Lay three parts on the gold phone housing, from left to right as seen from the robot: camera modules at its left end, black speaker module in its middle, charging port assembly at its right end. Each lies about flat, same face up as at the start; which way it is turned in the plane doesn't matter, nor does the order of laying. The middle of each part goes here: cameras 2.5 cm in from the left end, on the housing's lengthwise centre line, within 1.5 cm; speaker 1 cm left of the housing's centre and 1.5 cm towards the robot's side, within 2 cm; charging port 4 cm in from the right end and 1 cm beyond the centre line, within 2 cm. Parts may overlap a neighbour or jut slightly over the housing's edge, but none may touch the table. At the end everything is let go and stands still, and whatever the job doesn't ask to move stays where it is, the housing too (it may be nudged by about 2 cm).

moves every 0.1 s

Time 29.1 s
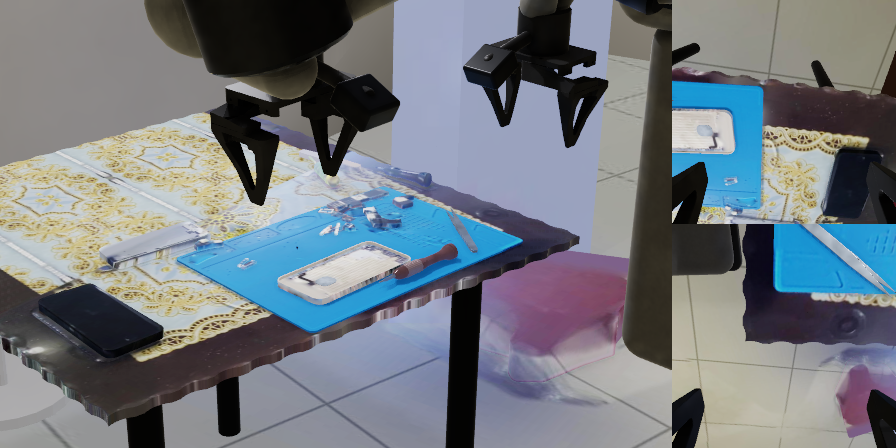C523 R559613571501600503432498573089e635525568 L493602504501600501430502428089e491539420

L498502505500501500500
L495504510501502501500
L494505514502503502500
L493504514502504503500e496503513
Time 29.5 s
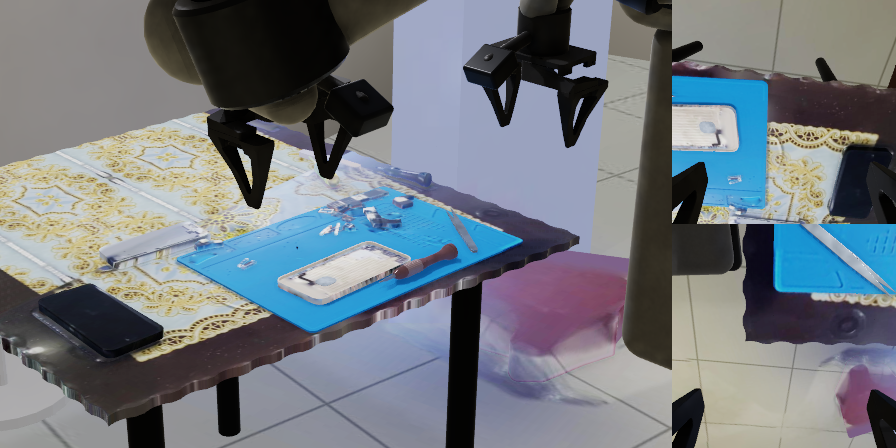C523 R559613571501600503432498573089e635525568 L492604507502600502429503429089e491544422

L495503511501503502500e496494511
L492499513502502503500
L490499516503503503500
L494504515502504502500
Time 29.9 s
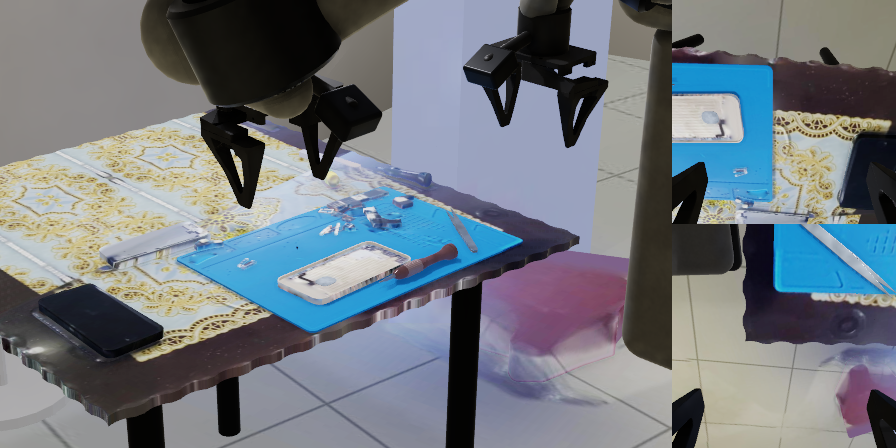C523 R559613571501600503432498573089e635525568 L490606512501600504427503432089e489545426

L493505513501503502500e496501514
L493504514501503503500e496496514
L491501516502503503500
L492500517503503502500
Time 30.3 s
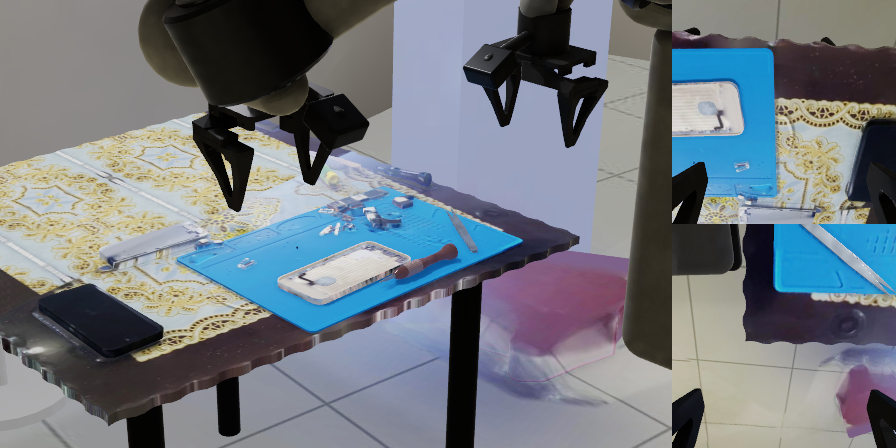C523 R559613571501600503432498573089e635525568 L487608517499600505425502434089e488546431

L495503513502503502500
L494503513501503502460e497500513
L494504514501504502460e497498514
L492502515502504502465
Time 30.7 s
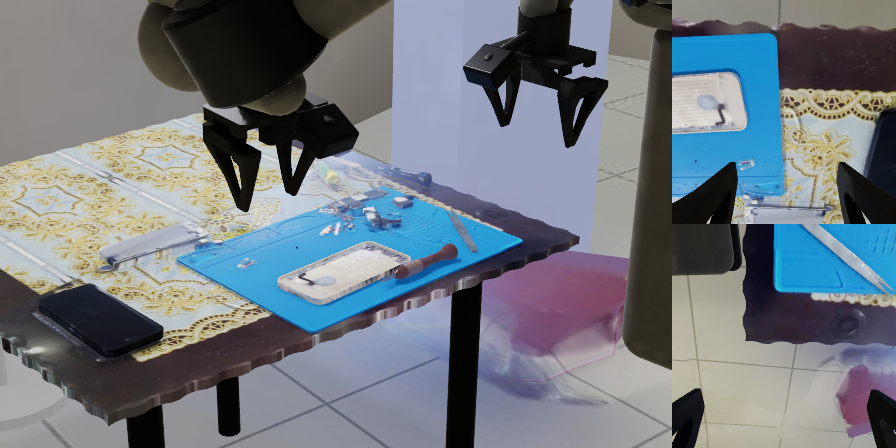C523 R559613571501600503432498573089e635525568 L486611520498600505423502436055e488547435

L493501516502503502485
L494503516502503502500
L493503516502503503500
L492502515502503503500
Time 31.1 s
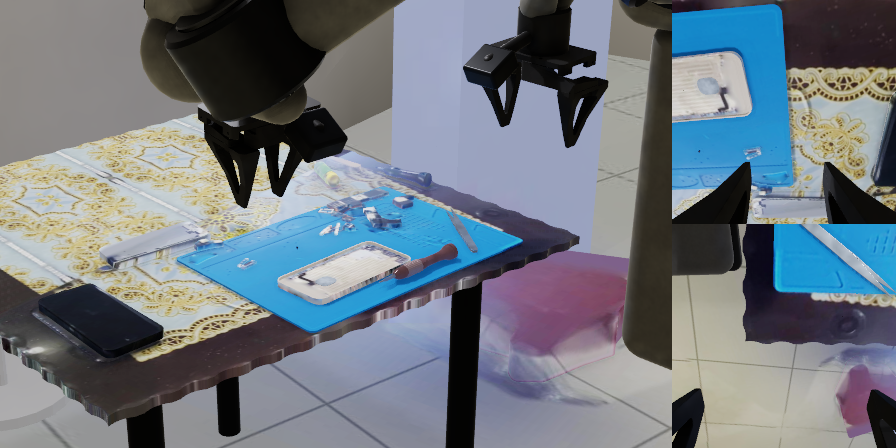C523 R559613571501600503432498573089e635525568 L483613526497600508421502439040e487551441

L493502513502503502500e499500513
L493502514502503502500e499500513
L493502514501503502500
L494503516502503502500
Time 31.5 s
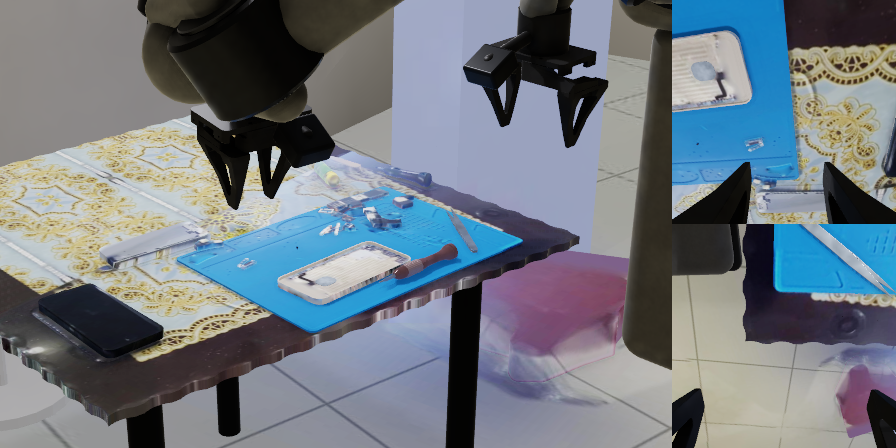C523 R559613571501600503432498573089e635525568 L481616530496599509419502441040e487553446

L494503516502503502500
L494502516502503501500
L494504515502503501500
L493502516502503502500
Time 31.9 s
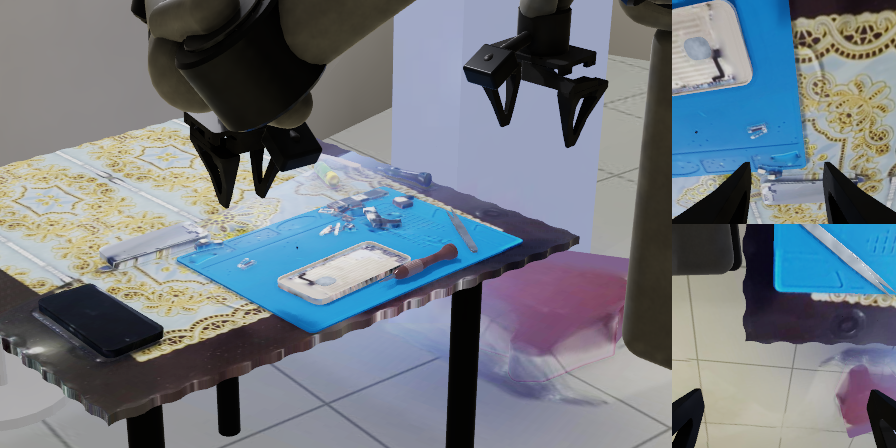C523 R559613571501600503432498573089e635525568 L479617535495599511417502444040e488556450

L495503514502503502500
L496504514502503501500
L494503514502503501500
L494504514501503501500
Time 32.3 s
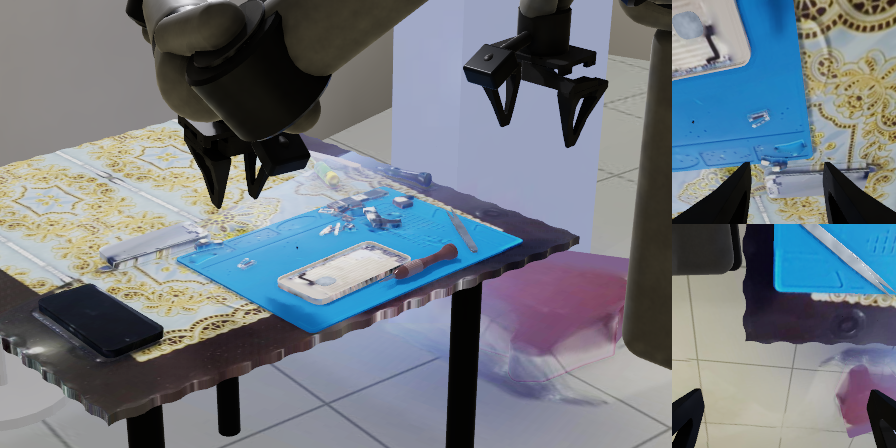C523 R559613571501600503432498573089e635525568 L476620541494599513415502447040e489560456

L495504515501503501500
L495504516502503502500
L495503516502503502500e502500514
L496504515502503501500e501497515
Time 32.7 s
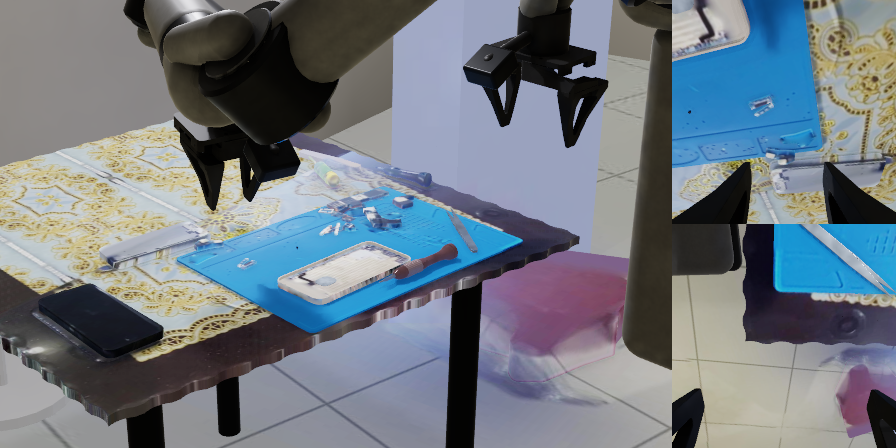C523 R559613571501600503432498573089e635525568 L474623546493599515413502450040e490562462

L495502513501502502500
L494500515502502502500
L494501515502503501500
L495503515502503501500e503498516
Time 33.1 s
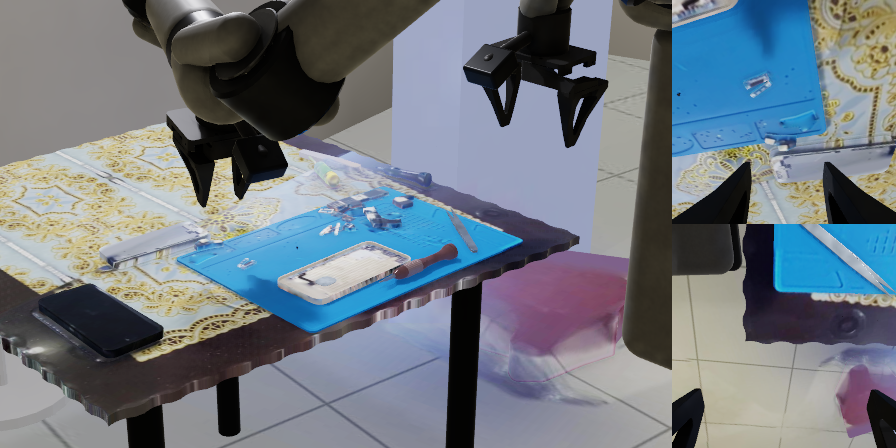C523 R559613571501600503432498573089e635525568 L472624551492598518412502453040e491563467

L497506514501503501500e502494515
L494503515501503502500
L492499517502502502500
L496500515502503501500
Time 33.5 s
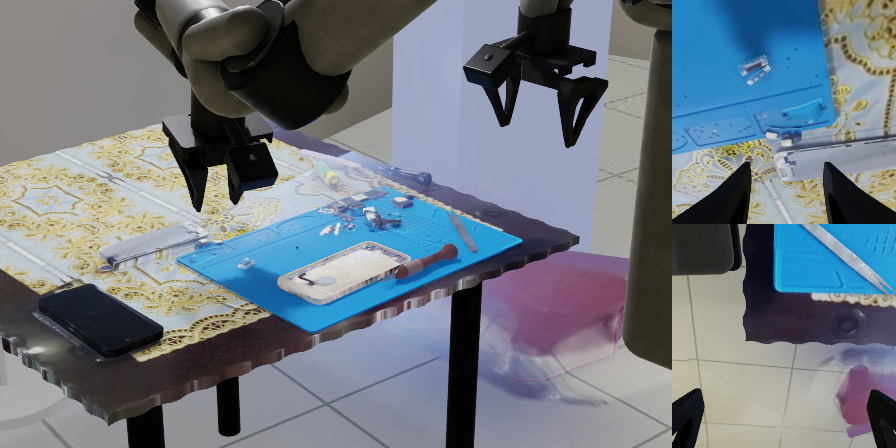C523 R559613571501600503432498573089e635525568 L470627555492598519411501455040e493563472

L497502513501503501500e500486512
L498500508e497481507
L494497507
L492497508501501502500
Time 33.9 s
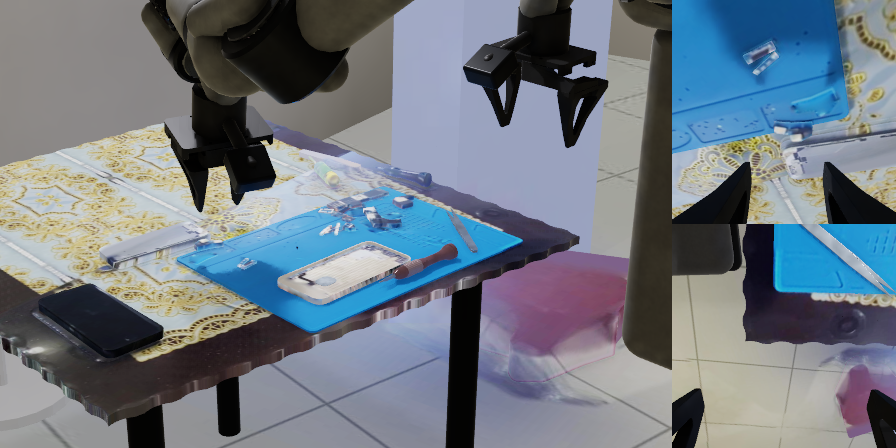C523 R559613571501600503432498573089e635525568 L469628558492598520409501458040e493559476

L494502507
L498502509501501501500
L498501509e501489508
L498500508501502502500e500487507
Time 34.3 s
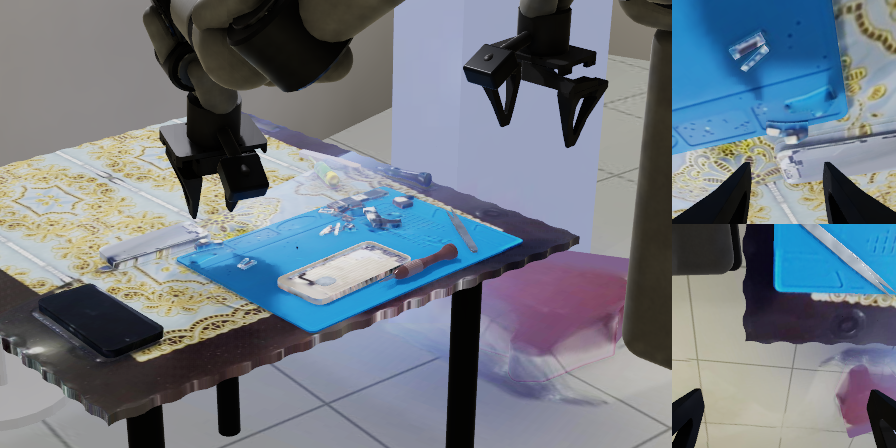C523 R559613571501600503432498573089e635525568 L468631560492598520409501458040e494557479

L497498507
L496497508
L498500506
L499501505
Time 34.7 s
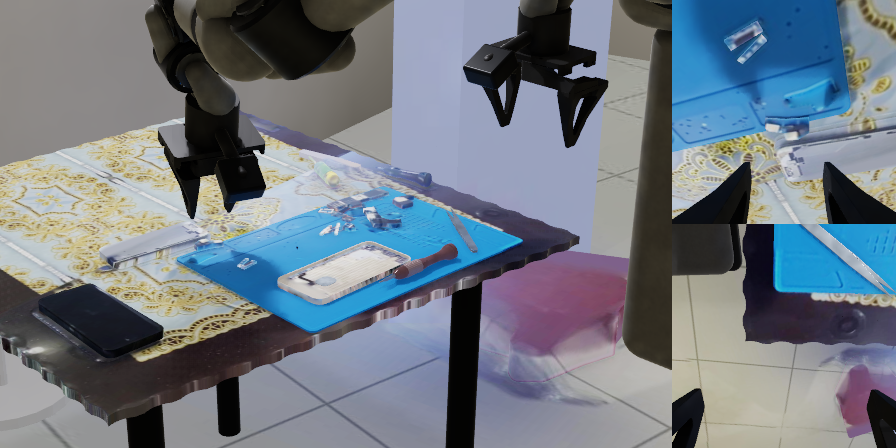C523 R559613571501600503432498573089e635525568 L467632562491597521409501459040e495555481

L499501504
L499502503e500492503
L499503502e500492503
L499501502
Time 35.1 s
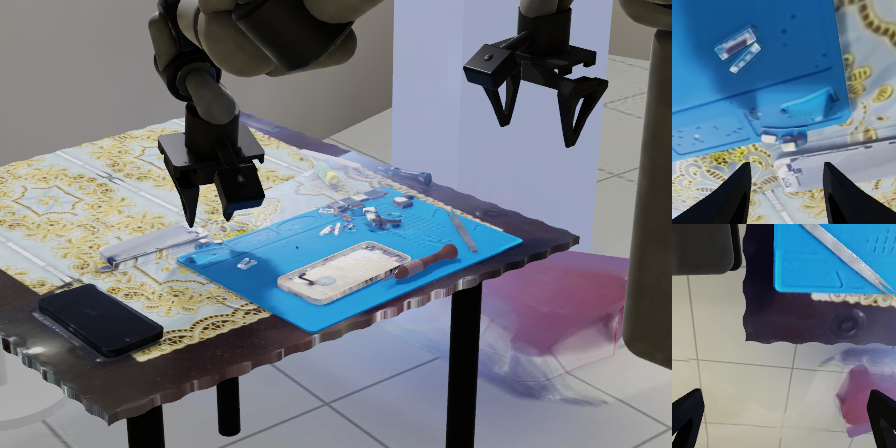C523 R559613571501600503432498573089e635525568 L467634561491597520409500459040e495554482

L499499504
L500501504
L500502503
L500501503
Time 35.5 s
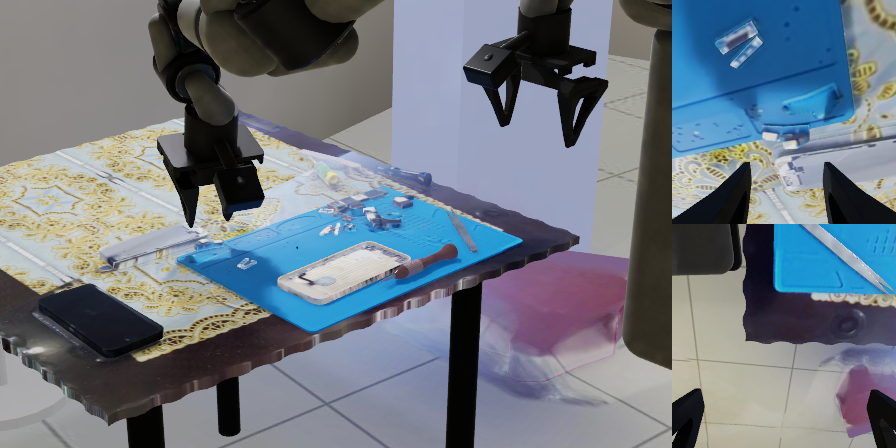C523 R559613571501600503432498573089e635525568 L467634562491597521409500459040e495554483

L500500502
Le500495501
Le500494501
L500498502
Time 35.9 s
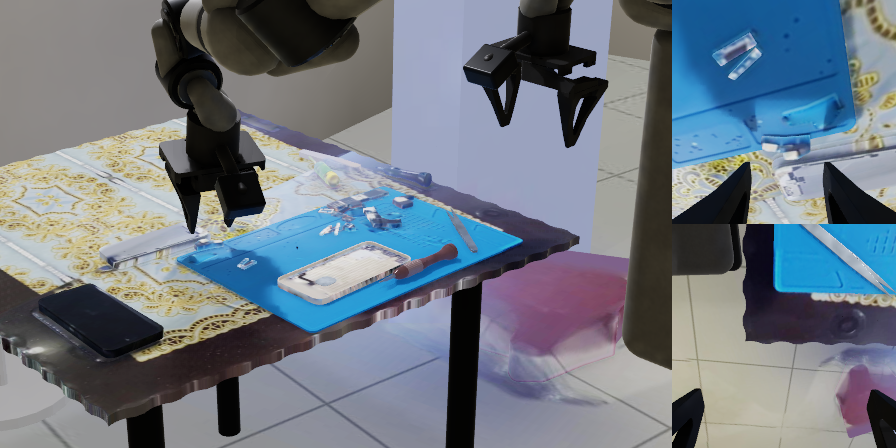C523 R559613571501600503432498573089e635525568 L467636562490597520409499459040e495554483

L499495504
L500497503
hold
hold
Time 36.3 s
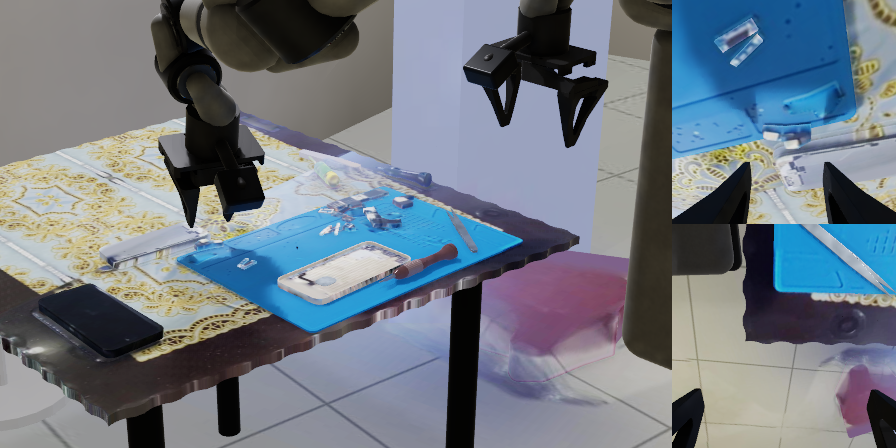C523 R559613571501600503432498573089e635525568 L467635562490597521409500459040e495553484

hold
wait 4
L500506499
L501512498501499500500
L500510498
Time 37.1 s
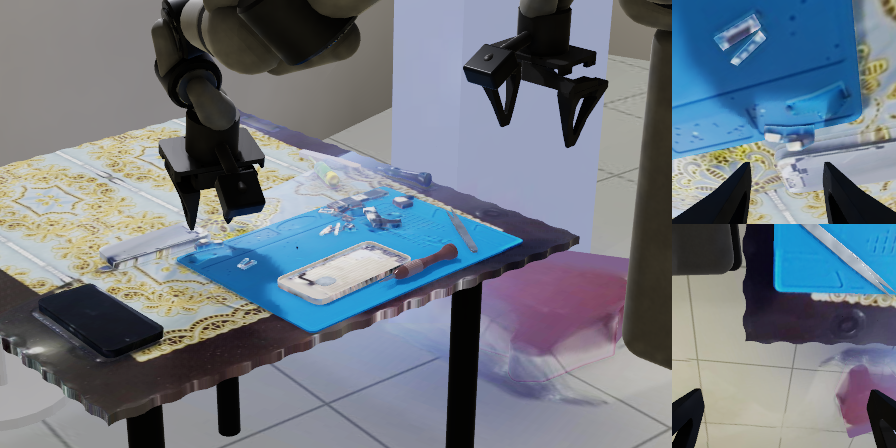C523 R559613571501600503432498573089e635525568 L467636563491597523409501459040e496554484

L501511497
Re496491499 L500510499
R495502503e491493501 L499509498e503497505
R488502508501501501500 L501508499e503495506
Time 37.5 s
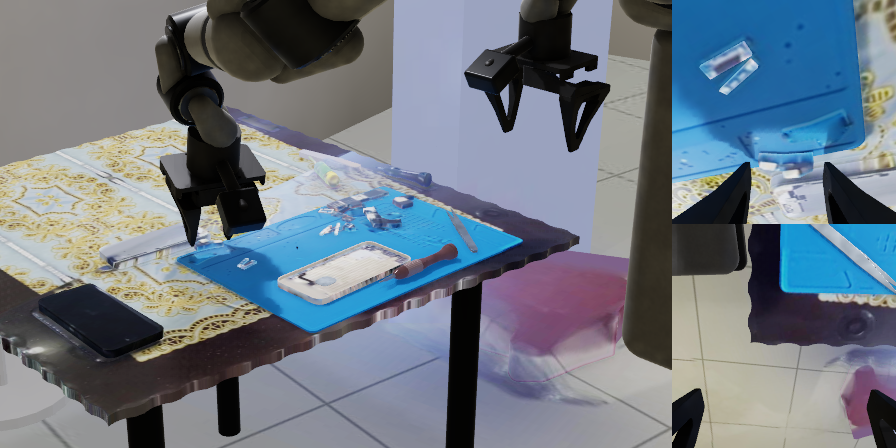C523 R559614572502600503432500574089e633524569 L467641562490597521409500459040e496554484

R484503509500502501500 L500504500
R487506506 L499500503
R493505503 L500501502
R494506502499502500460 L499502500
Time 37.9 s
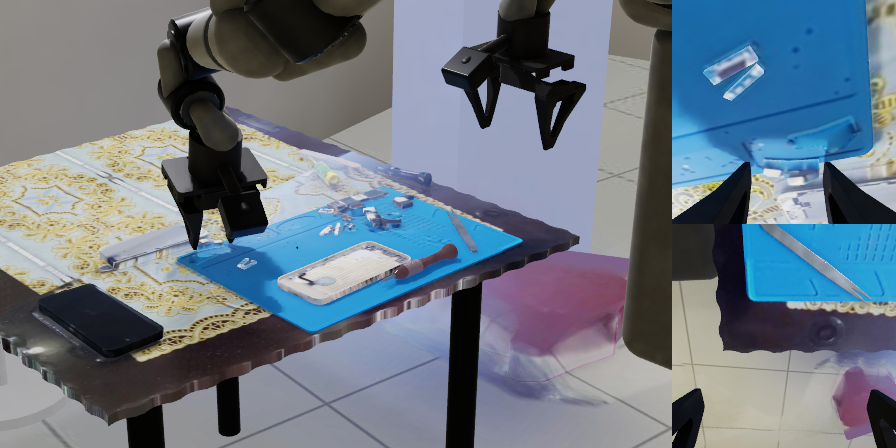C523 R554615575500600503433498574082e629527570 L467641562490597522409500459040e497554486

R492506505499503500460 L499502499
R490508506499503500460e486504504 Le502494504
R489508505499502499479e486504504 Le502493505
R488506506500502500495
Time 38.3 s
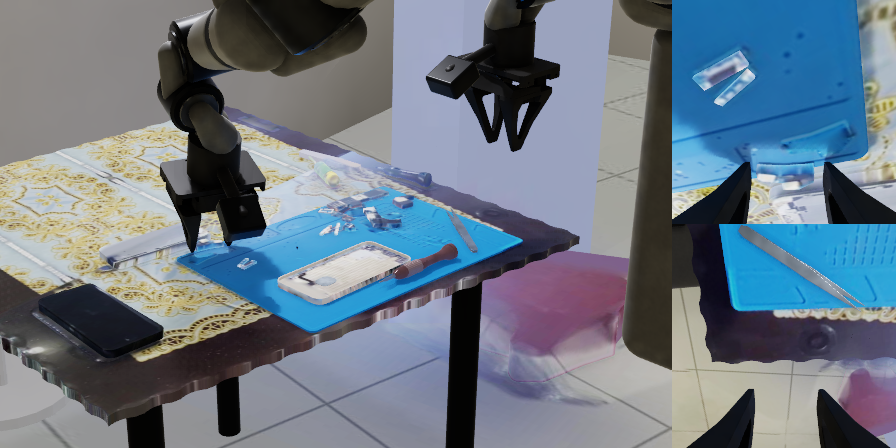C523 R550618577501600502436499577034e625529572 L467642562489597522409499459040e497552486

R486504507
R488506508500502500500 L500501500
R493507504
R491506504499502500500 L500501499500500500481
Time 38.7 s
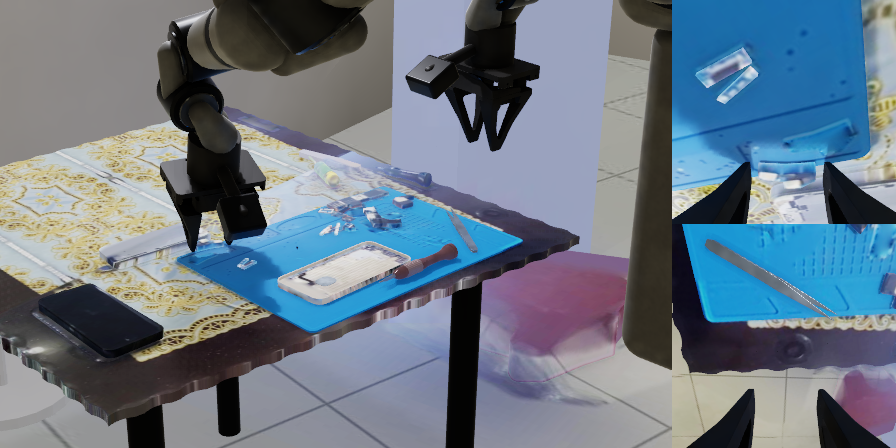C523 R545619580500600502438498578034e621532573 L467642562490597522409500459036e497552487

R490506506 L500501499500500500481
R489507506499502499500 L499500500500500500490
R489507505499502499500 L499500500500500500492
R488506505 L499500500500500500492
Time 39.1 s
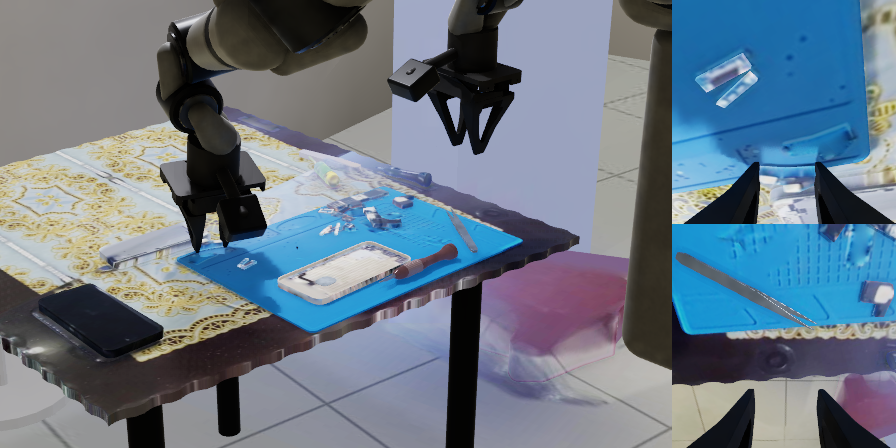C523 R541621583500600502440499580034e617535574 L467642562490597522409500458030e498552487

R489506506500502500500 L500500501500500500492e502495504
R489507506499503500500 Le502495504
R490506505
R490506505
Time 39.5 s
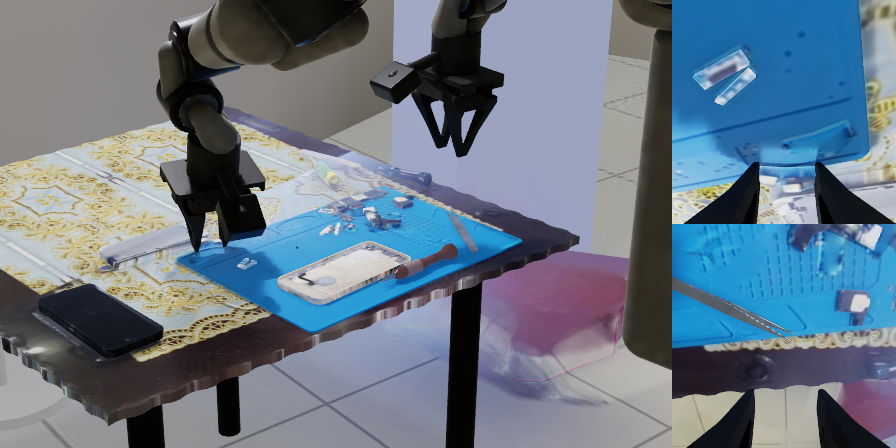C523 R537623586500600501442499582034e613538574 L467642562490597522409500459030e498551488

R489507505500502500500
R488507506
R488507505499502500500
R488507506
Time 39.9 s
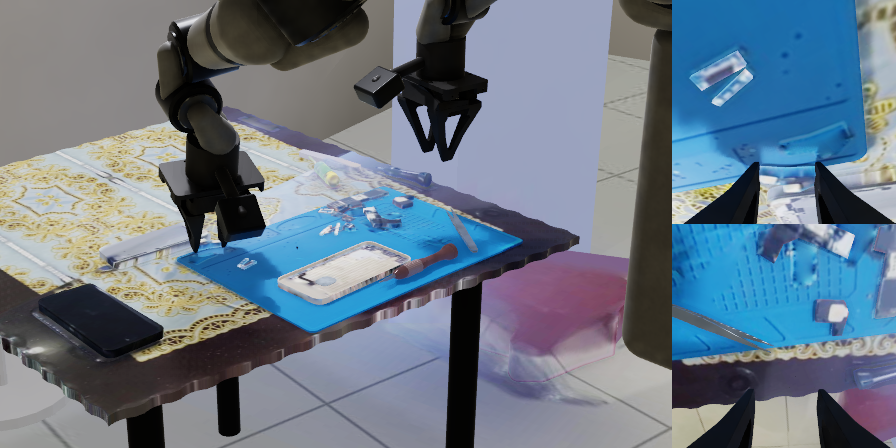C523 R532625590500600501445499584034e609541574 L467642562490597522409500458030e498551488

R487506505499501500500
R488506503
R490505503500501500500
R492506503 L500496500
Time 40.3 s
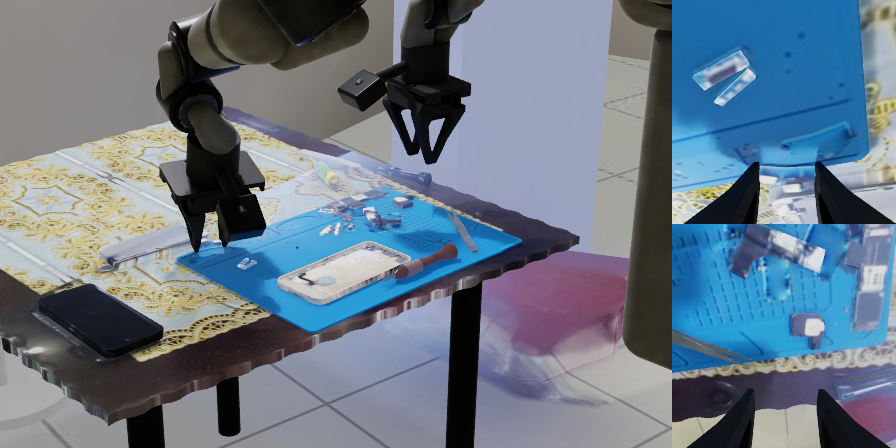C523 R528627592500600501447499585034e605543574 L467642562490597522409500458030e498551488

R493506502499501500500 L500493500
R494507502 L499492500
R494506501 L498493498
R494506501500500500500 L498495497
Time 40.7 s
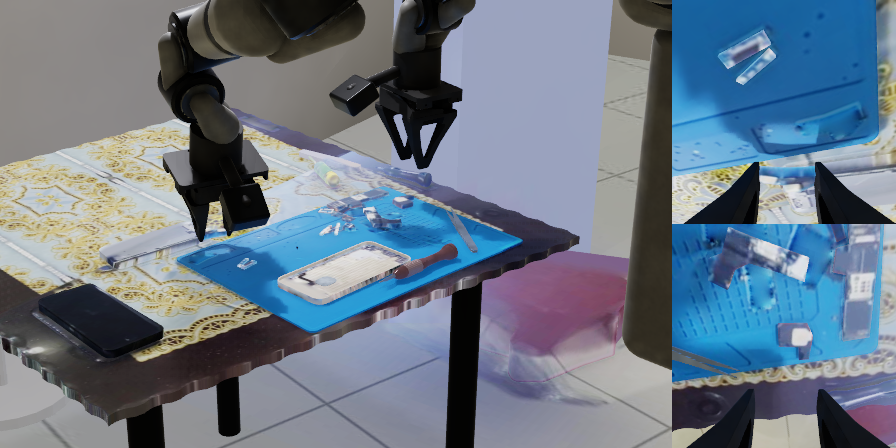C523 R527629593500600501448499585034e602545574 L468639563492597523409502459030e497550487

R494505501 L498495497
R495504501 L498495498
R495504500499500500500 L498495498
R497504500 L499495498
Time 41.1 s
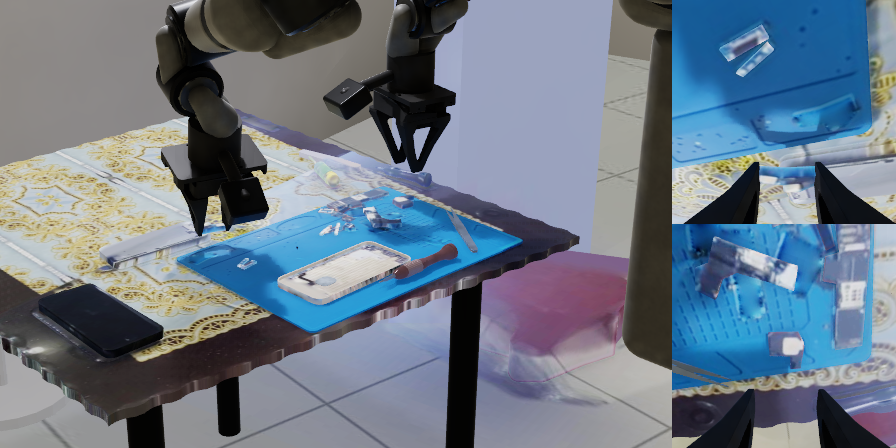C523 R525631594500600500449500586034e600546573 L468637563492597523409502459030e497549486

R498505499 L499495498
R499506499 L499495498
R499505499 L498495498
R499505499 L498495498
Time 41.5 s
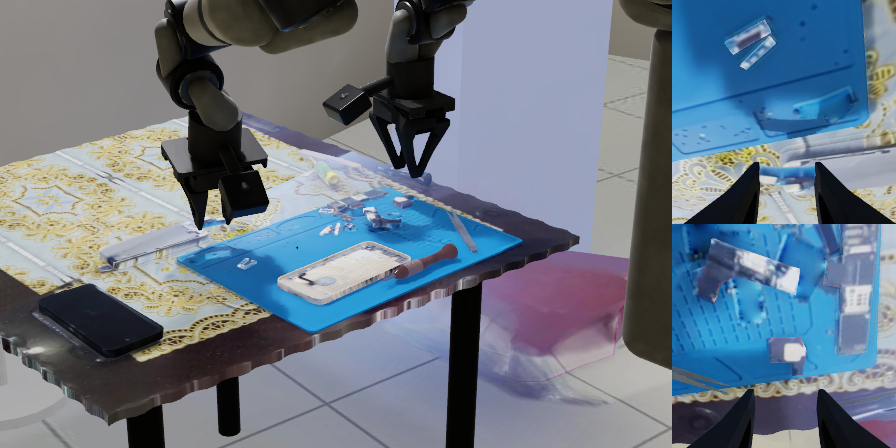C523 R525632594500600500449501586034e600547573 L468636563492597523409502459030e496548486

R499505500 L499495498
R498505500 L499495498
R498505500 L498495497
R498505499 L498495498
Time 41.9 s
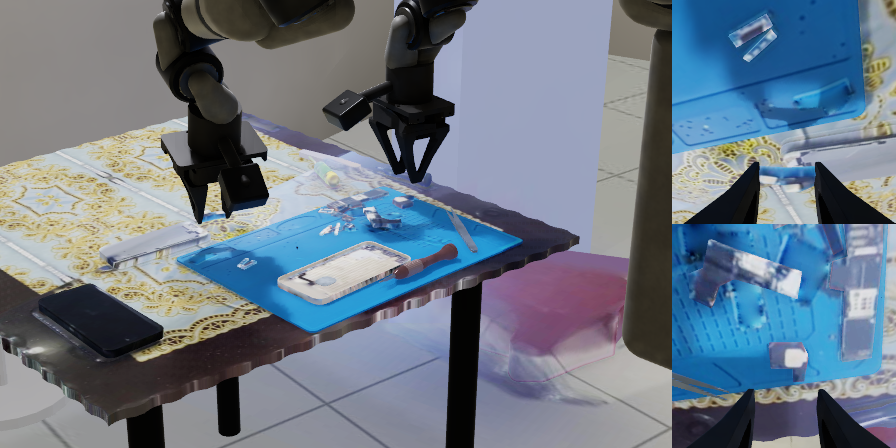C523 R525634594500600499449501586034e599548573 L468634563492597523409502458030e496547485

R498503500 L498496498
R499502500 L499498498
R498500500 L499500498
L499500498
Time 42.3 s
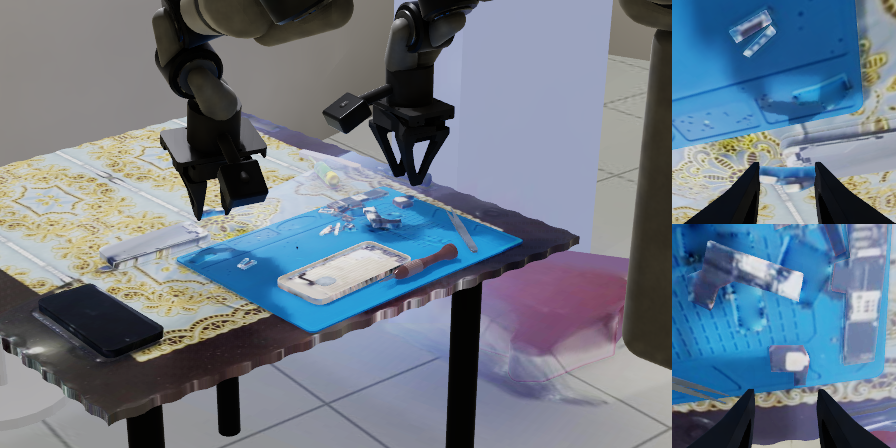C523 R525635594500600499449501586034e599549573 L468633563492597523409502458030e496546485

L499500498
L499500498
hold
hold
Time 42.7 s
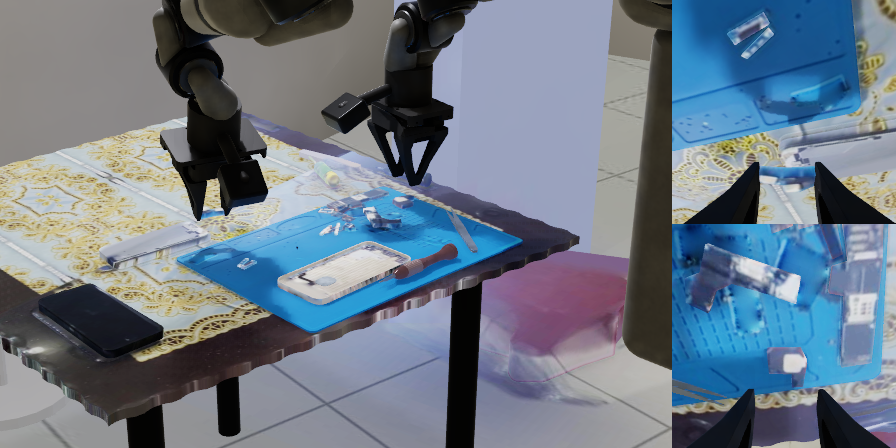C523 R524635594500600499449501586034e599549573 L468633563491597522409501459030e495546484

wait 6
R500503501 L504500496
R499506501 L509500492500499500490
R499507500 L510500490500498500490
R498507499 L508500490500497500490
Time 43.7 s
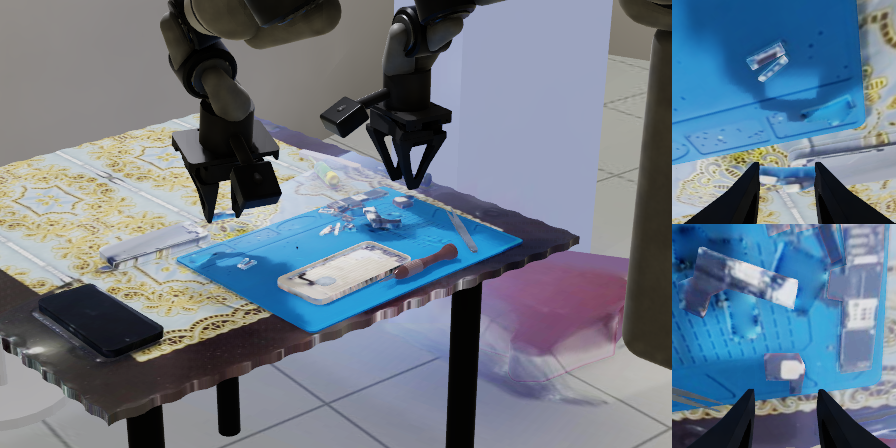C523 R524636594500600499448500586034e598549572 L471633560490597521409500458030e493546480

R499506500 L506501492
R500505501 L506500493501498500490
R500503501 L509501492
R500503500 L511501490501497500490
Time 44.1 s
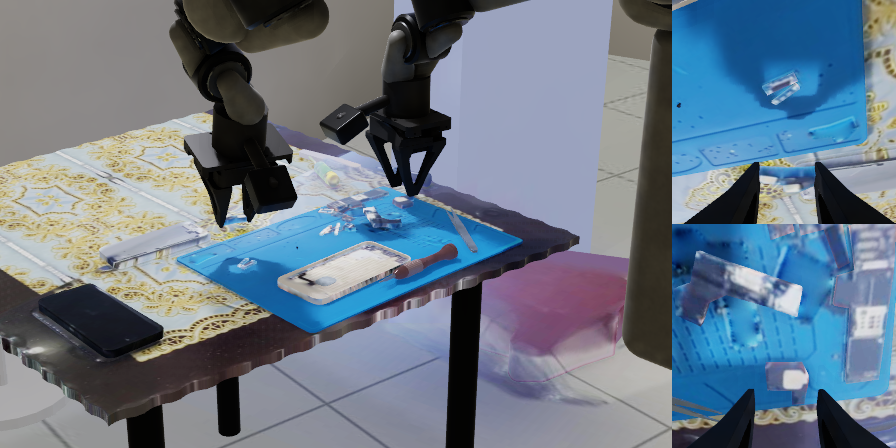C523 R524638594500600499448501586034e598551572 L475632556489597521410500456030e491545474

R500503501 L509501489500497500490
R500504501 L509501489500497499490
R500503501 L509500491
R499503501 L510500491501498500490
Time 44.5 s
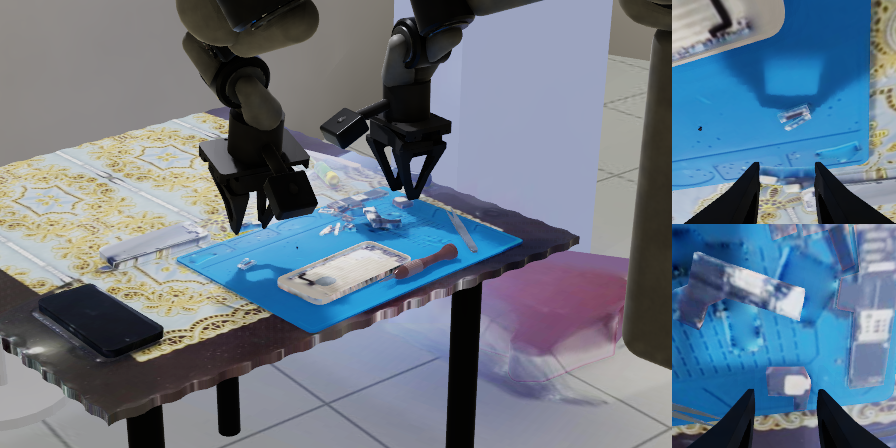C523 R524639593500600499448501586034e597551572 L479633552489597521411500454030e490544469

R499502501 L509500491501497500490
R499502501 L508500491
R499502501 L508500491500497500490
R500503502 L510500491
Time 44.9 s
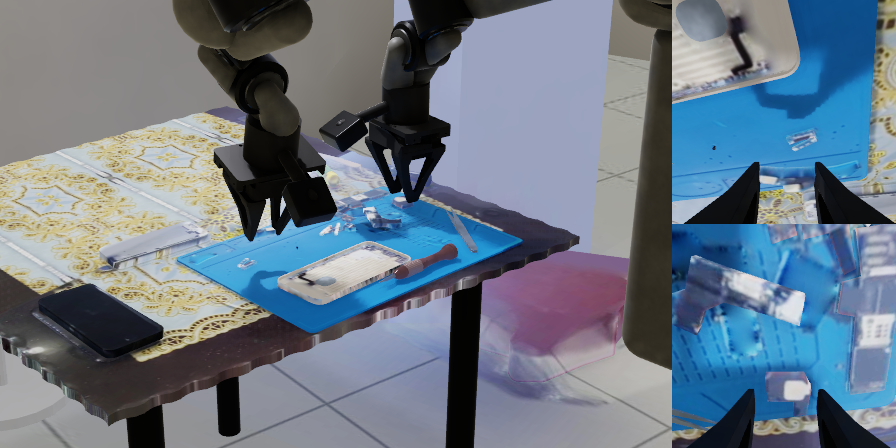C523 R524640593500600499448501586034e597552572 L484633548489597520413500451030e489543464

R500503502 L511499491500498500490
R500503502 L510499491501497500490
R499502501 L509500491501497500490
R499502501 L508499491
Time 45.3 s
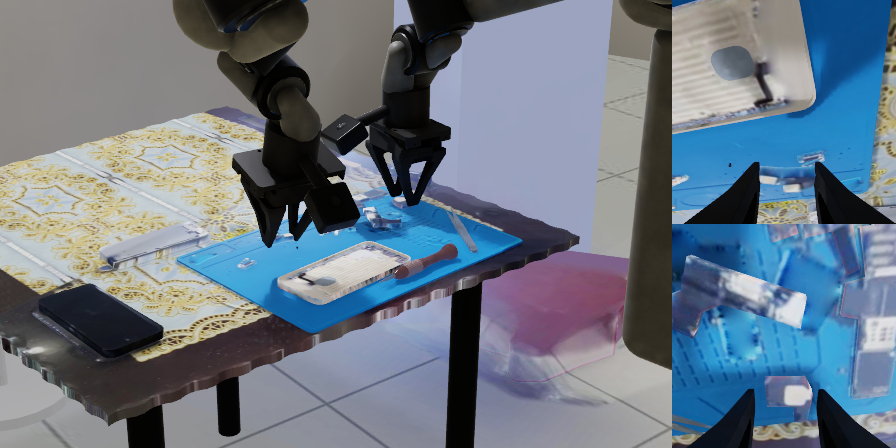C523 R524641593500600499448501586034e597552572 L488633544488597521414500449030e488542460

R500502502 L509500491500497499490
R500502502 L509500491e499503488
R500501502 L509500492501497500490e499503488
L511501491
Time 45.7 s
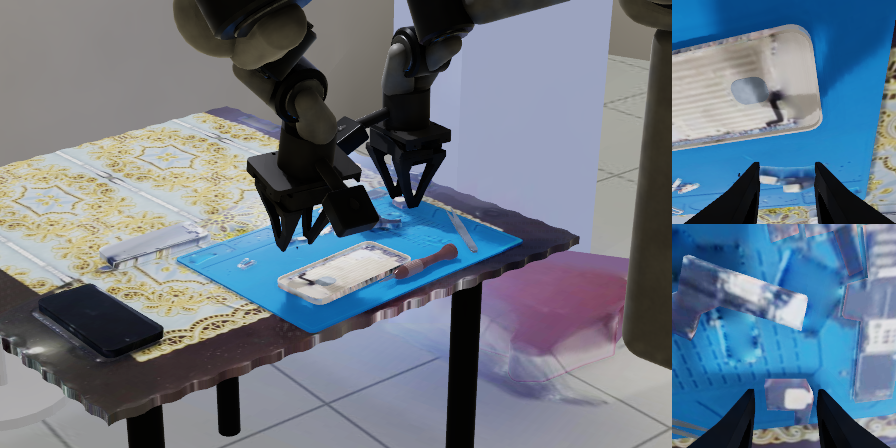C523 R524642593500600499448501586034e597553571 L492632541487597521415500447030e488542456

L511502490500497500490
R499501501 L510501490
L510501491500497499490
L508501492
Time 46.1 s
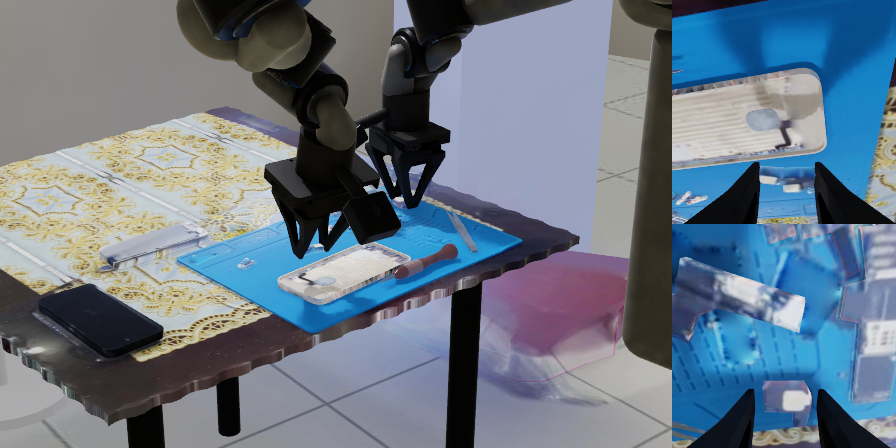C523 R524642594500600499448501586034e597553571 L496633537487597520417500445030e488541452

R500500501500500500481 L505507495
R500500501501500500481 L503512498
R500500500500500500490 L502515499
R500500500500500500492 L500512500
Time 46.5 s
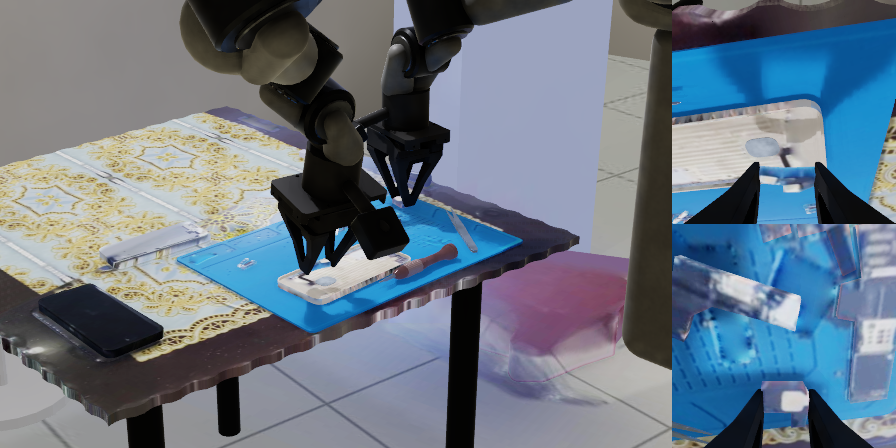C523 R524642594500600500448500586024e597553571 L498636534487597519417500444030e488543451

R500500499500500500492 L499511501
R500500499500500500492 L500511503
L500509502
R500497500 L500505502
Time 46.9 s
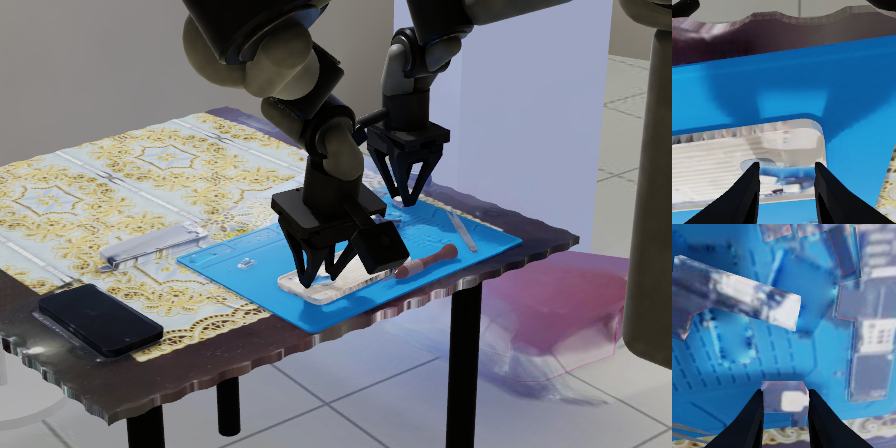C523 R524642594500600500448500586024e597553571 L498640534487597518417499444030e488545452

R501493500 L499501503
R501491500 L499501503
R502491502 L499501503
R503492503 L499501502
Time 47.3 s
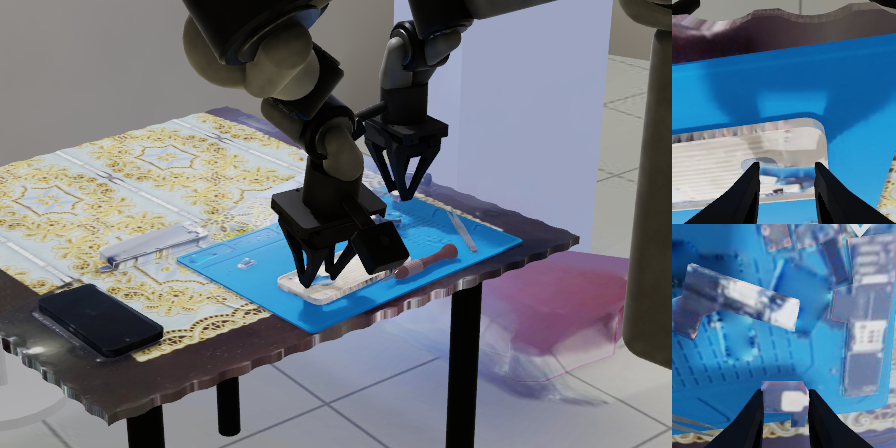C523 R523640594499600500448499585024e597552572 L498640535487597519417500444030e488545452

R502493501 L499501501
R502494501
R502494501
R503494501
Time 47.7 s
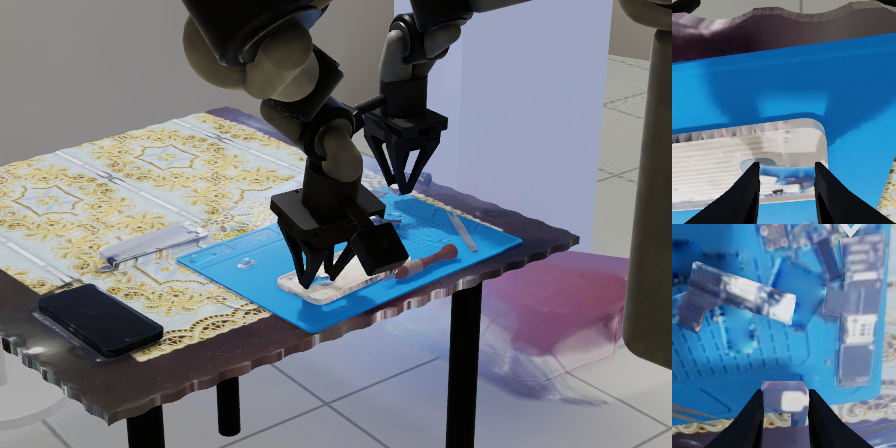C523 R522638594499600500448499585024e598551572 L497640535487597519418500443030e488545452

R503494501
R503494501
R503494501
R503494501
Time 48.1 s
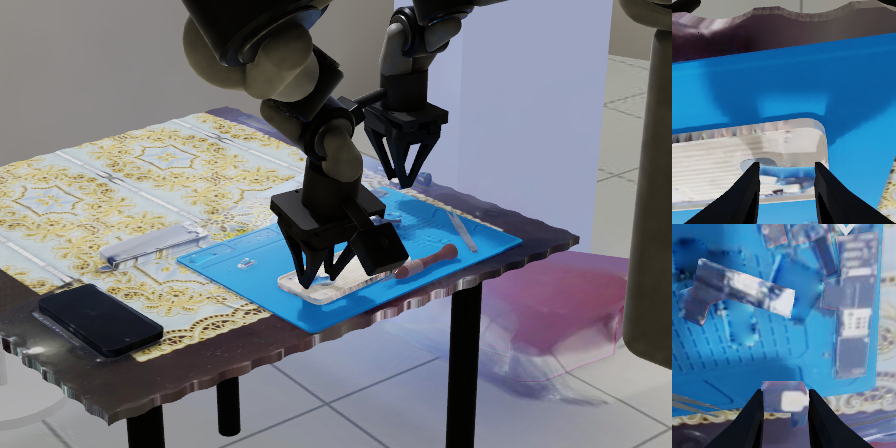C523 R522636594499600500448499585024e598550572 L497640535487597519418500443030e488545452

R503494500
R503494500
R503494501
R503496501
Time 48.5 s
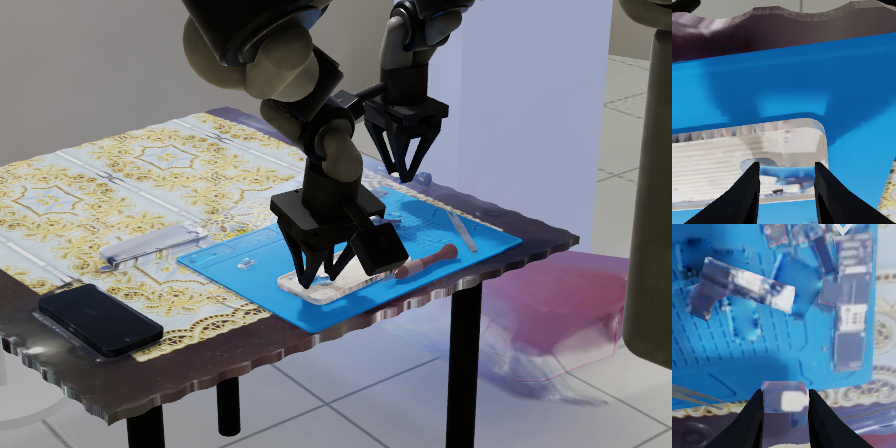C523 R522634594499600500448499585024e598549573 L497640535487597519418500443030e488545452

R503498501
R503499500
R503499500
R503499500
R503499501
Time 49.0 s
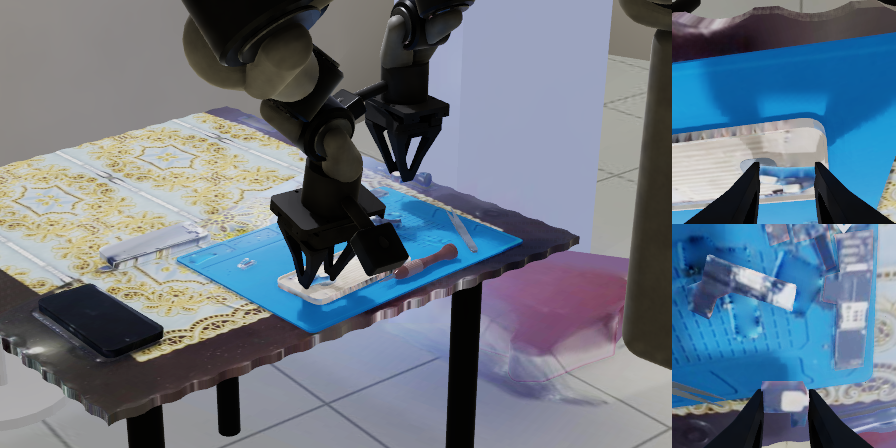C523 R523634594499600500448499585024e599548573 L497640535487597519418500443030e488545452

R502499501
hold
hold
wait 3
L500500500500500500514
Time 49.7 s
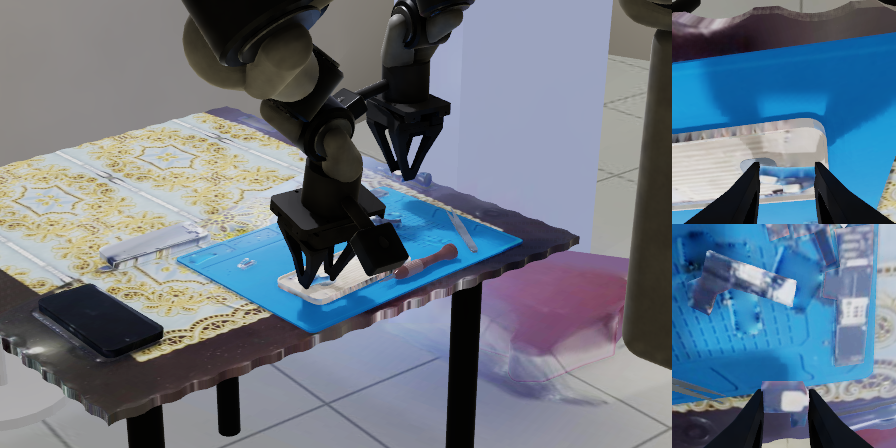C523 R523633594499600500448500585024e599548573 L497640535487597519418500443030e488545452

L500500501500500500512
L500500500500500500509
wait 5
L500493500
L500487500
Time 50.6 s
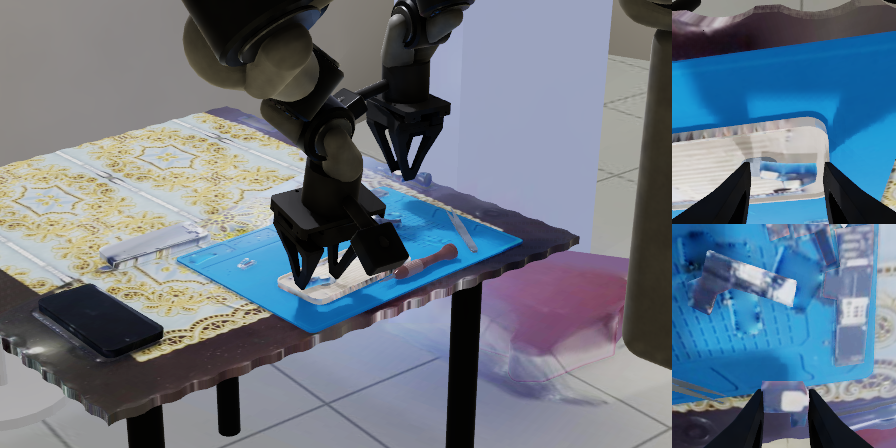C523 R523633594499600500448500585024e599548573 L498639535487597520417500444040e488545452

L501483501
L500485500
R498500496500498500490 L495488496
R497500492 L492489492
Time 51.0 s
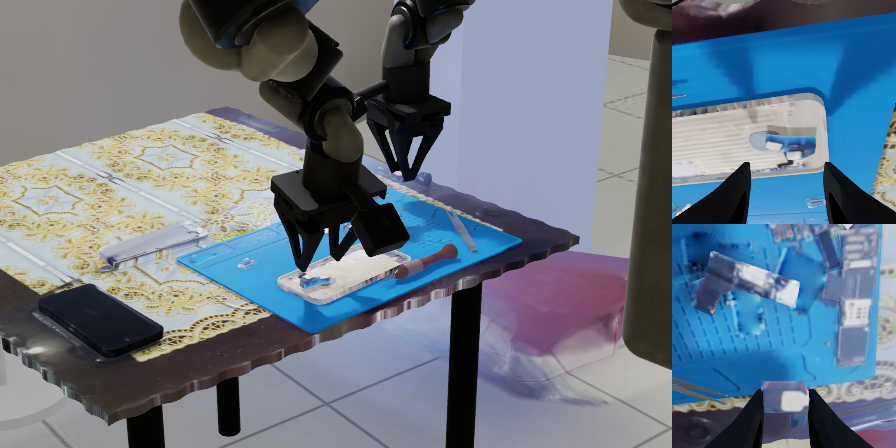C523 R523633593500600500448500585024e599548573 L498635535487597520417501444040e488542451

R495500490500497500490 L490488491
R495500490500497501490 L491487492
R494499489500497501490 L493487493
R495499492500497501490 L495489494
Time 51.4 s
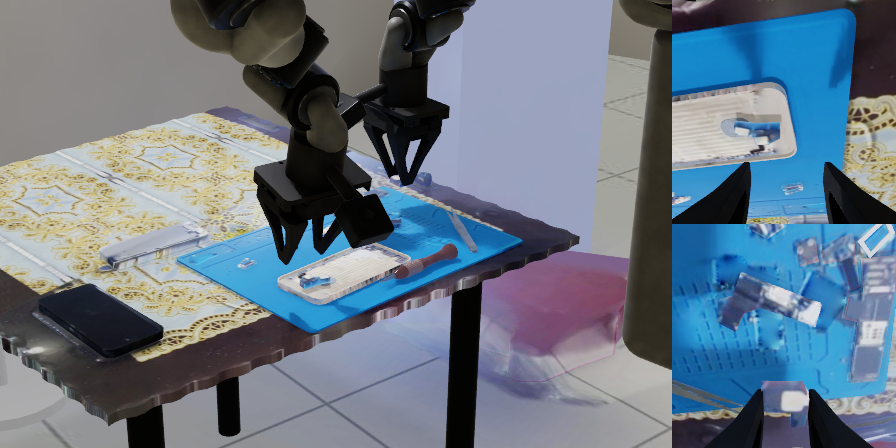C523 R522633589500600499445500583024e599548573 L494631532486597519417500443040e488538448

R496501491501497500490 L494492493500500500540
R494500488501496500490 L492493491500500499540
R492499485500495501490 L490494489500500499536
R491498487501496501490 L489494490500500500516
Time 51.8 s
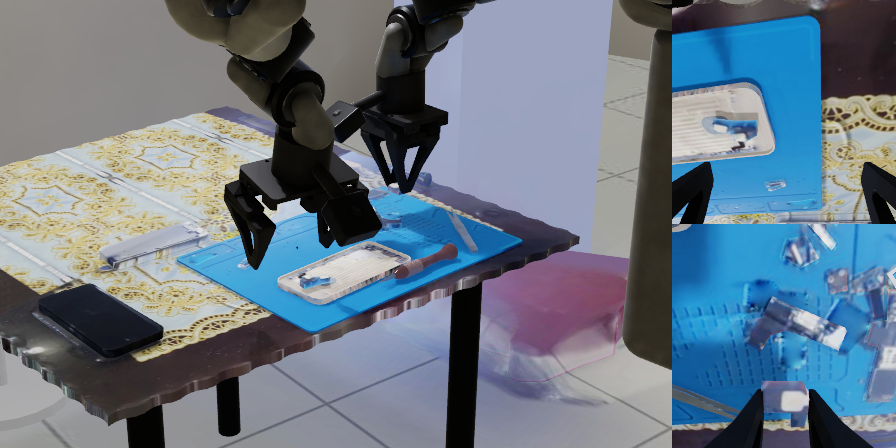C523 R521634584500600498441502581024e598548572 L490629527487597519418501443085e488535444

R492498488501496501490 L490493491500500500507
R492499486501495501490 L489493491
R492499487501495501490 L488493490
R492499491501497501490 L492494492
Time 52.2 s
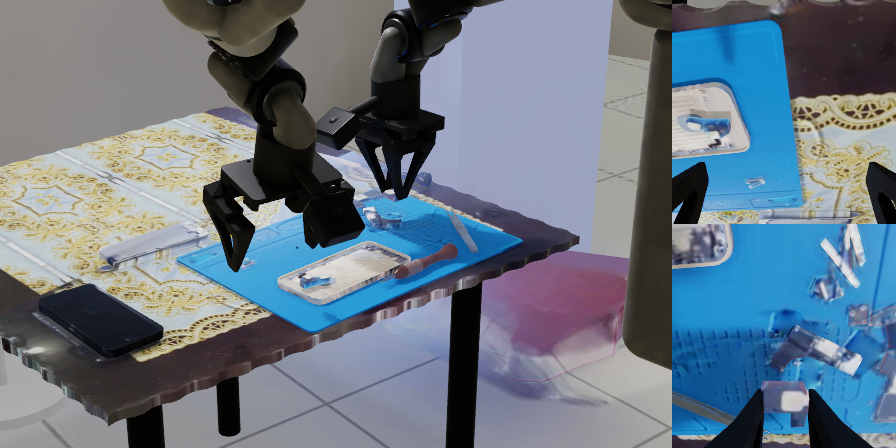C523 R520634579501600498437502577024e597548572 L486628524488597519418501443088e488533442

R492498491501497501490 L492494493
R492498489501496501490 L491494493
R492499486501495501490 L488493491
R492499486501496501490 L488493490
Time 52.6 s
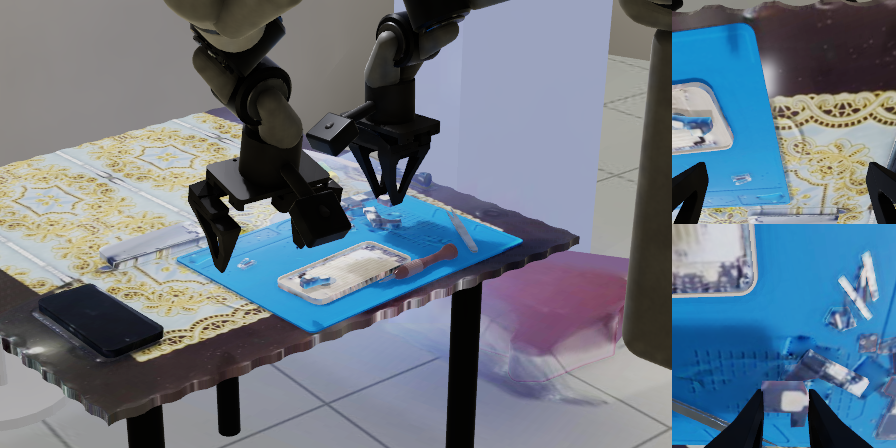C523 R518634574501600498433502574024e595548571 L483626520488597519418501443088e489531439

R492499487501496501490 L488494489
R491498487501495501490 L488494489
R491498486501495501490 L488494490
R492498489501497501490 L490494493
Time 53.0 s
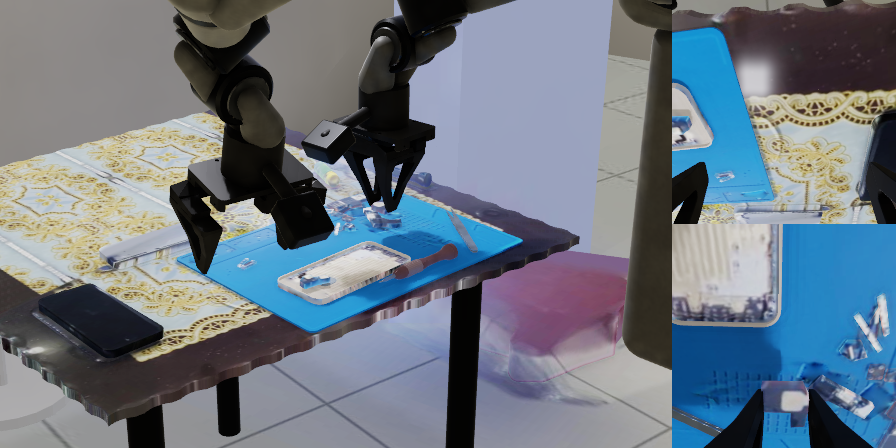C523 R516634569501600499429501571024e593548571 L480625517488597520418501443088e490529436

R493499490501497501490 L490494493
R493499489501496501490 L489494491e502498491
R492499486501495501490 L487494489e502498490
R491499485500495501490 L489496488
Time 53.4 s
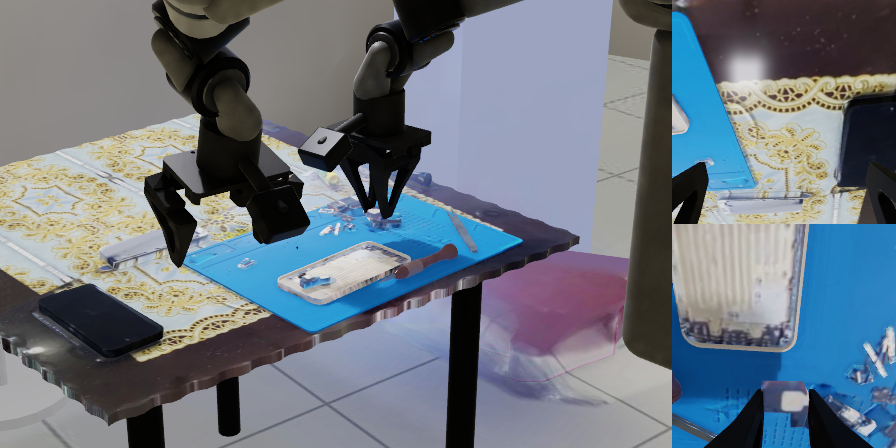C523 R514634564501600499426501567024e591549570 L474622514486597520418500443088e490527433

R491498485500496501490 L494499487
R492498486501496501490 L492496489
R492499485501495501490 L489495489
R493499490501496501490 L492496492
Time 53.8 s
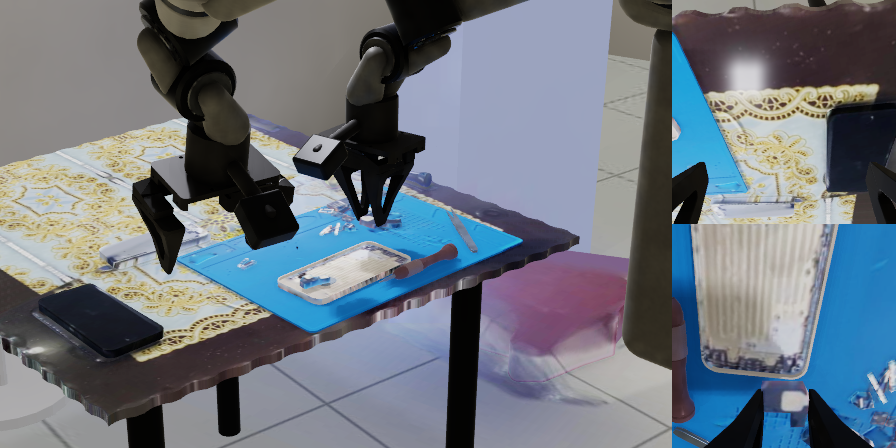C523 R512634558500600499423501563024e589549569 L472621510488597520418501443088e491526431

R493498490501497501490 L493497493
R492498488500496501490 L493497494
R492499484500495501490 L492496493
R492499484500495501490 L491496494
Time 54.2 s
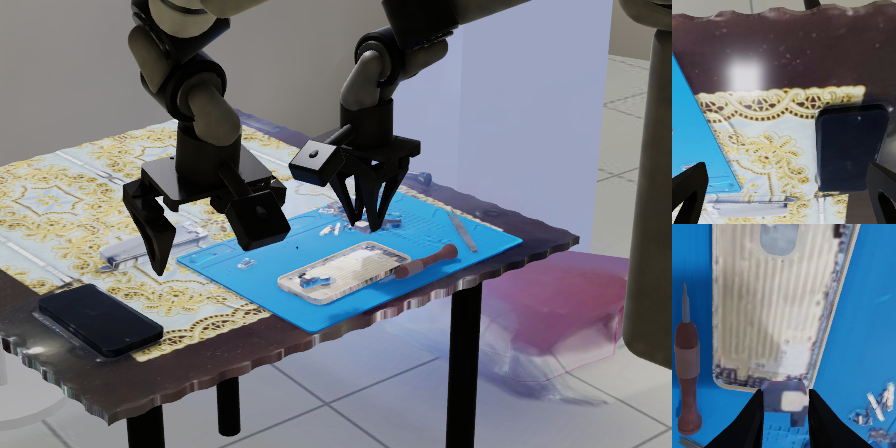C523 R511633554500600499420501560024e586549568 L470621508488597520417502444088e491525430

R492499484500495501490 L491496494
R491498485500495501490 L491496494
R491498484501495501490 L492496493
R493499488501496501490 L494497495
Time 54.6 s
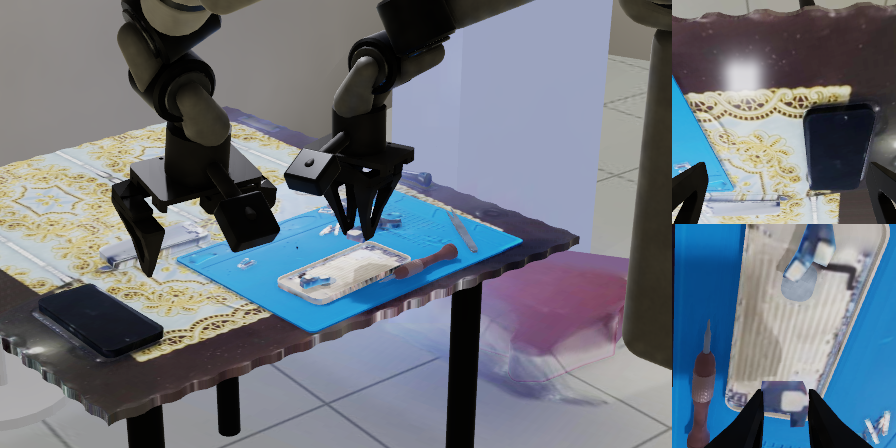C523 R509633549500600499417501556024e584549567 L468620506488597520417502444088e492525429

R494500489500497501490 L495497497
R494500490500497501490 L497497499
R493501488500496501490 L497498499
R494502488500496500490 L497498499
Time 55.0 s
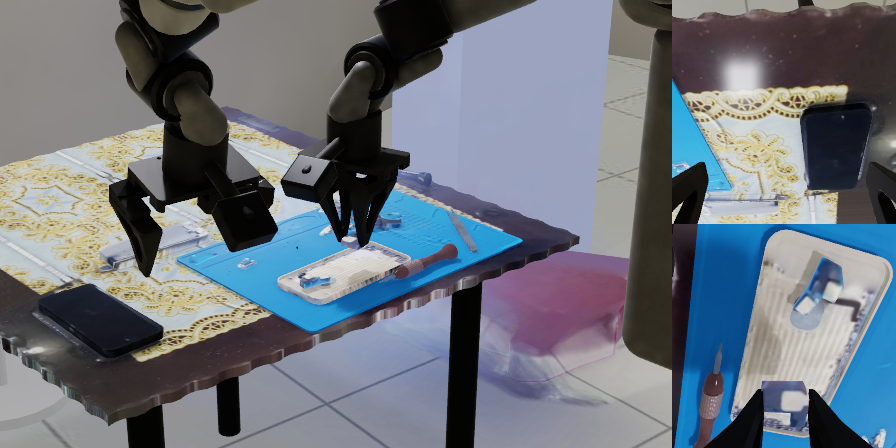C523 R507633544500600499415500552024e582550566 L468620505488597520418501443088e492524429

R494502490501497500490 L497498499
R494501491501497501490 L497498499
R494500491500497501490 L498499499
R495500495
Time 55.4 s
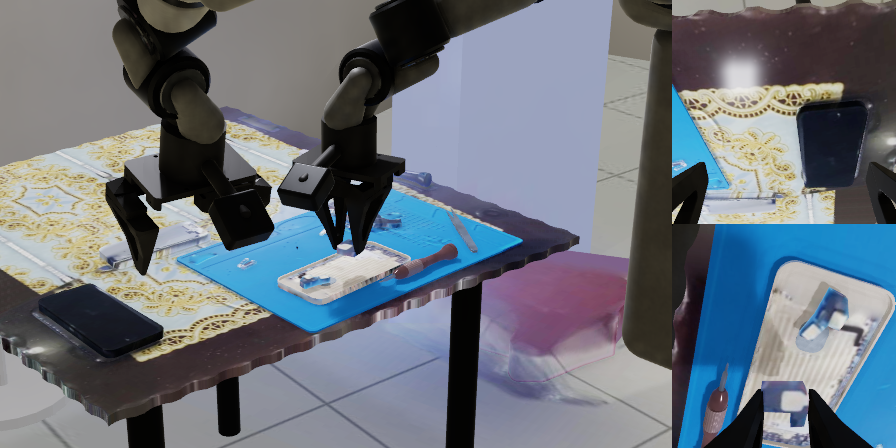C523 R506634541500600499413500549024e580550565 L467619505487597520418501443088e492524429

R497503497
R497505499
R498506499
R497506498
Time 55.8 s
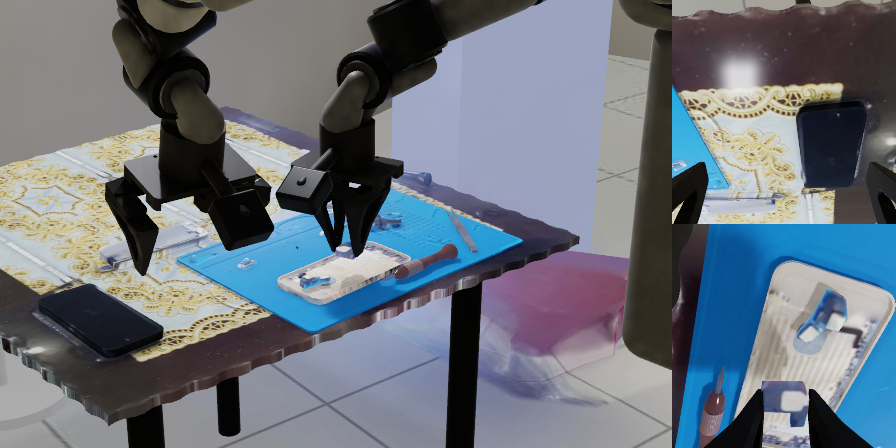C523 R505635541500600500413501549024e579551564 L467620505487597520418501443088e492524429

R498507497
R497507497
R497506497
R497506497
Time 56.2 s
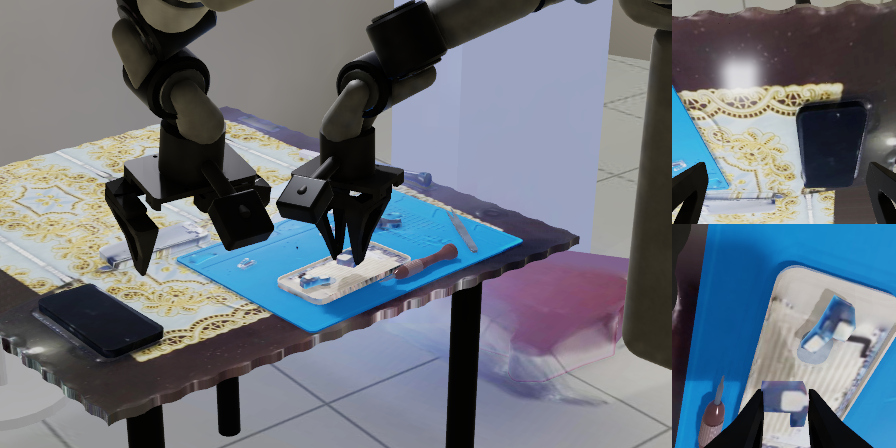C523 R506637540501600499413501549024e579552564 L467620505487597520418501443088e492524429

R497504498
R497505498
R497505498
R497506498
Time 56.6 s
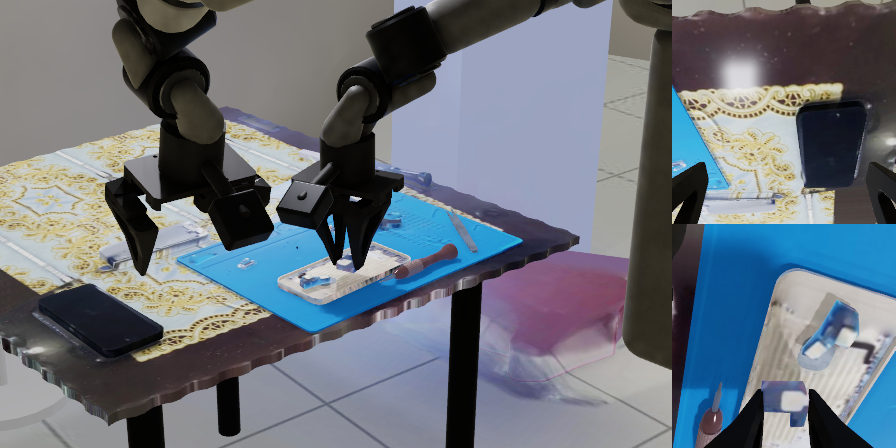C523 R506638540501600499413501549024e579553564 L467620505487597520418501443088e492524429

R497506498
R497505498
R497503498
R497502498
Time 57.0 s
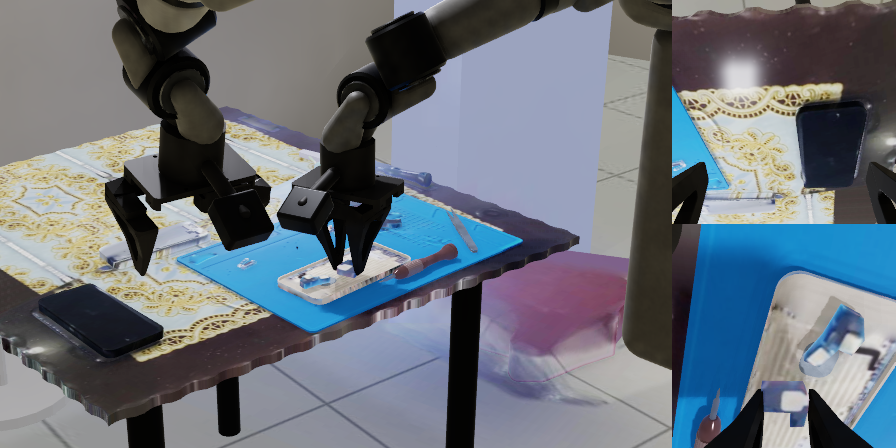C523 R506640540501600499413501549024e579554563 L467620505487597520418501443088e492524429

R497501498
R497501498
R497501498
R498501499
hold
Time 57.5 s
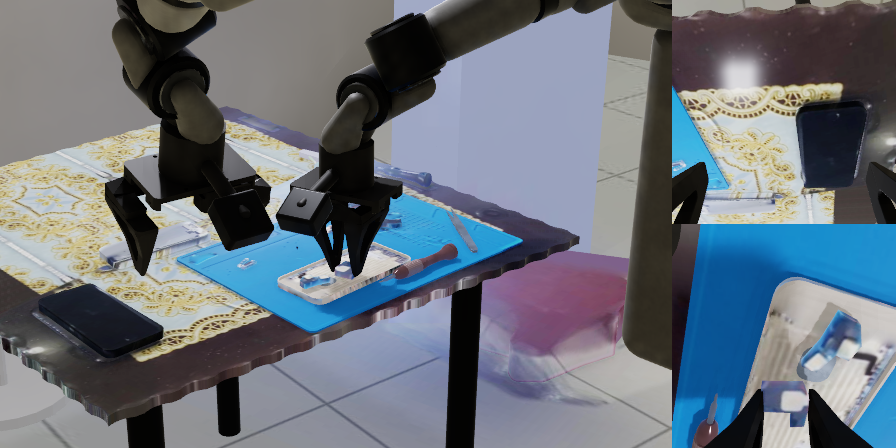C523 R505640540500600499413500549024e579554563 L467620505487597520418501443088e492524429

hold
hold
R499500500500499500514
R499500499500499500512
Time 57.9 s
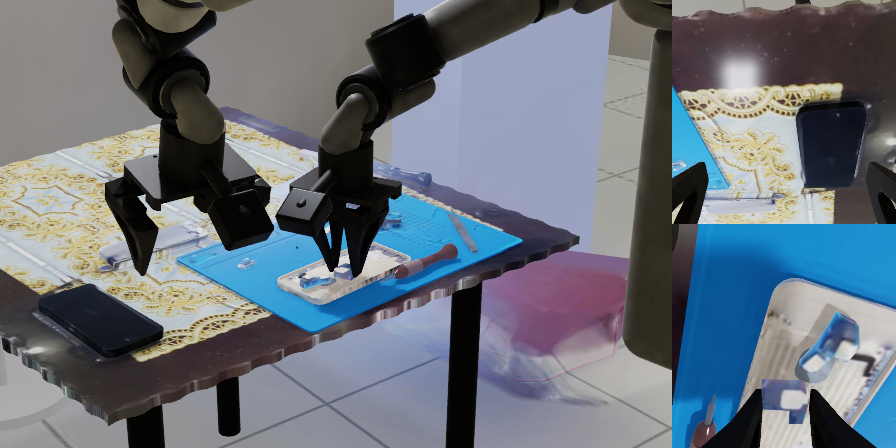C523 R505640540500600499412500548030e579554563 L467620505487597520418501443088e492524429

R500500500500500500509
hold
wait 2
R501488501
R501476501
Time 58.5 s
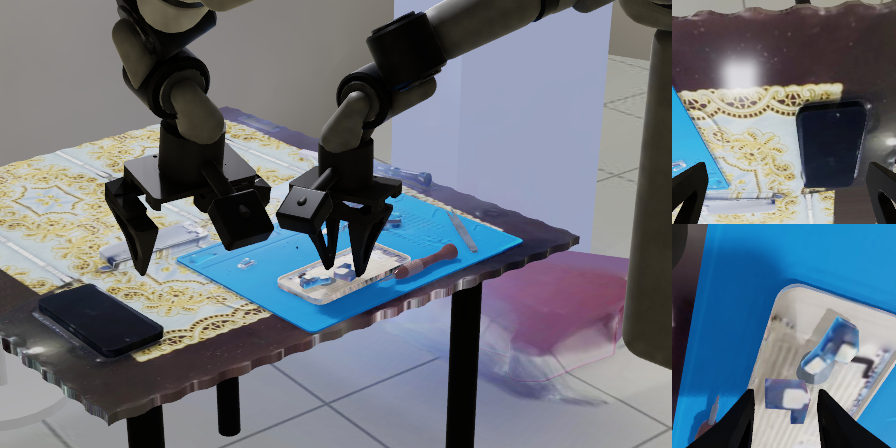C523 R505639539499600499412500548034e579554563 L467620505487597520418501443088e492524429

R501474512500495500500
R503479525501491500500
R507487537501487500490
R508493539501484500490
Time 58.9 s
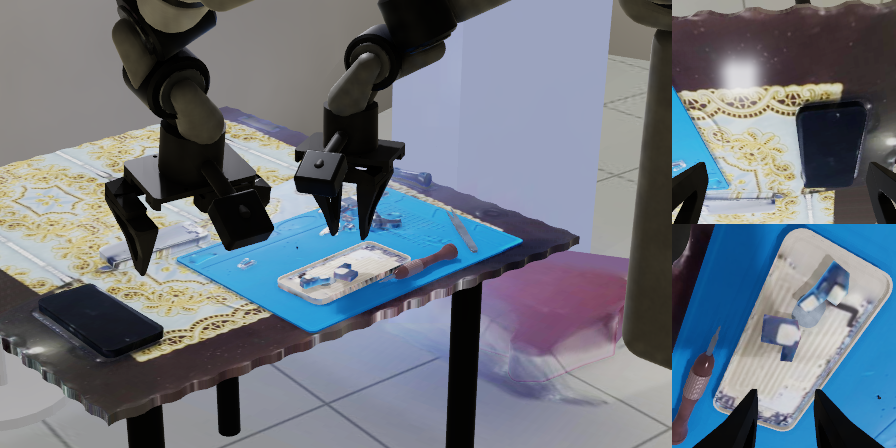C523 R506632545499600498406500535030e583546567 L467620505487597520418501443088e492524429

R506496529501490500495
R506496530501491500500
R505496533500485500500
R504495529501490500500
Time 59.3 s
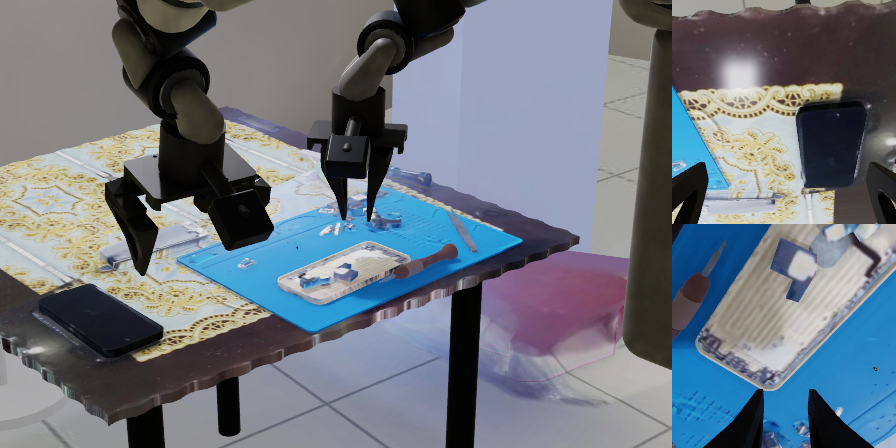C523 R509631558499600498401500514024e589541570 L467620505487597520418501443088e492524429

R506496533502491500500
R506496532500485500500
R503495527500489500500
R506496532502491500500
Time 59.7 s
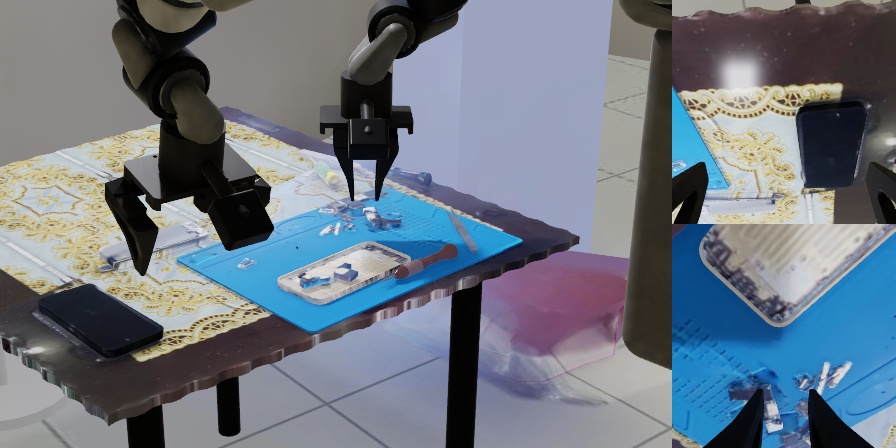C523 R511630569500600499400499498024e593539571 L467620505487597520418501443088e492524429

R506497527501487500500
R504496526500489500500
R504498525501492500500
R502500519501493500500
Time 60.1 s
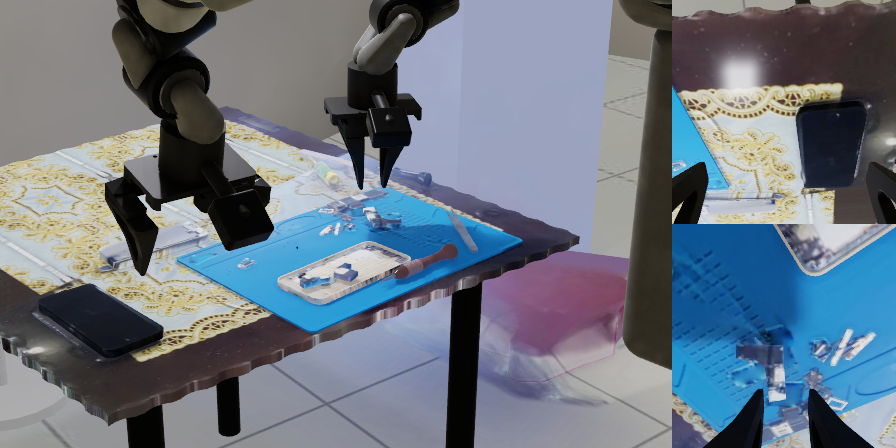C523 R513630577500600499401500483024e593538572 L467620505487597520418501443088e492524429

R501501514500494500500
R500500512500495501500
R499501504499496501500
R499504500
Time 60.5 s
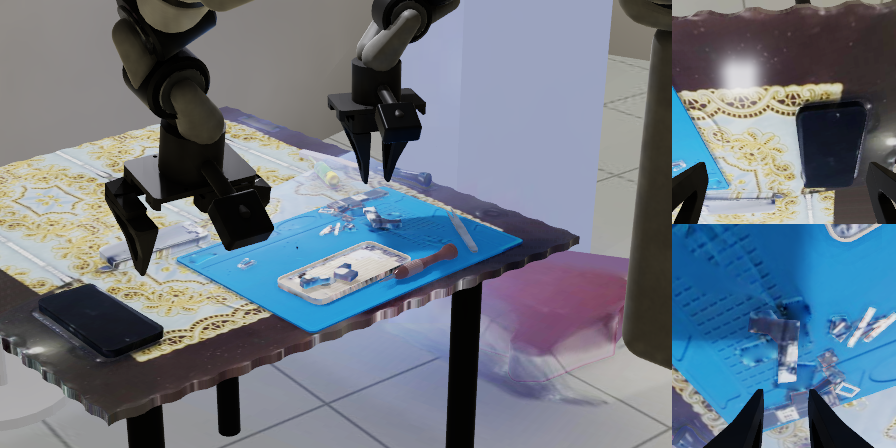C523 R514630582501600500403501477024e593538572 L467620505487597520418501443088e492524429

R497505500
R497505499
R498505499
R498505499
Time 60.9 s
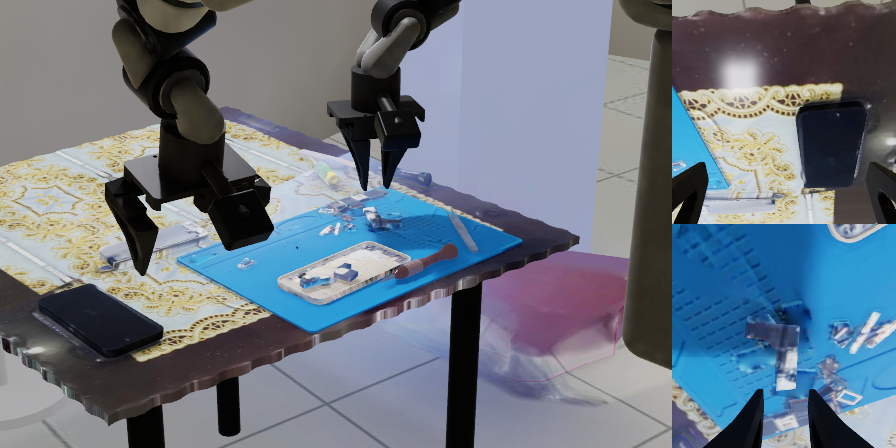C523 R514633582501600500403501476024e592540571 L467620505487597520418501443088e492524429

R498505500
R498503500
R498501499
R498499499
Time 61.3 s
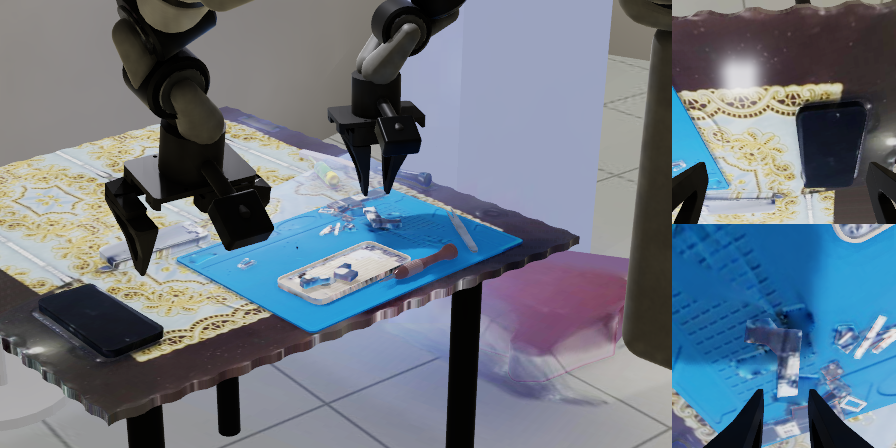C523 R514634582501600500403500476024e592541571 L467620505487597520418501443088e492524429

R498499500
R498499500
R498499499
R498499499
hold
R499507500
R500515499
R502517499
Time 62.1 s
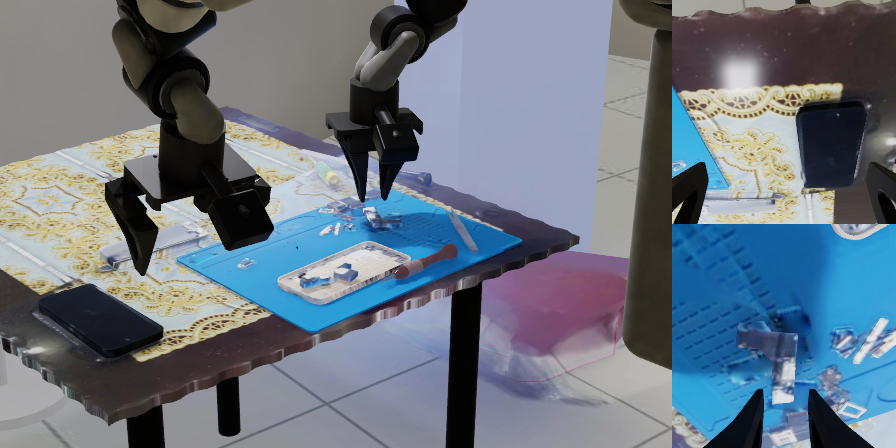C523 R514637583500600500403500476024e591543571 L467620505487597520418501443088e492524429

R502514498
R500510499
R500510500
R500507500
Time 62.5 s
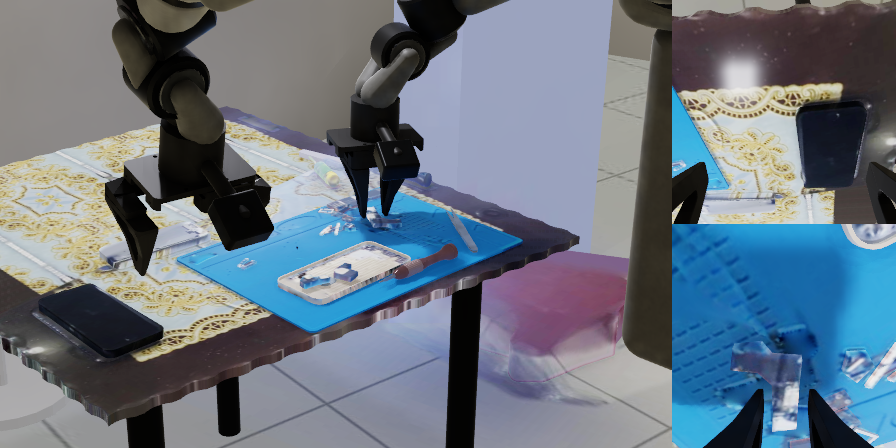C523 R514642582500600499403500476024e590545570 L467620505487597520418501443088e492524429

R500504500
R500501500500501500483
R500500500500501500483
R500500500500500500492
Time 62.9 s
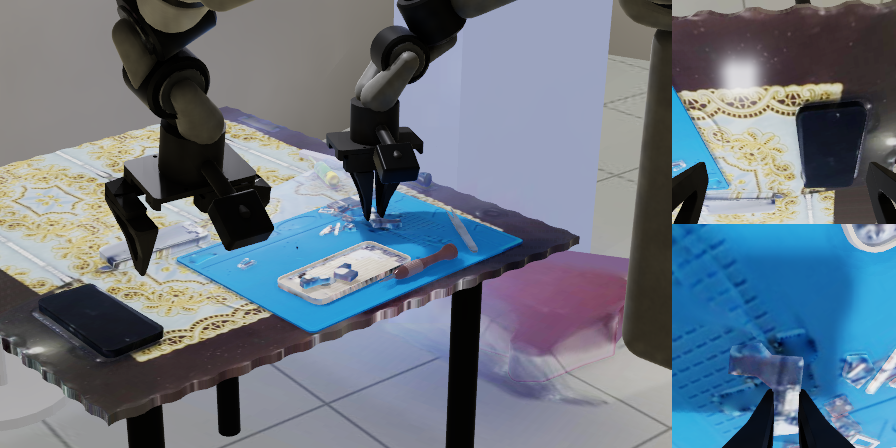C523 R514642582500600499403500476013e590546570 L467620505487597520418501443088e492524429

R501500501501500500495
R501500501500501500495
R500500501500501500495
R500491501
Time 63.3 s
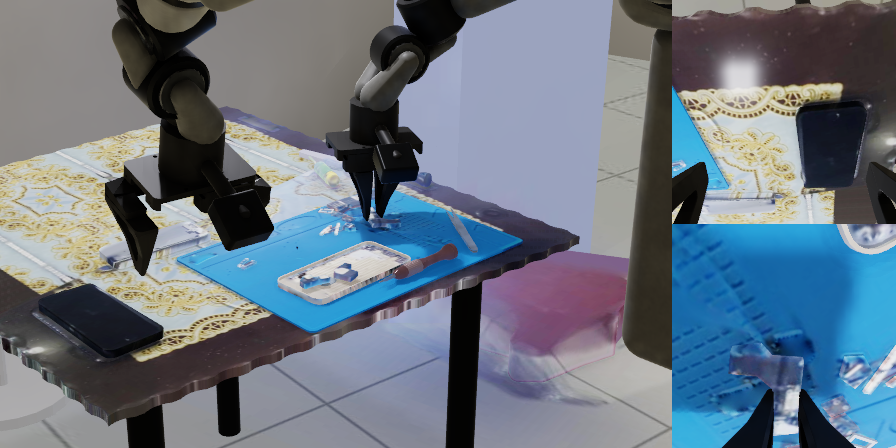C523 R513642582500600499403499476013e590545570 L467620505487597520418501443088e492524429

R501482501
R501476501
R501475505
R502486504
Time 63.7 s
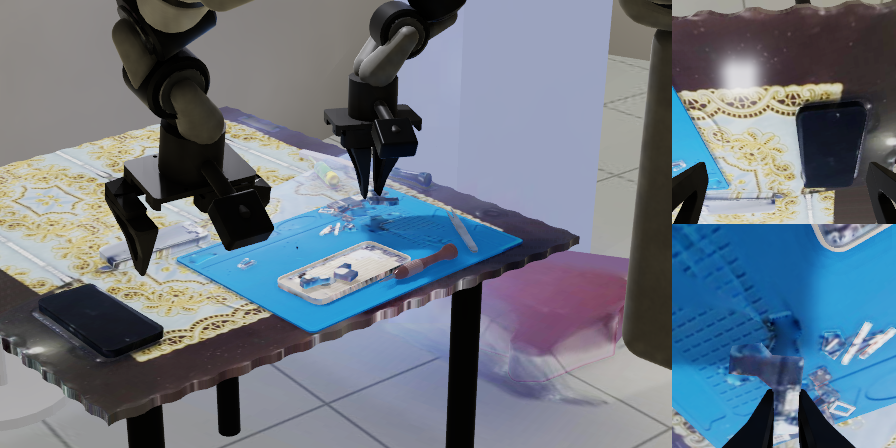C523 R513634581499600499403498476013e592541571 L467620505487597520418501443088e492524429

R503495502
R503499501
R503500501
R502500501
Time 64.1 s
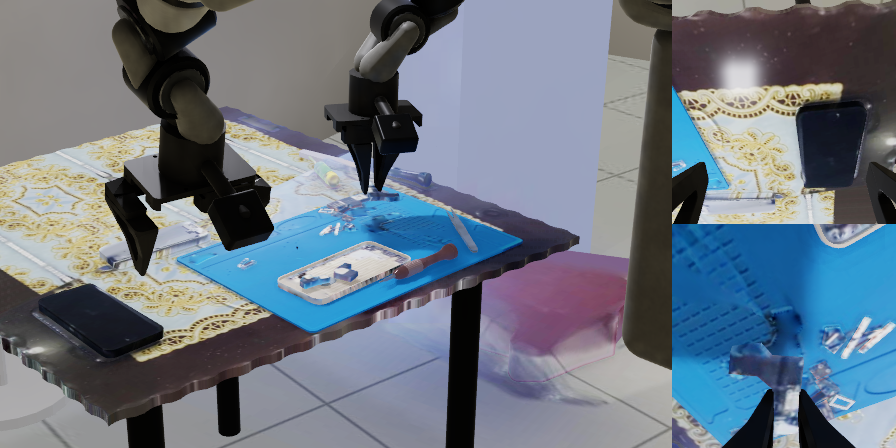C523 R513634581499600499403499476013e592541571 L467620505487597520418501443088e492524429

hold
hold
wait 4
R497499488500506500490
R495499477500512500490
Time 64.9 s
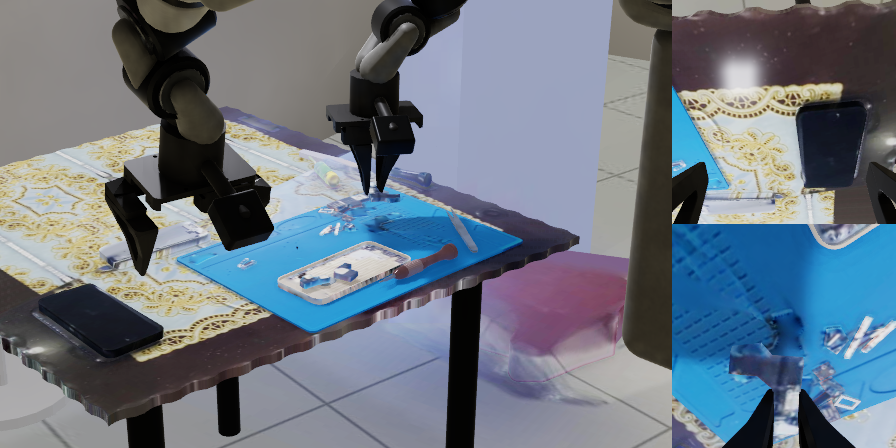C523 R513634579500600500401500484013e593540571 L467620505487597520418501443088e492524429

R493499465500514500490
R492499464500516500490
R494498476500510500490
R493499474499510501490
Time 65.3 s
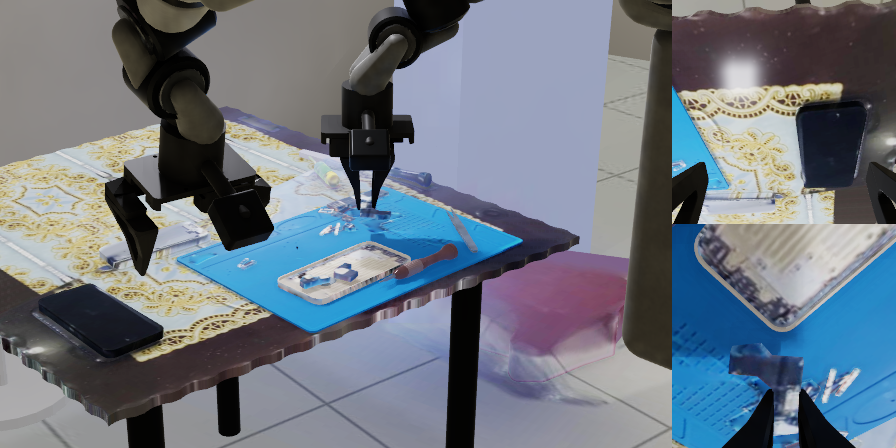C523 R511633568500600500400500503013e592541571 L467620505487597520418501443088e492524429

R493500469500515501490
R495500473499509500490
R493501473499508501490
R494502477500511501490
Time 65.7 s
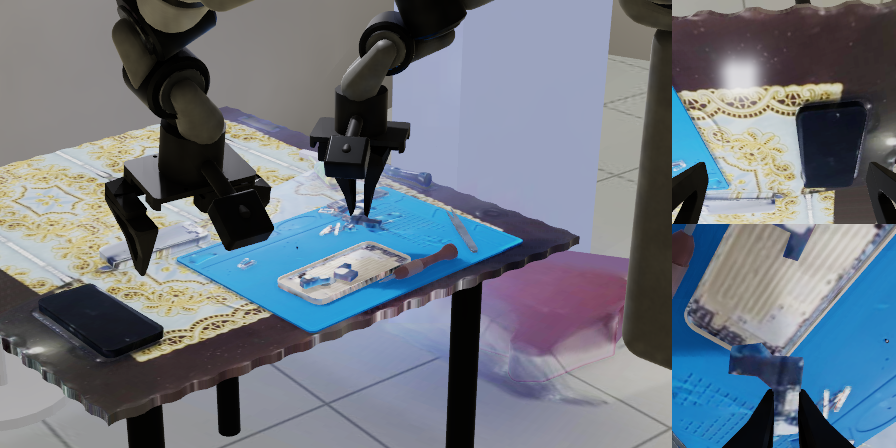C523 R509632560500600501402500521013e590542570 L467620505487597520418501443088e492524429

R496504474499510500490
R494502479498505501490
R495506490
R497511495
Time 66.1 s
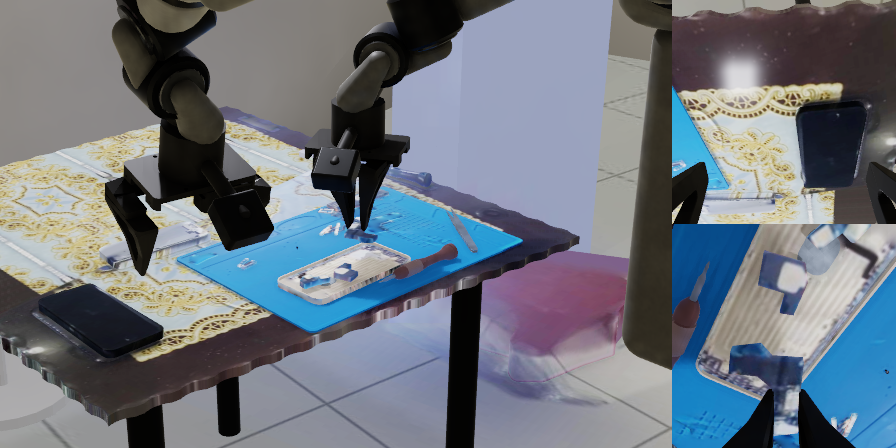C523 R508633554500600500404500528013e587545569 L467620505487597520418501443088e492524429

R498512497
R498510496
R497508497
R498507498
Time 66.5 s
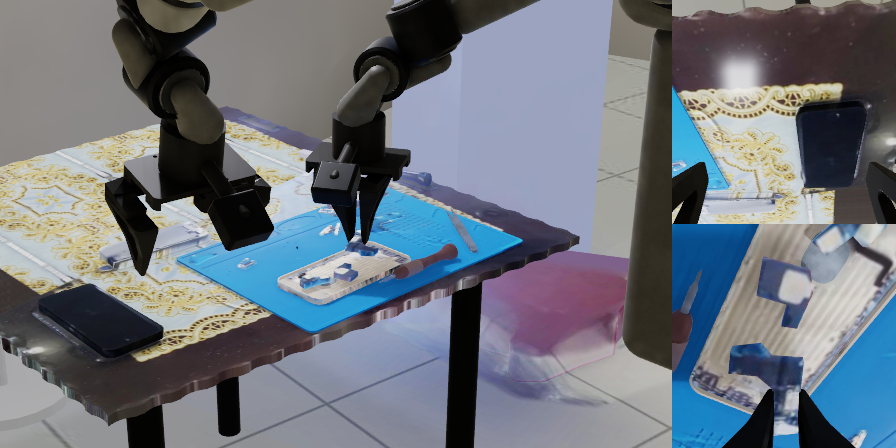C523 R509637553500600499404501529013e587547568 L467620505487597520418501443088e492524429

R497507497
R497507498
R497507498
R498505498
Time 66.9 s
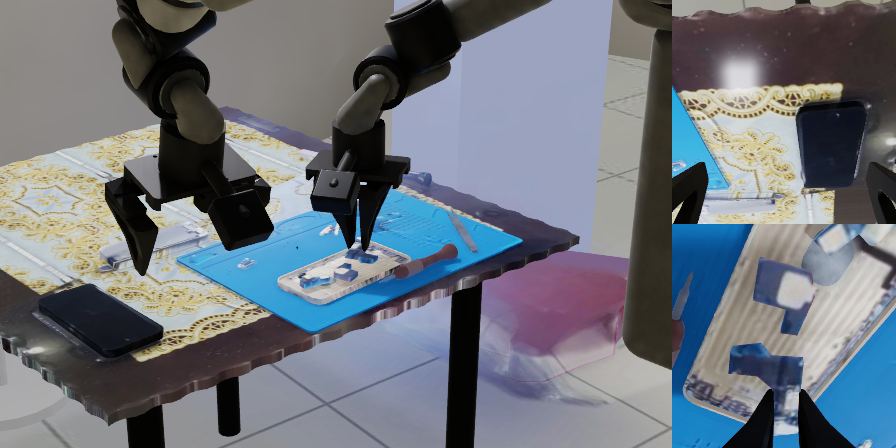C523 R509640554501600500404501529013e586548568 L467620505487597520418501443088e492524429

R497503497
R497502497
R497502497
R497501497
R497501497
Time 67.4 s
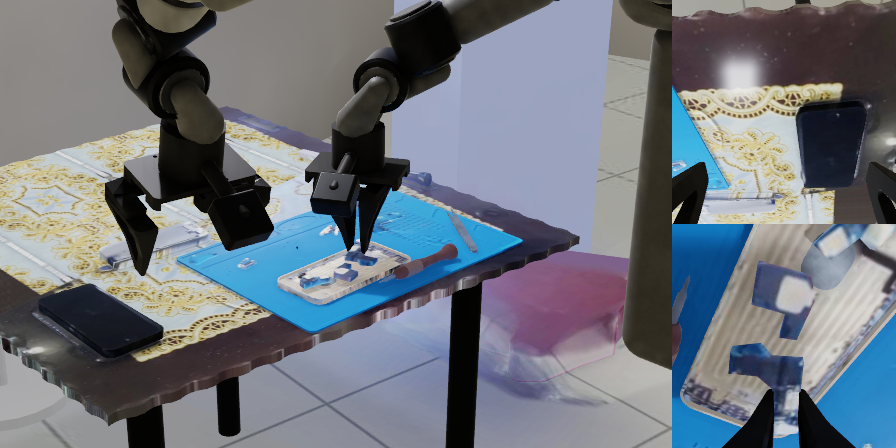C523 R508640553500600499404500529013e586549568 L467620505487597520418501443088e492524429

R498501498
hold
hold
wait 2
R500500500500500500514
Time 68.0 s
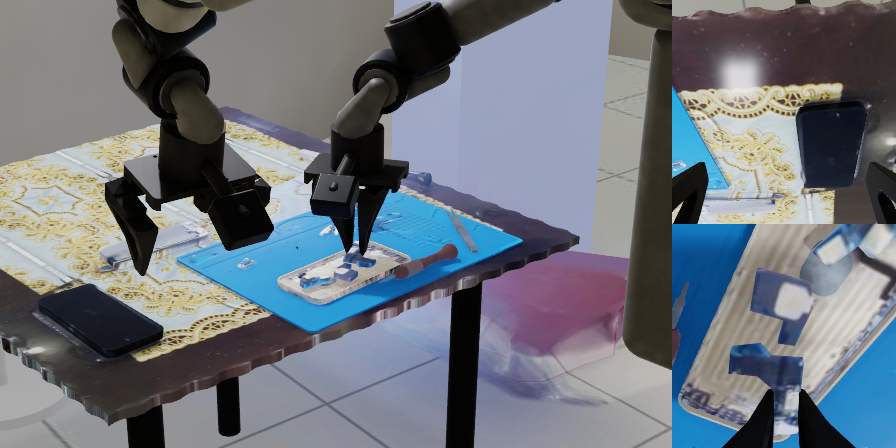C523 R508640553500600499404500528013e586549568 L467620505487597520418501443088e492524429

R500500500500500500513
R500500500500500500511
hold
hold
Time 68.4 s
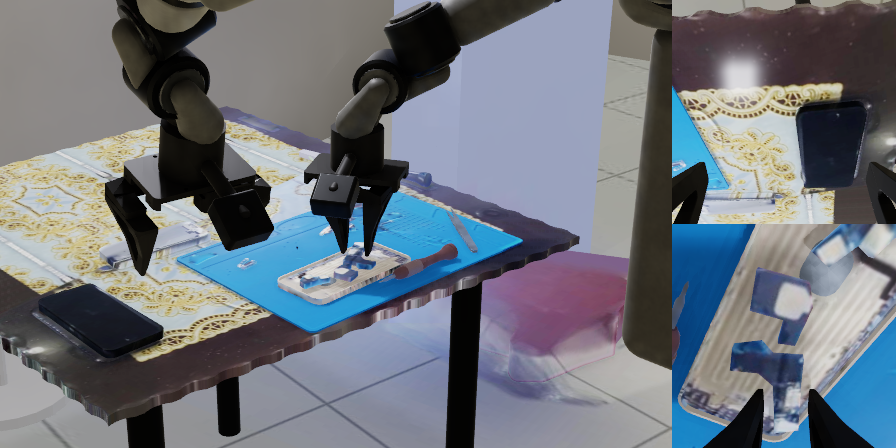C523 R508640553500600499404500528024e586549568 L467620505487597520418501443088e492524429

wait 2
R500488500
R500476500
R511469508
R524469521
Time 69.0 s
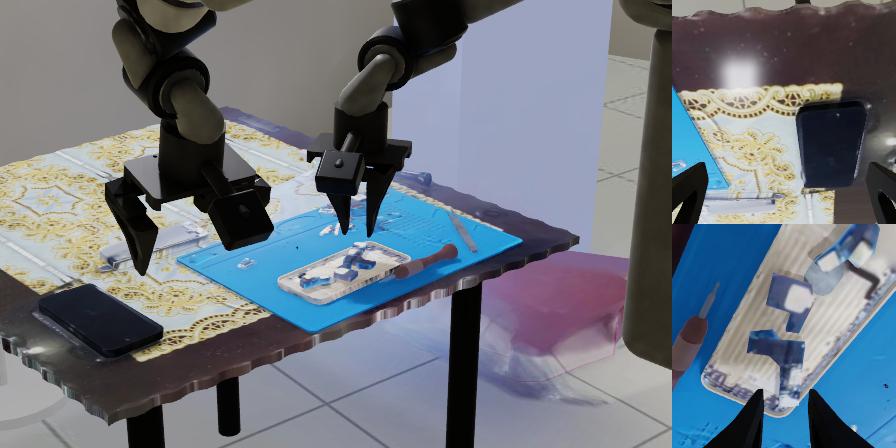C523 R510632552498600499403499526024e590544570 L467620505487597520418501443088e492524429

R533477528501503499540
R533483527501502499540
R532486523500501499540
R521491515500501499532
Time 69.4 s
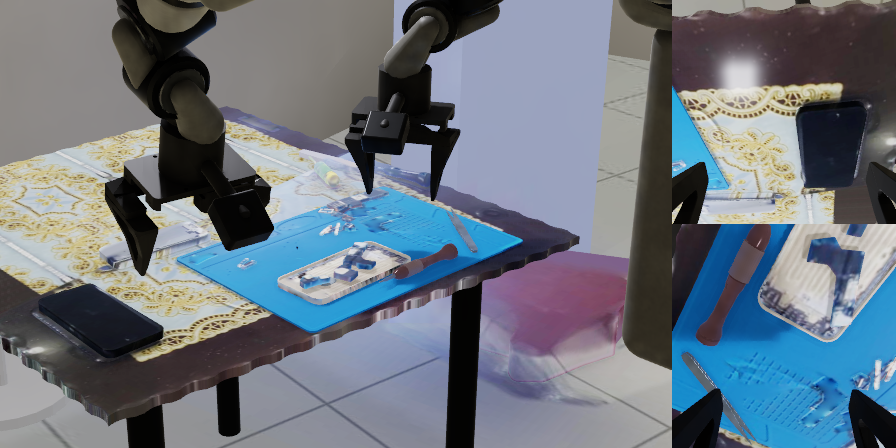C523 R521626561499600499404500527069e600536573 L467620505487597520418501443088e492524429

R520491515501501500520
R521490513500500500508
R523490516
R519491516
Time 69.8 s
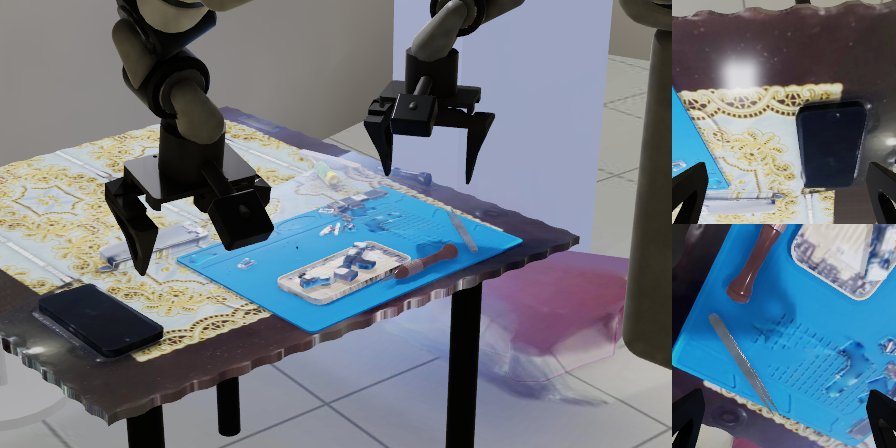C523 R528623566500600499404500528089e608532573 L467620505487597520418501443088e492524429

R514493509
R511494506
R510495506
R509495506
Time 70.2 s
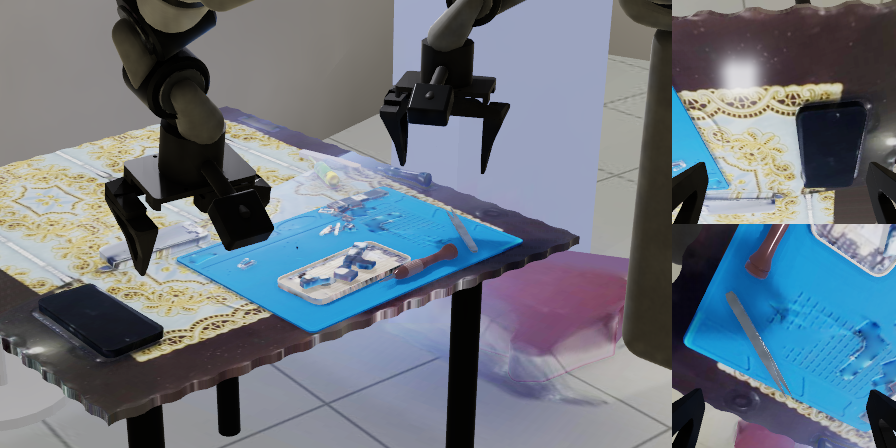C523 R533621569500600500404500528089e613529573 L467620505487597520418501443088e492524429

R507496504
R506496503
R506496502
R506496503
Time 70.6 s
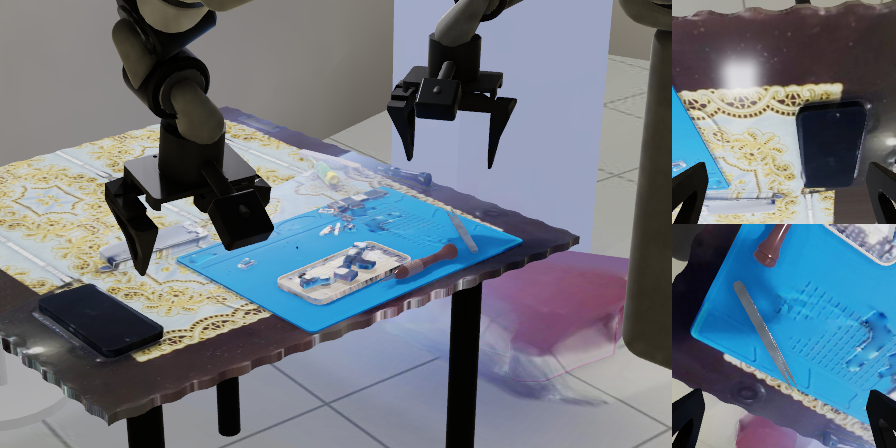C523 R535621570500600500404500528089e615527572 L467620505487597520418501443088e492524429

R506497503
R504497502
R503498501
R501498500
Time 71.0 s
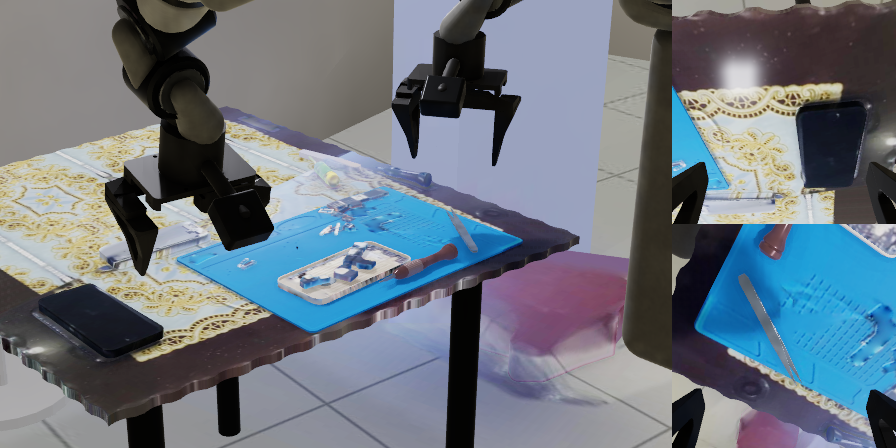C523 R536620571500600500404500528089e616527572 L467620505487597520418501443088e492524429

R501498500
R501498500
R501498499
hold
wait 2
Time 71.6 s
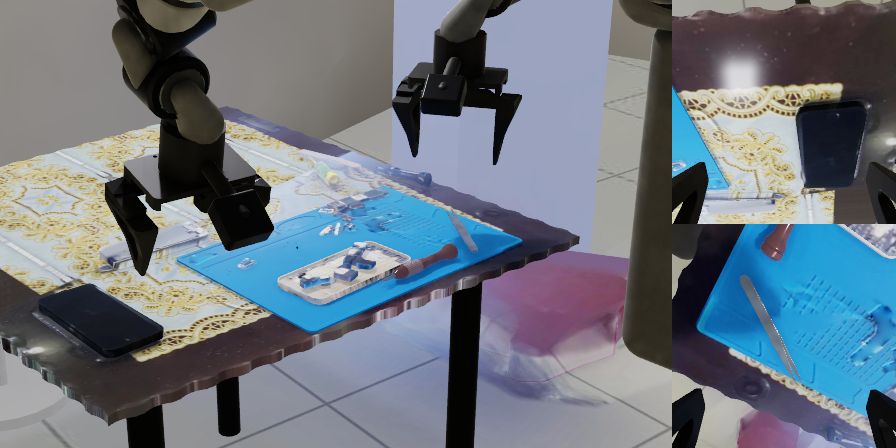C523 R536620571500600499404500528089e616526572 L467620505487597520418501443088e492524429

hold
hold
hold
hold
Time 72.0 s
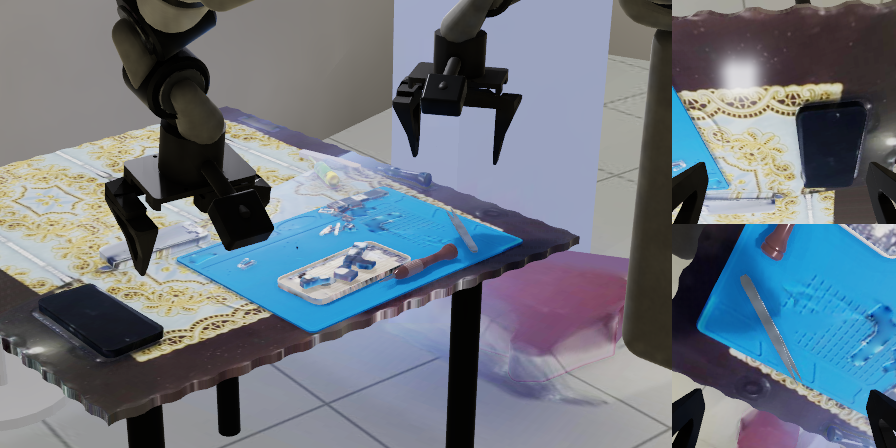C523 R536620571500600499404500528089e616526572 L467620505487597520418501443088e492524429

hold
hold
hold
hold
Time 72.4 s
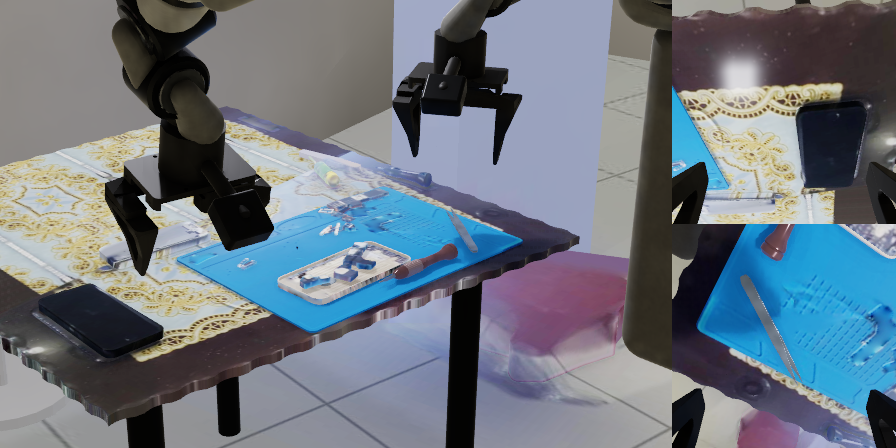C523 R536620571500600499404500528089e616526572 L467620505487597520418501443088e492524429

hold
hold
hold
hold
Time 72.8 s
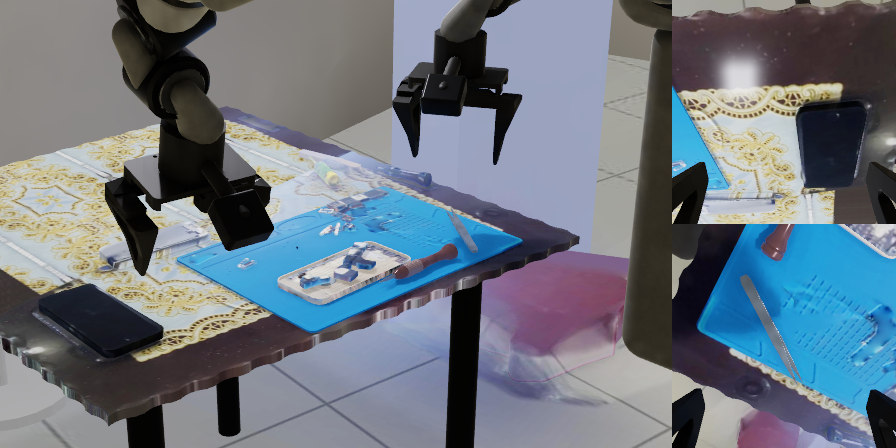C523 R536620571500600499404500528089e616526572 L467620505487597520418501443088e492524429

done
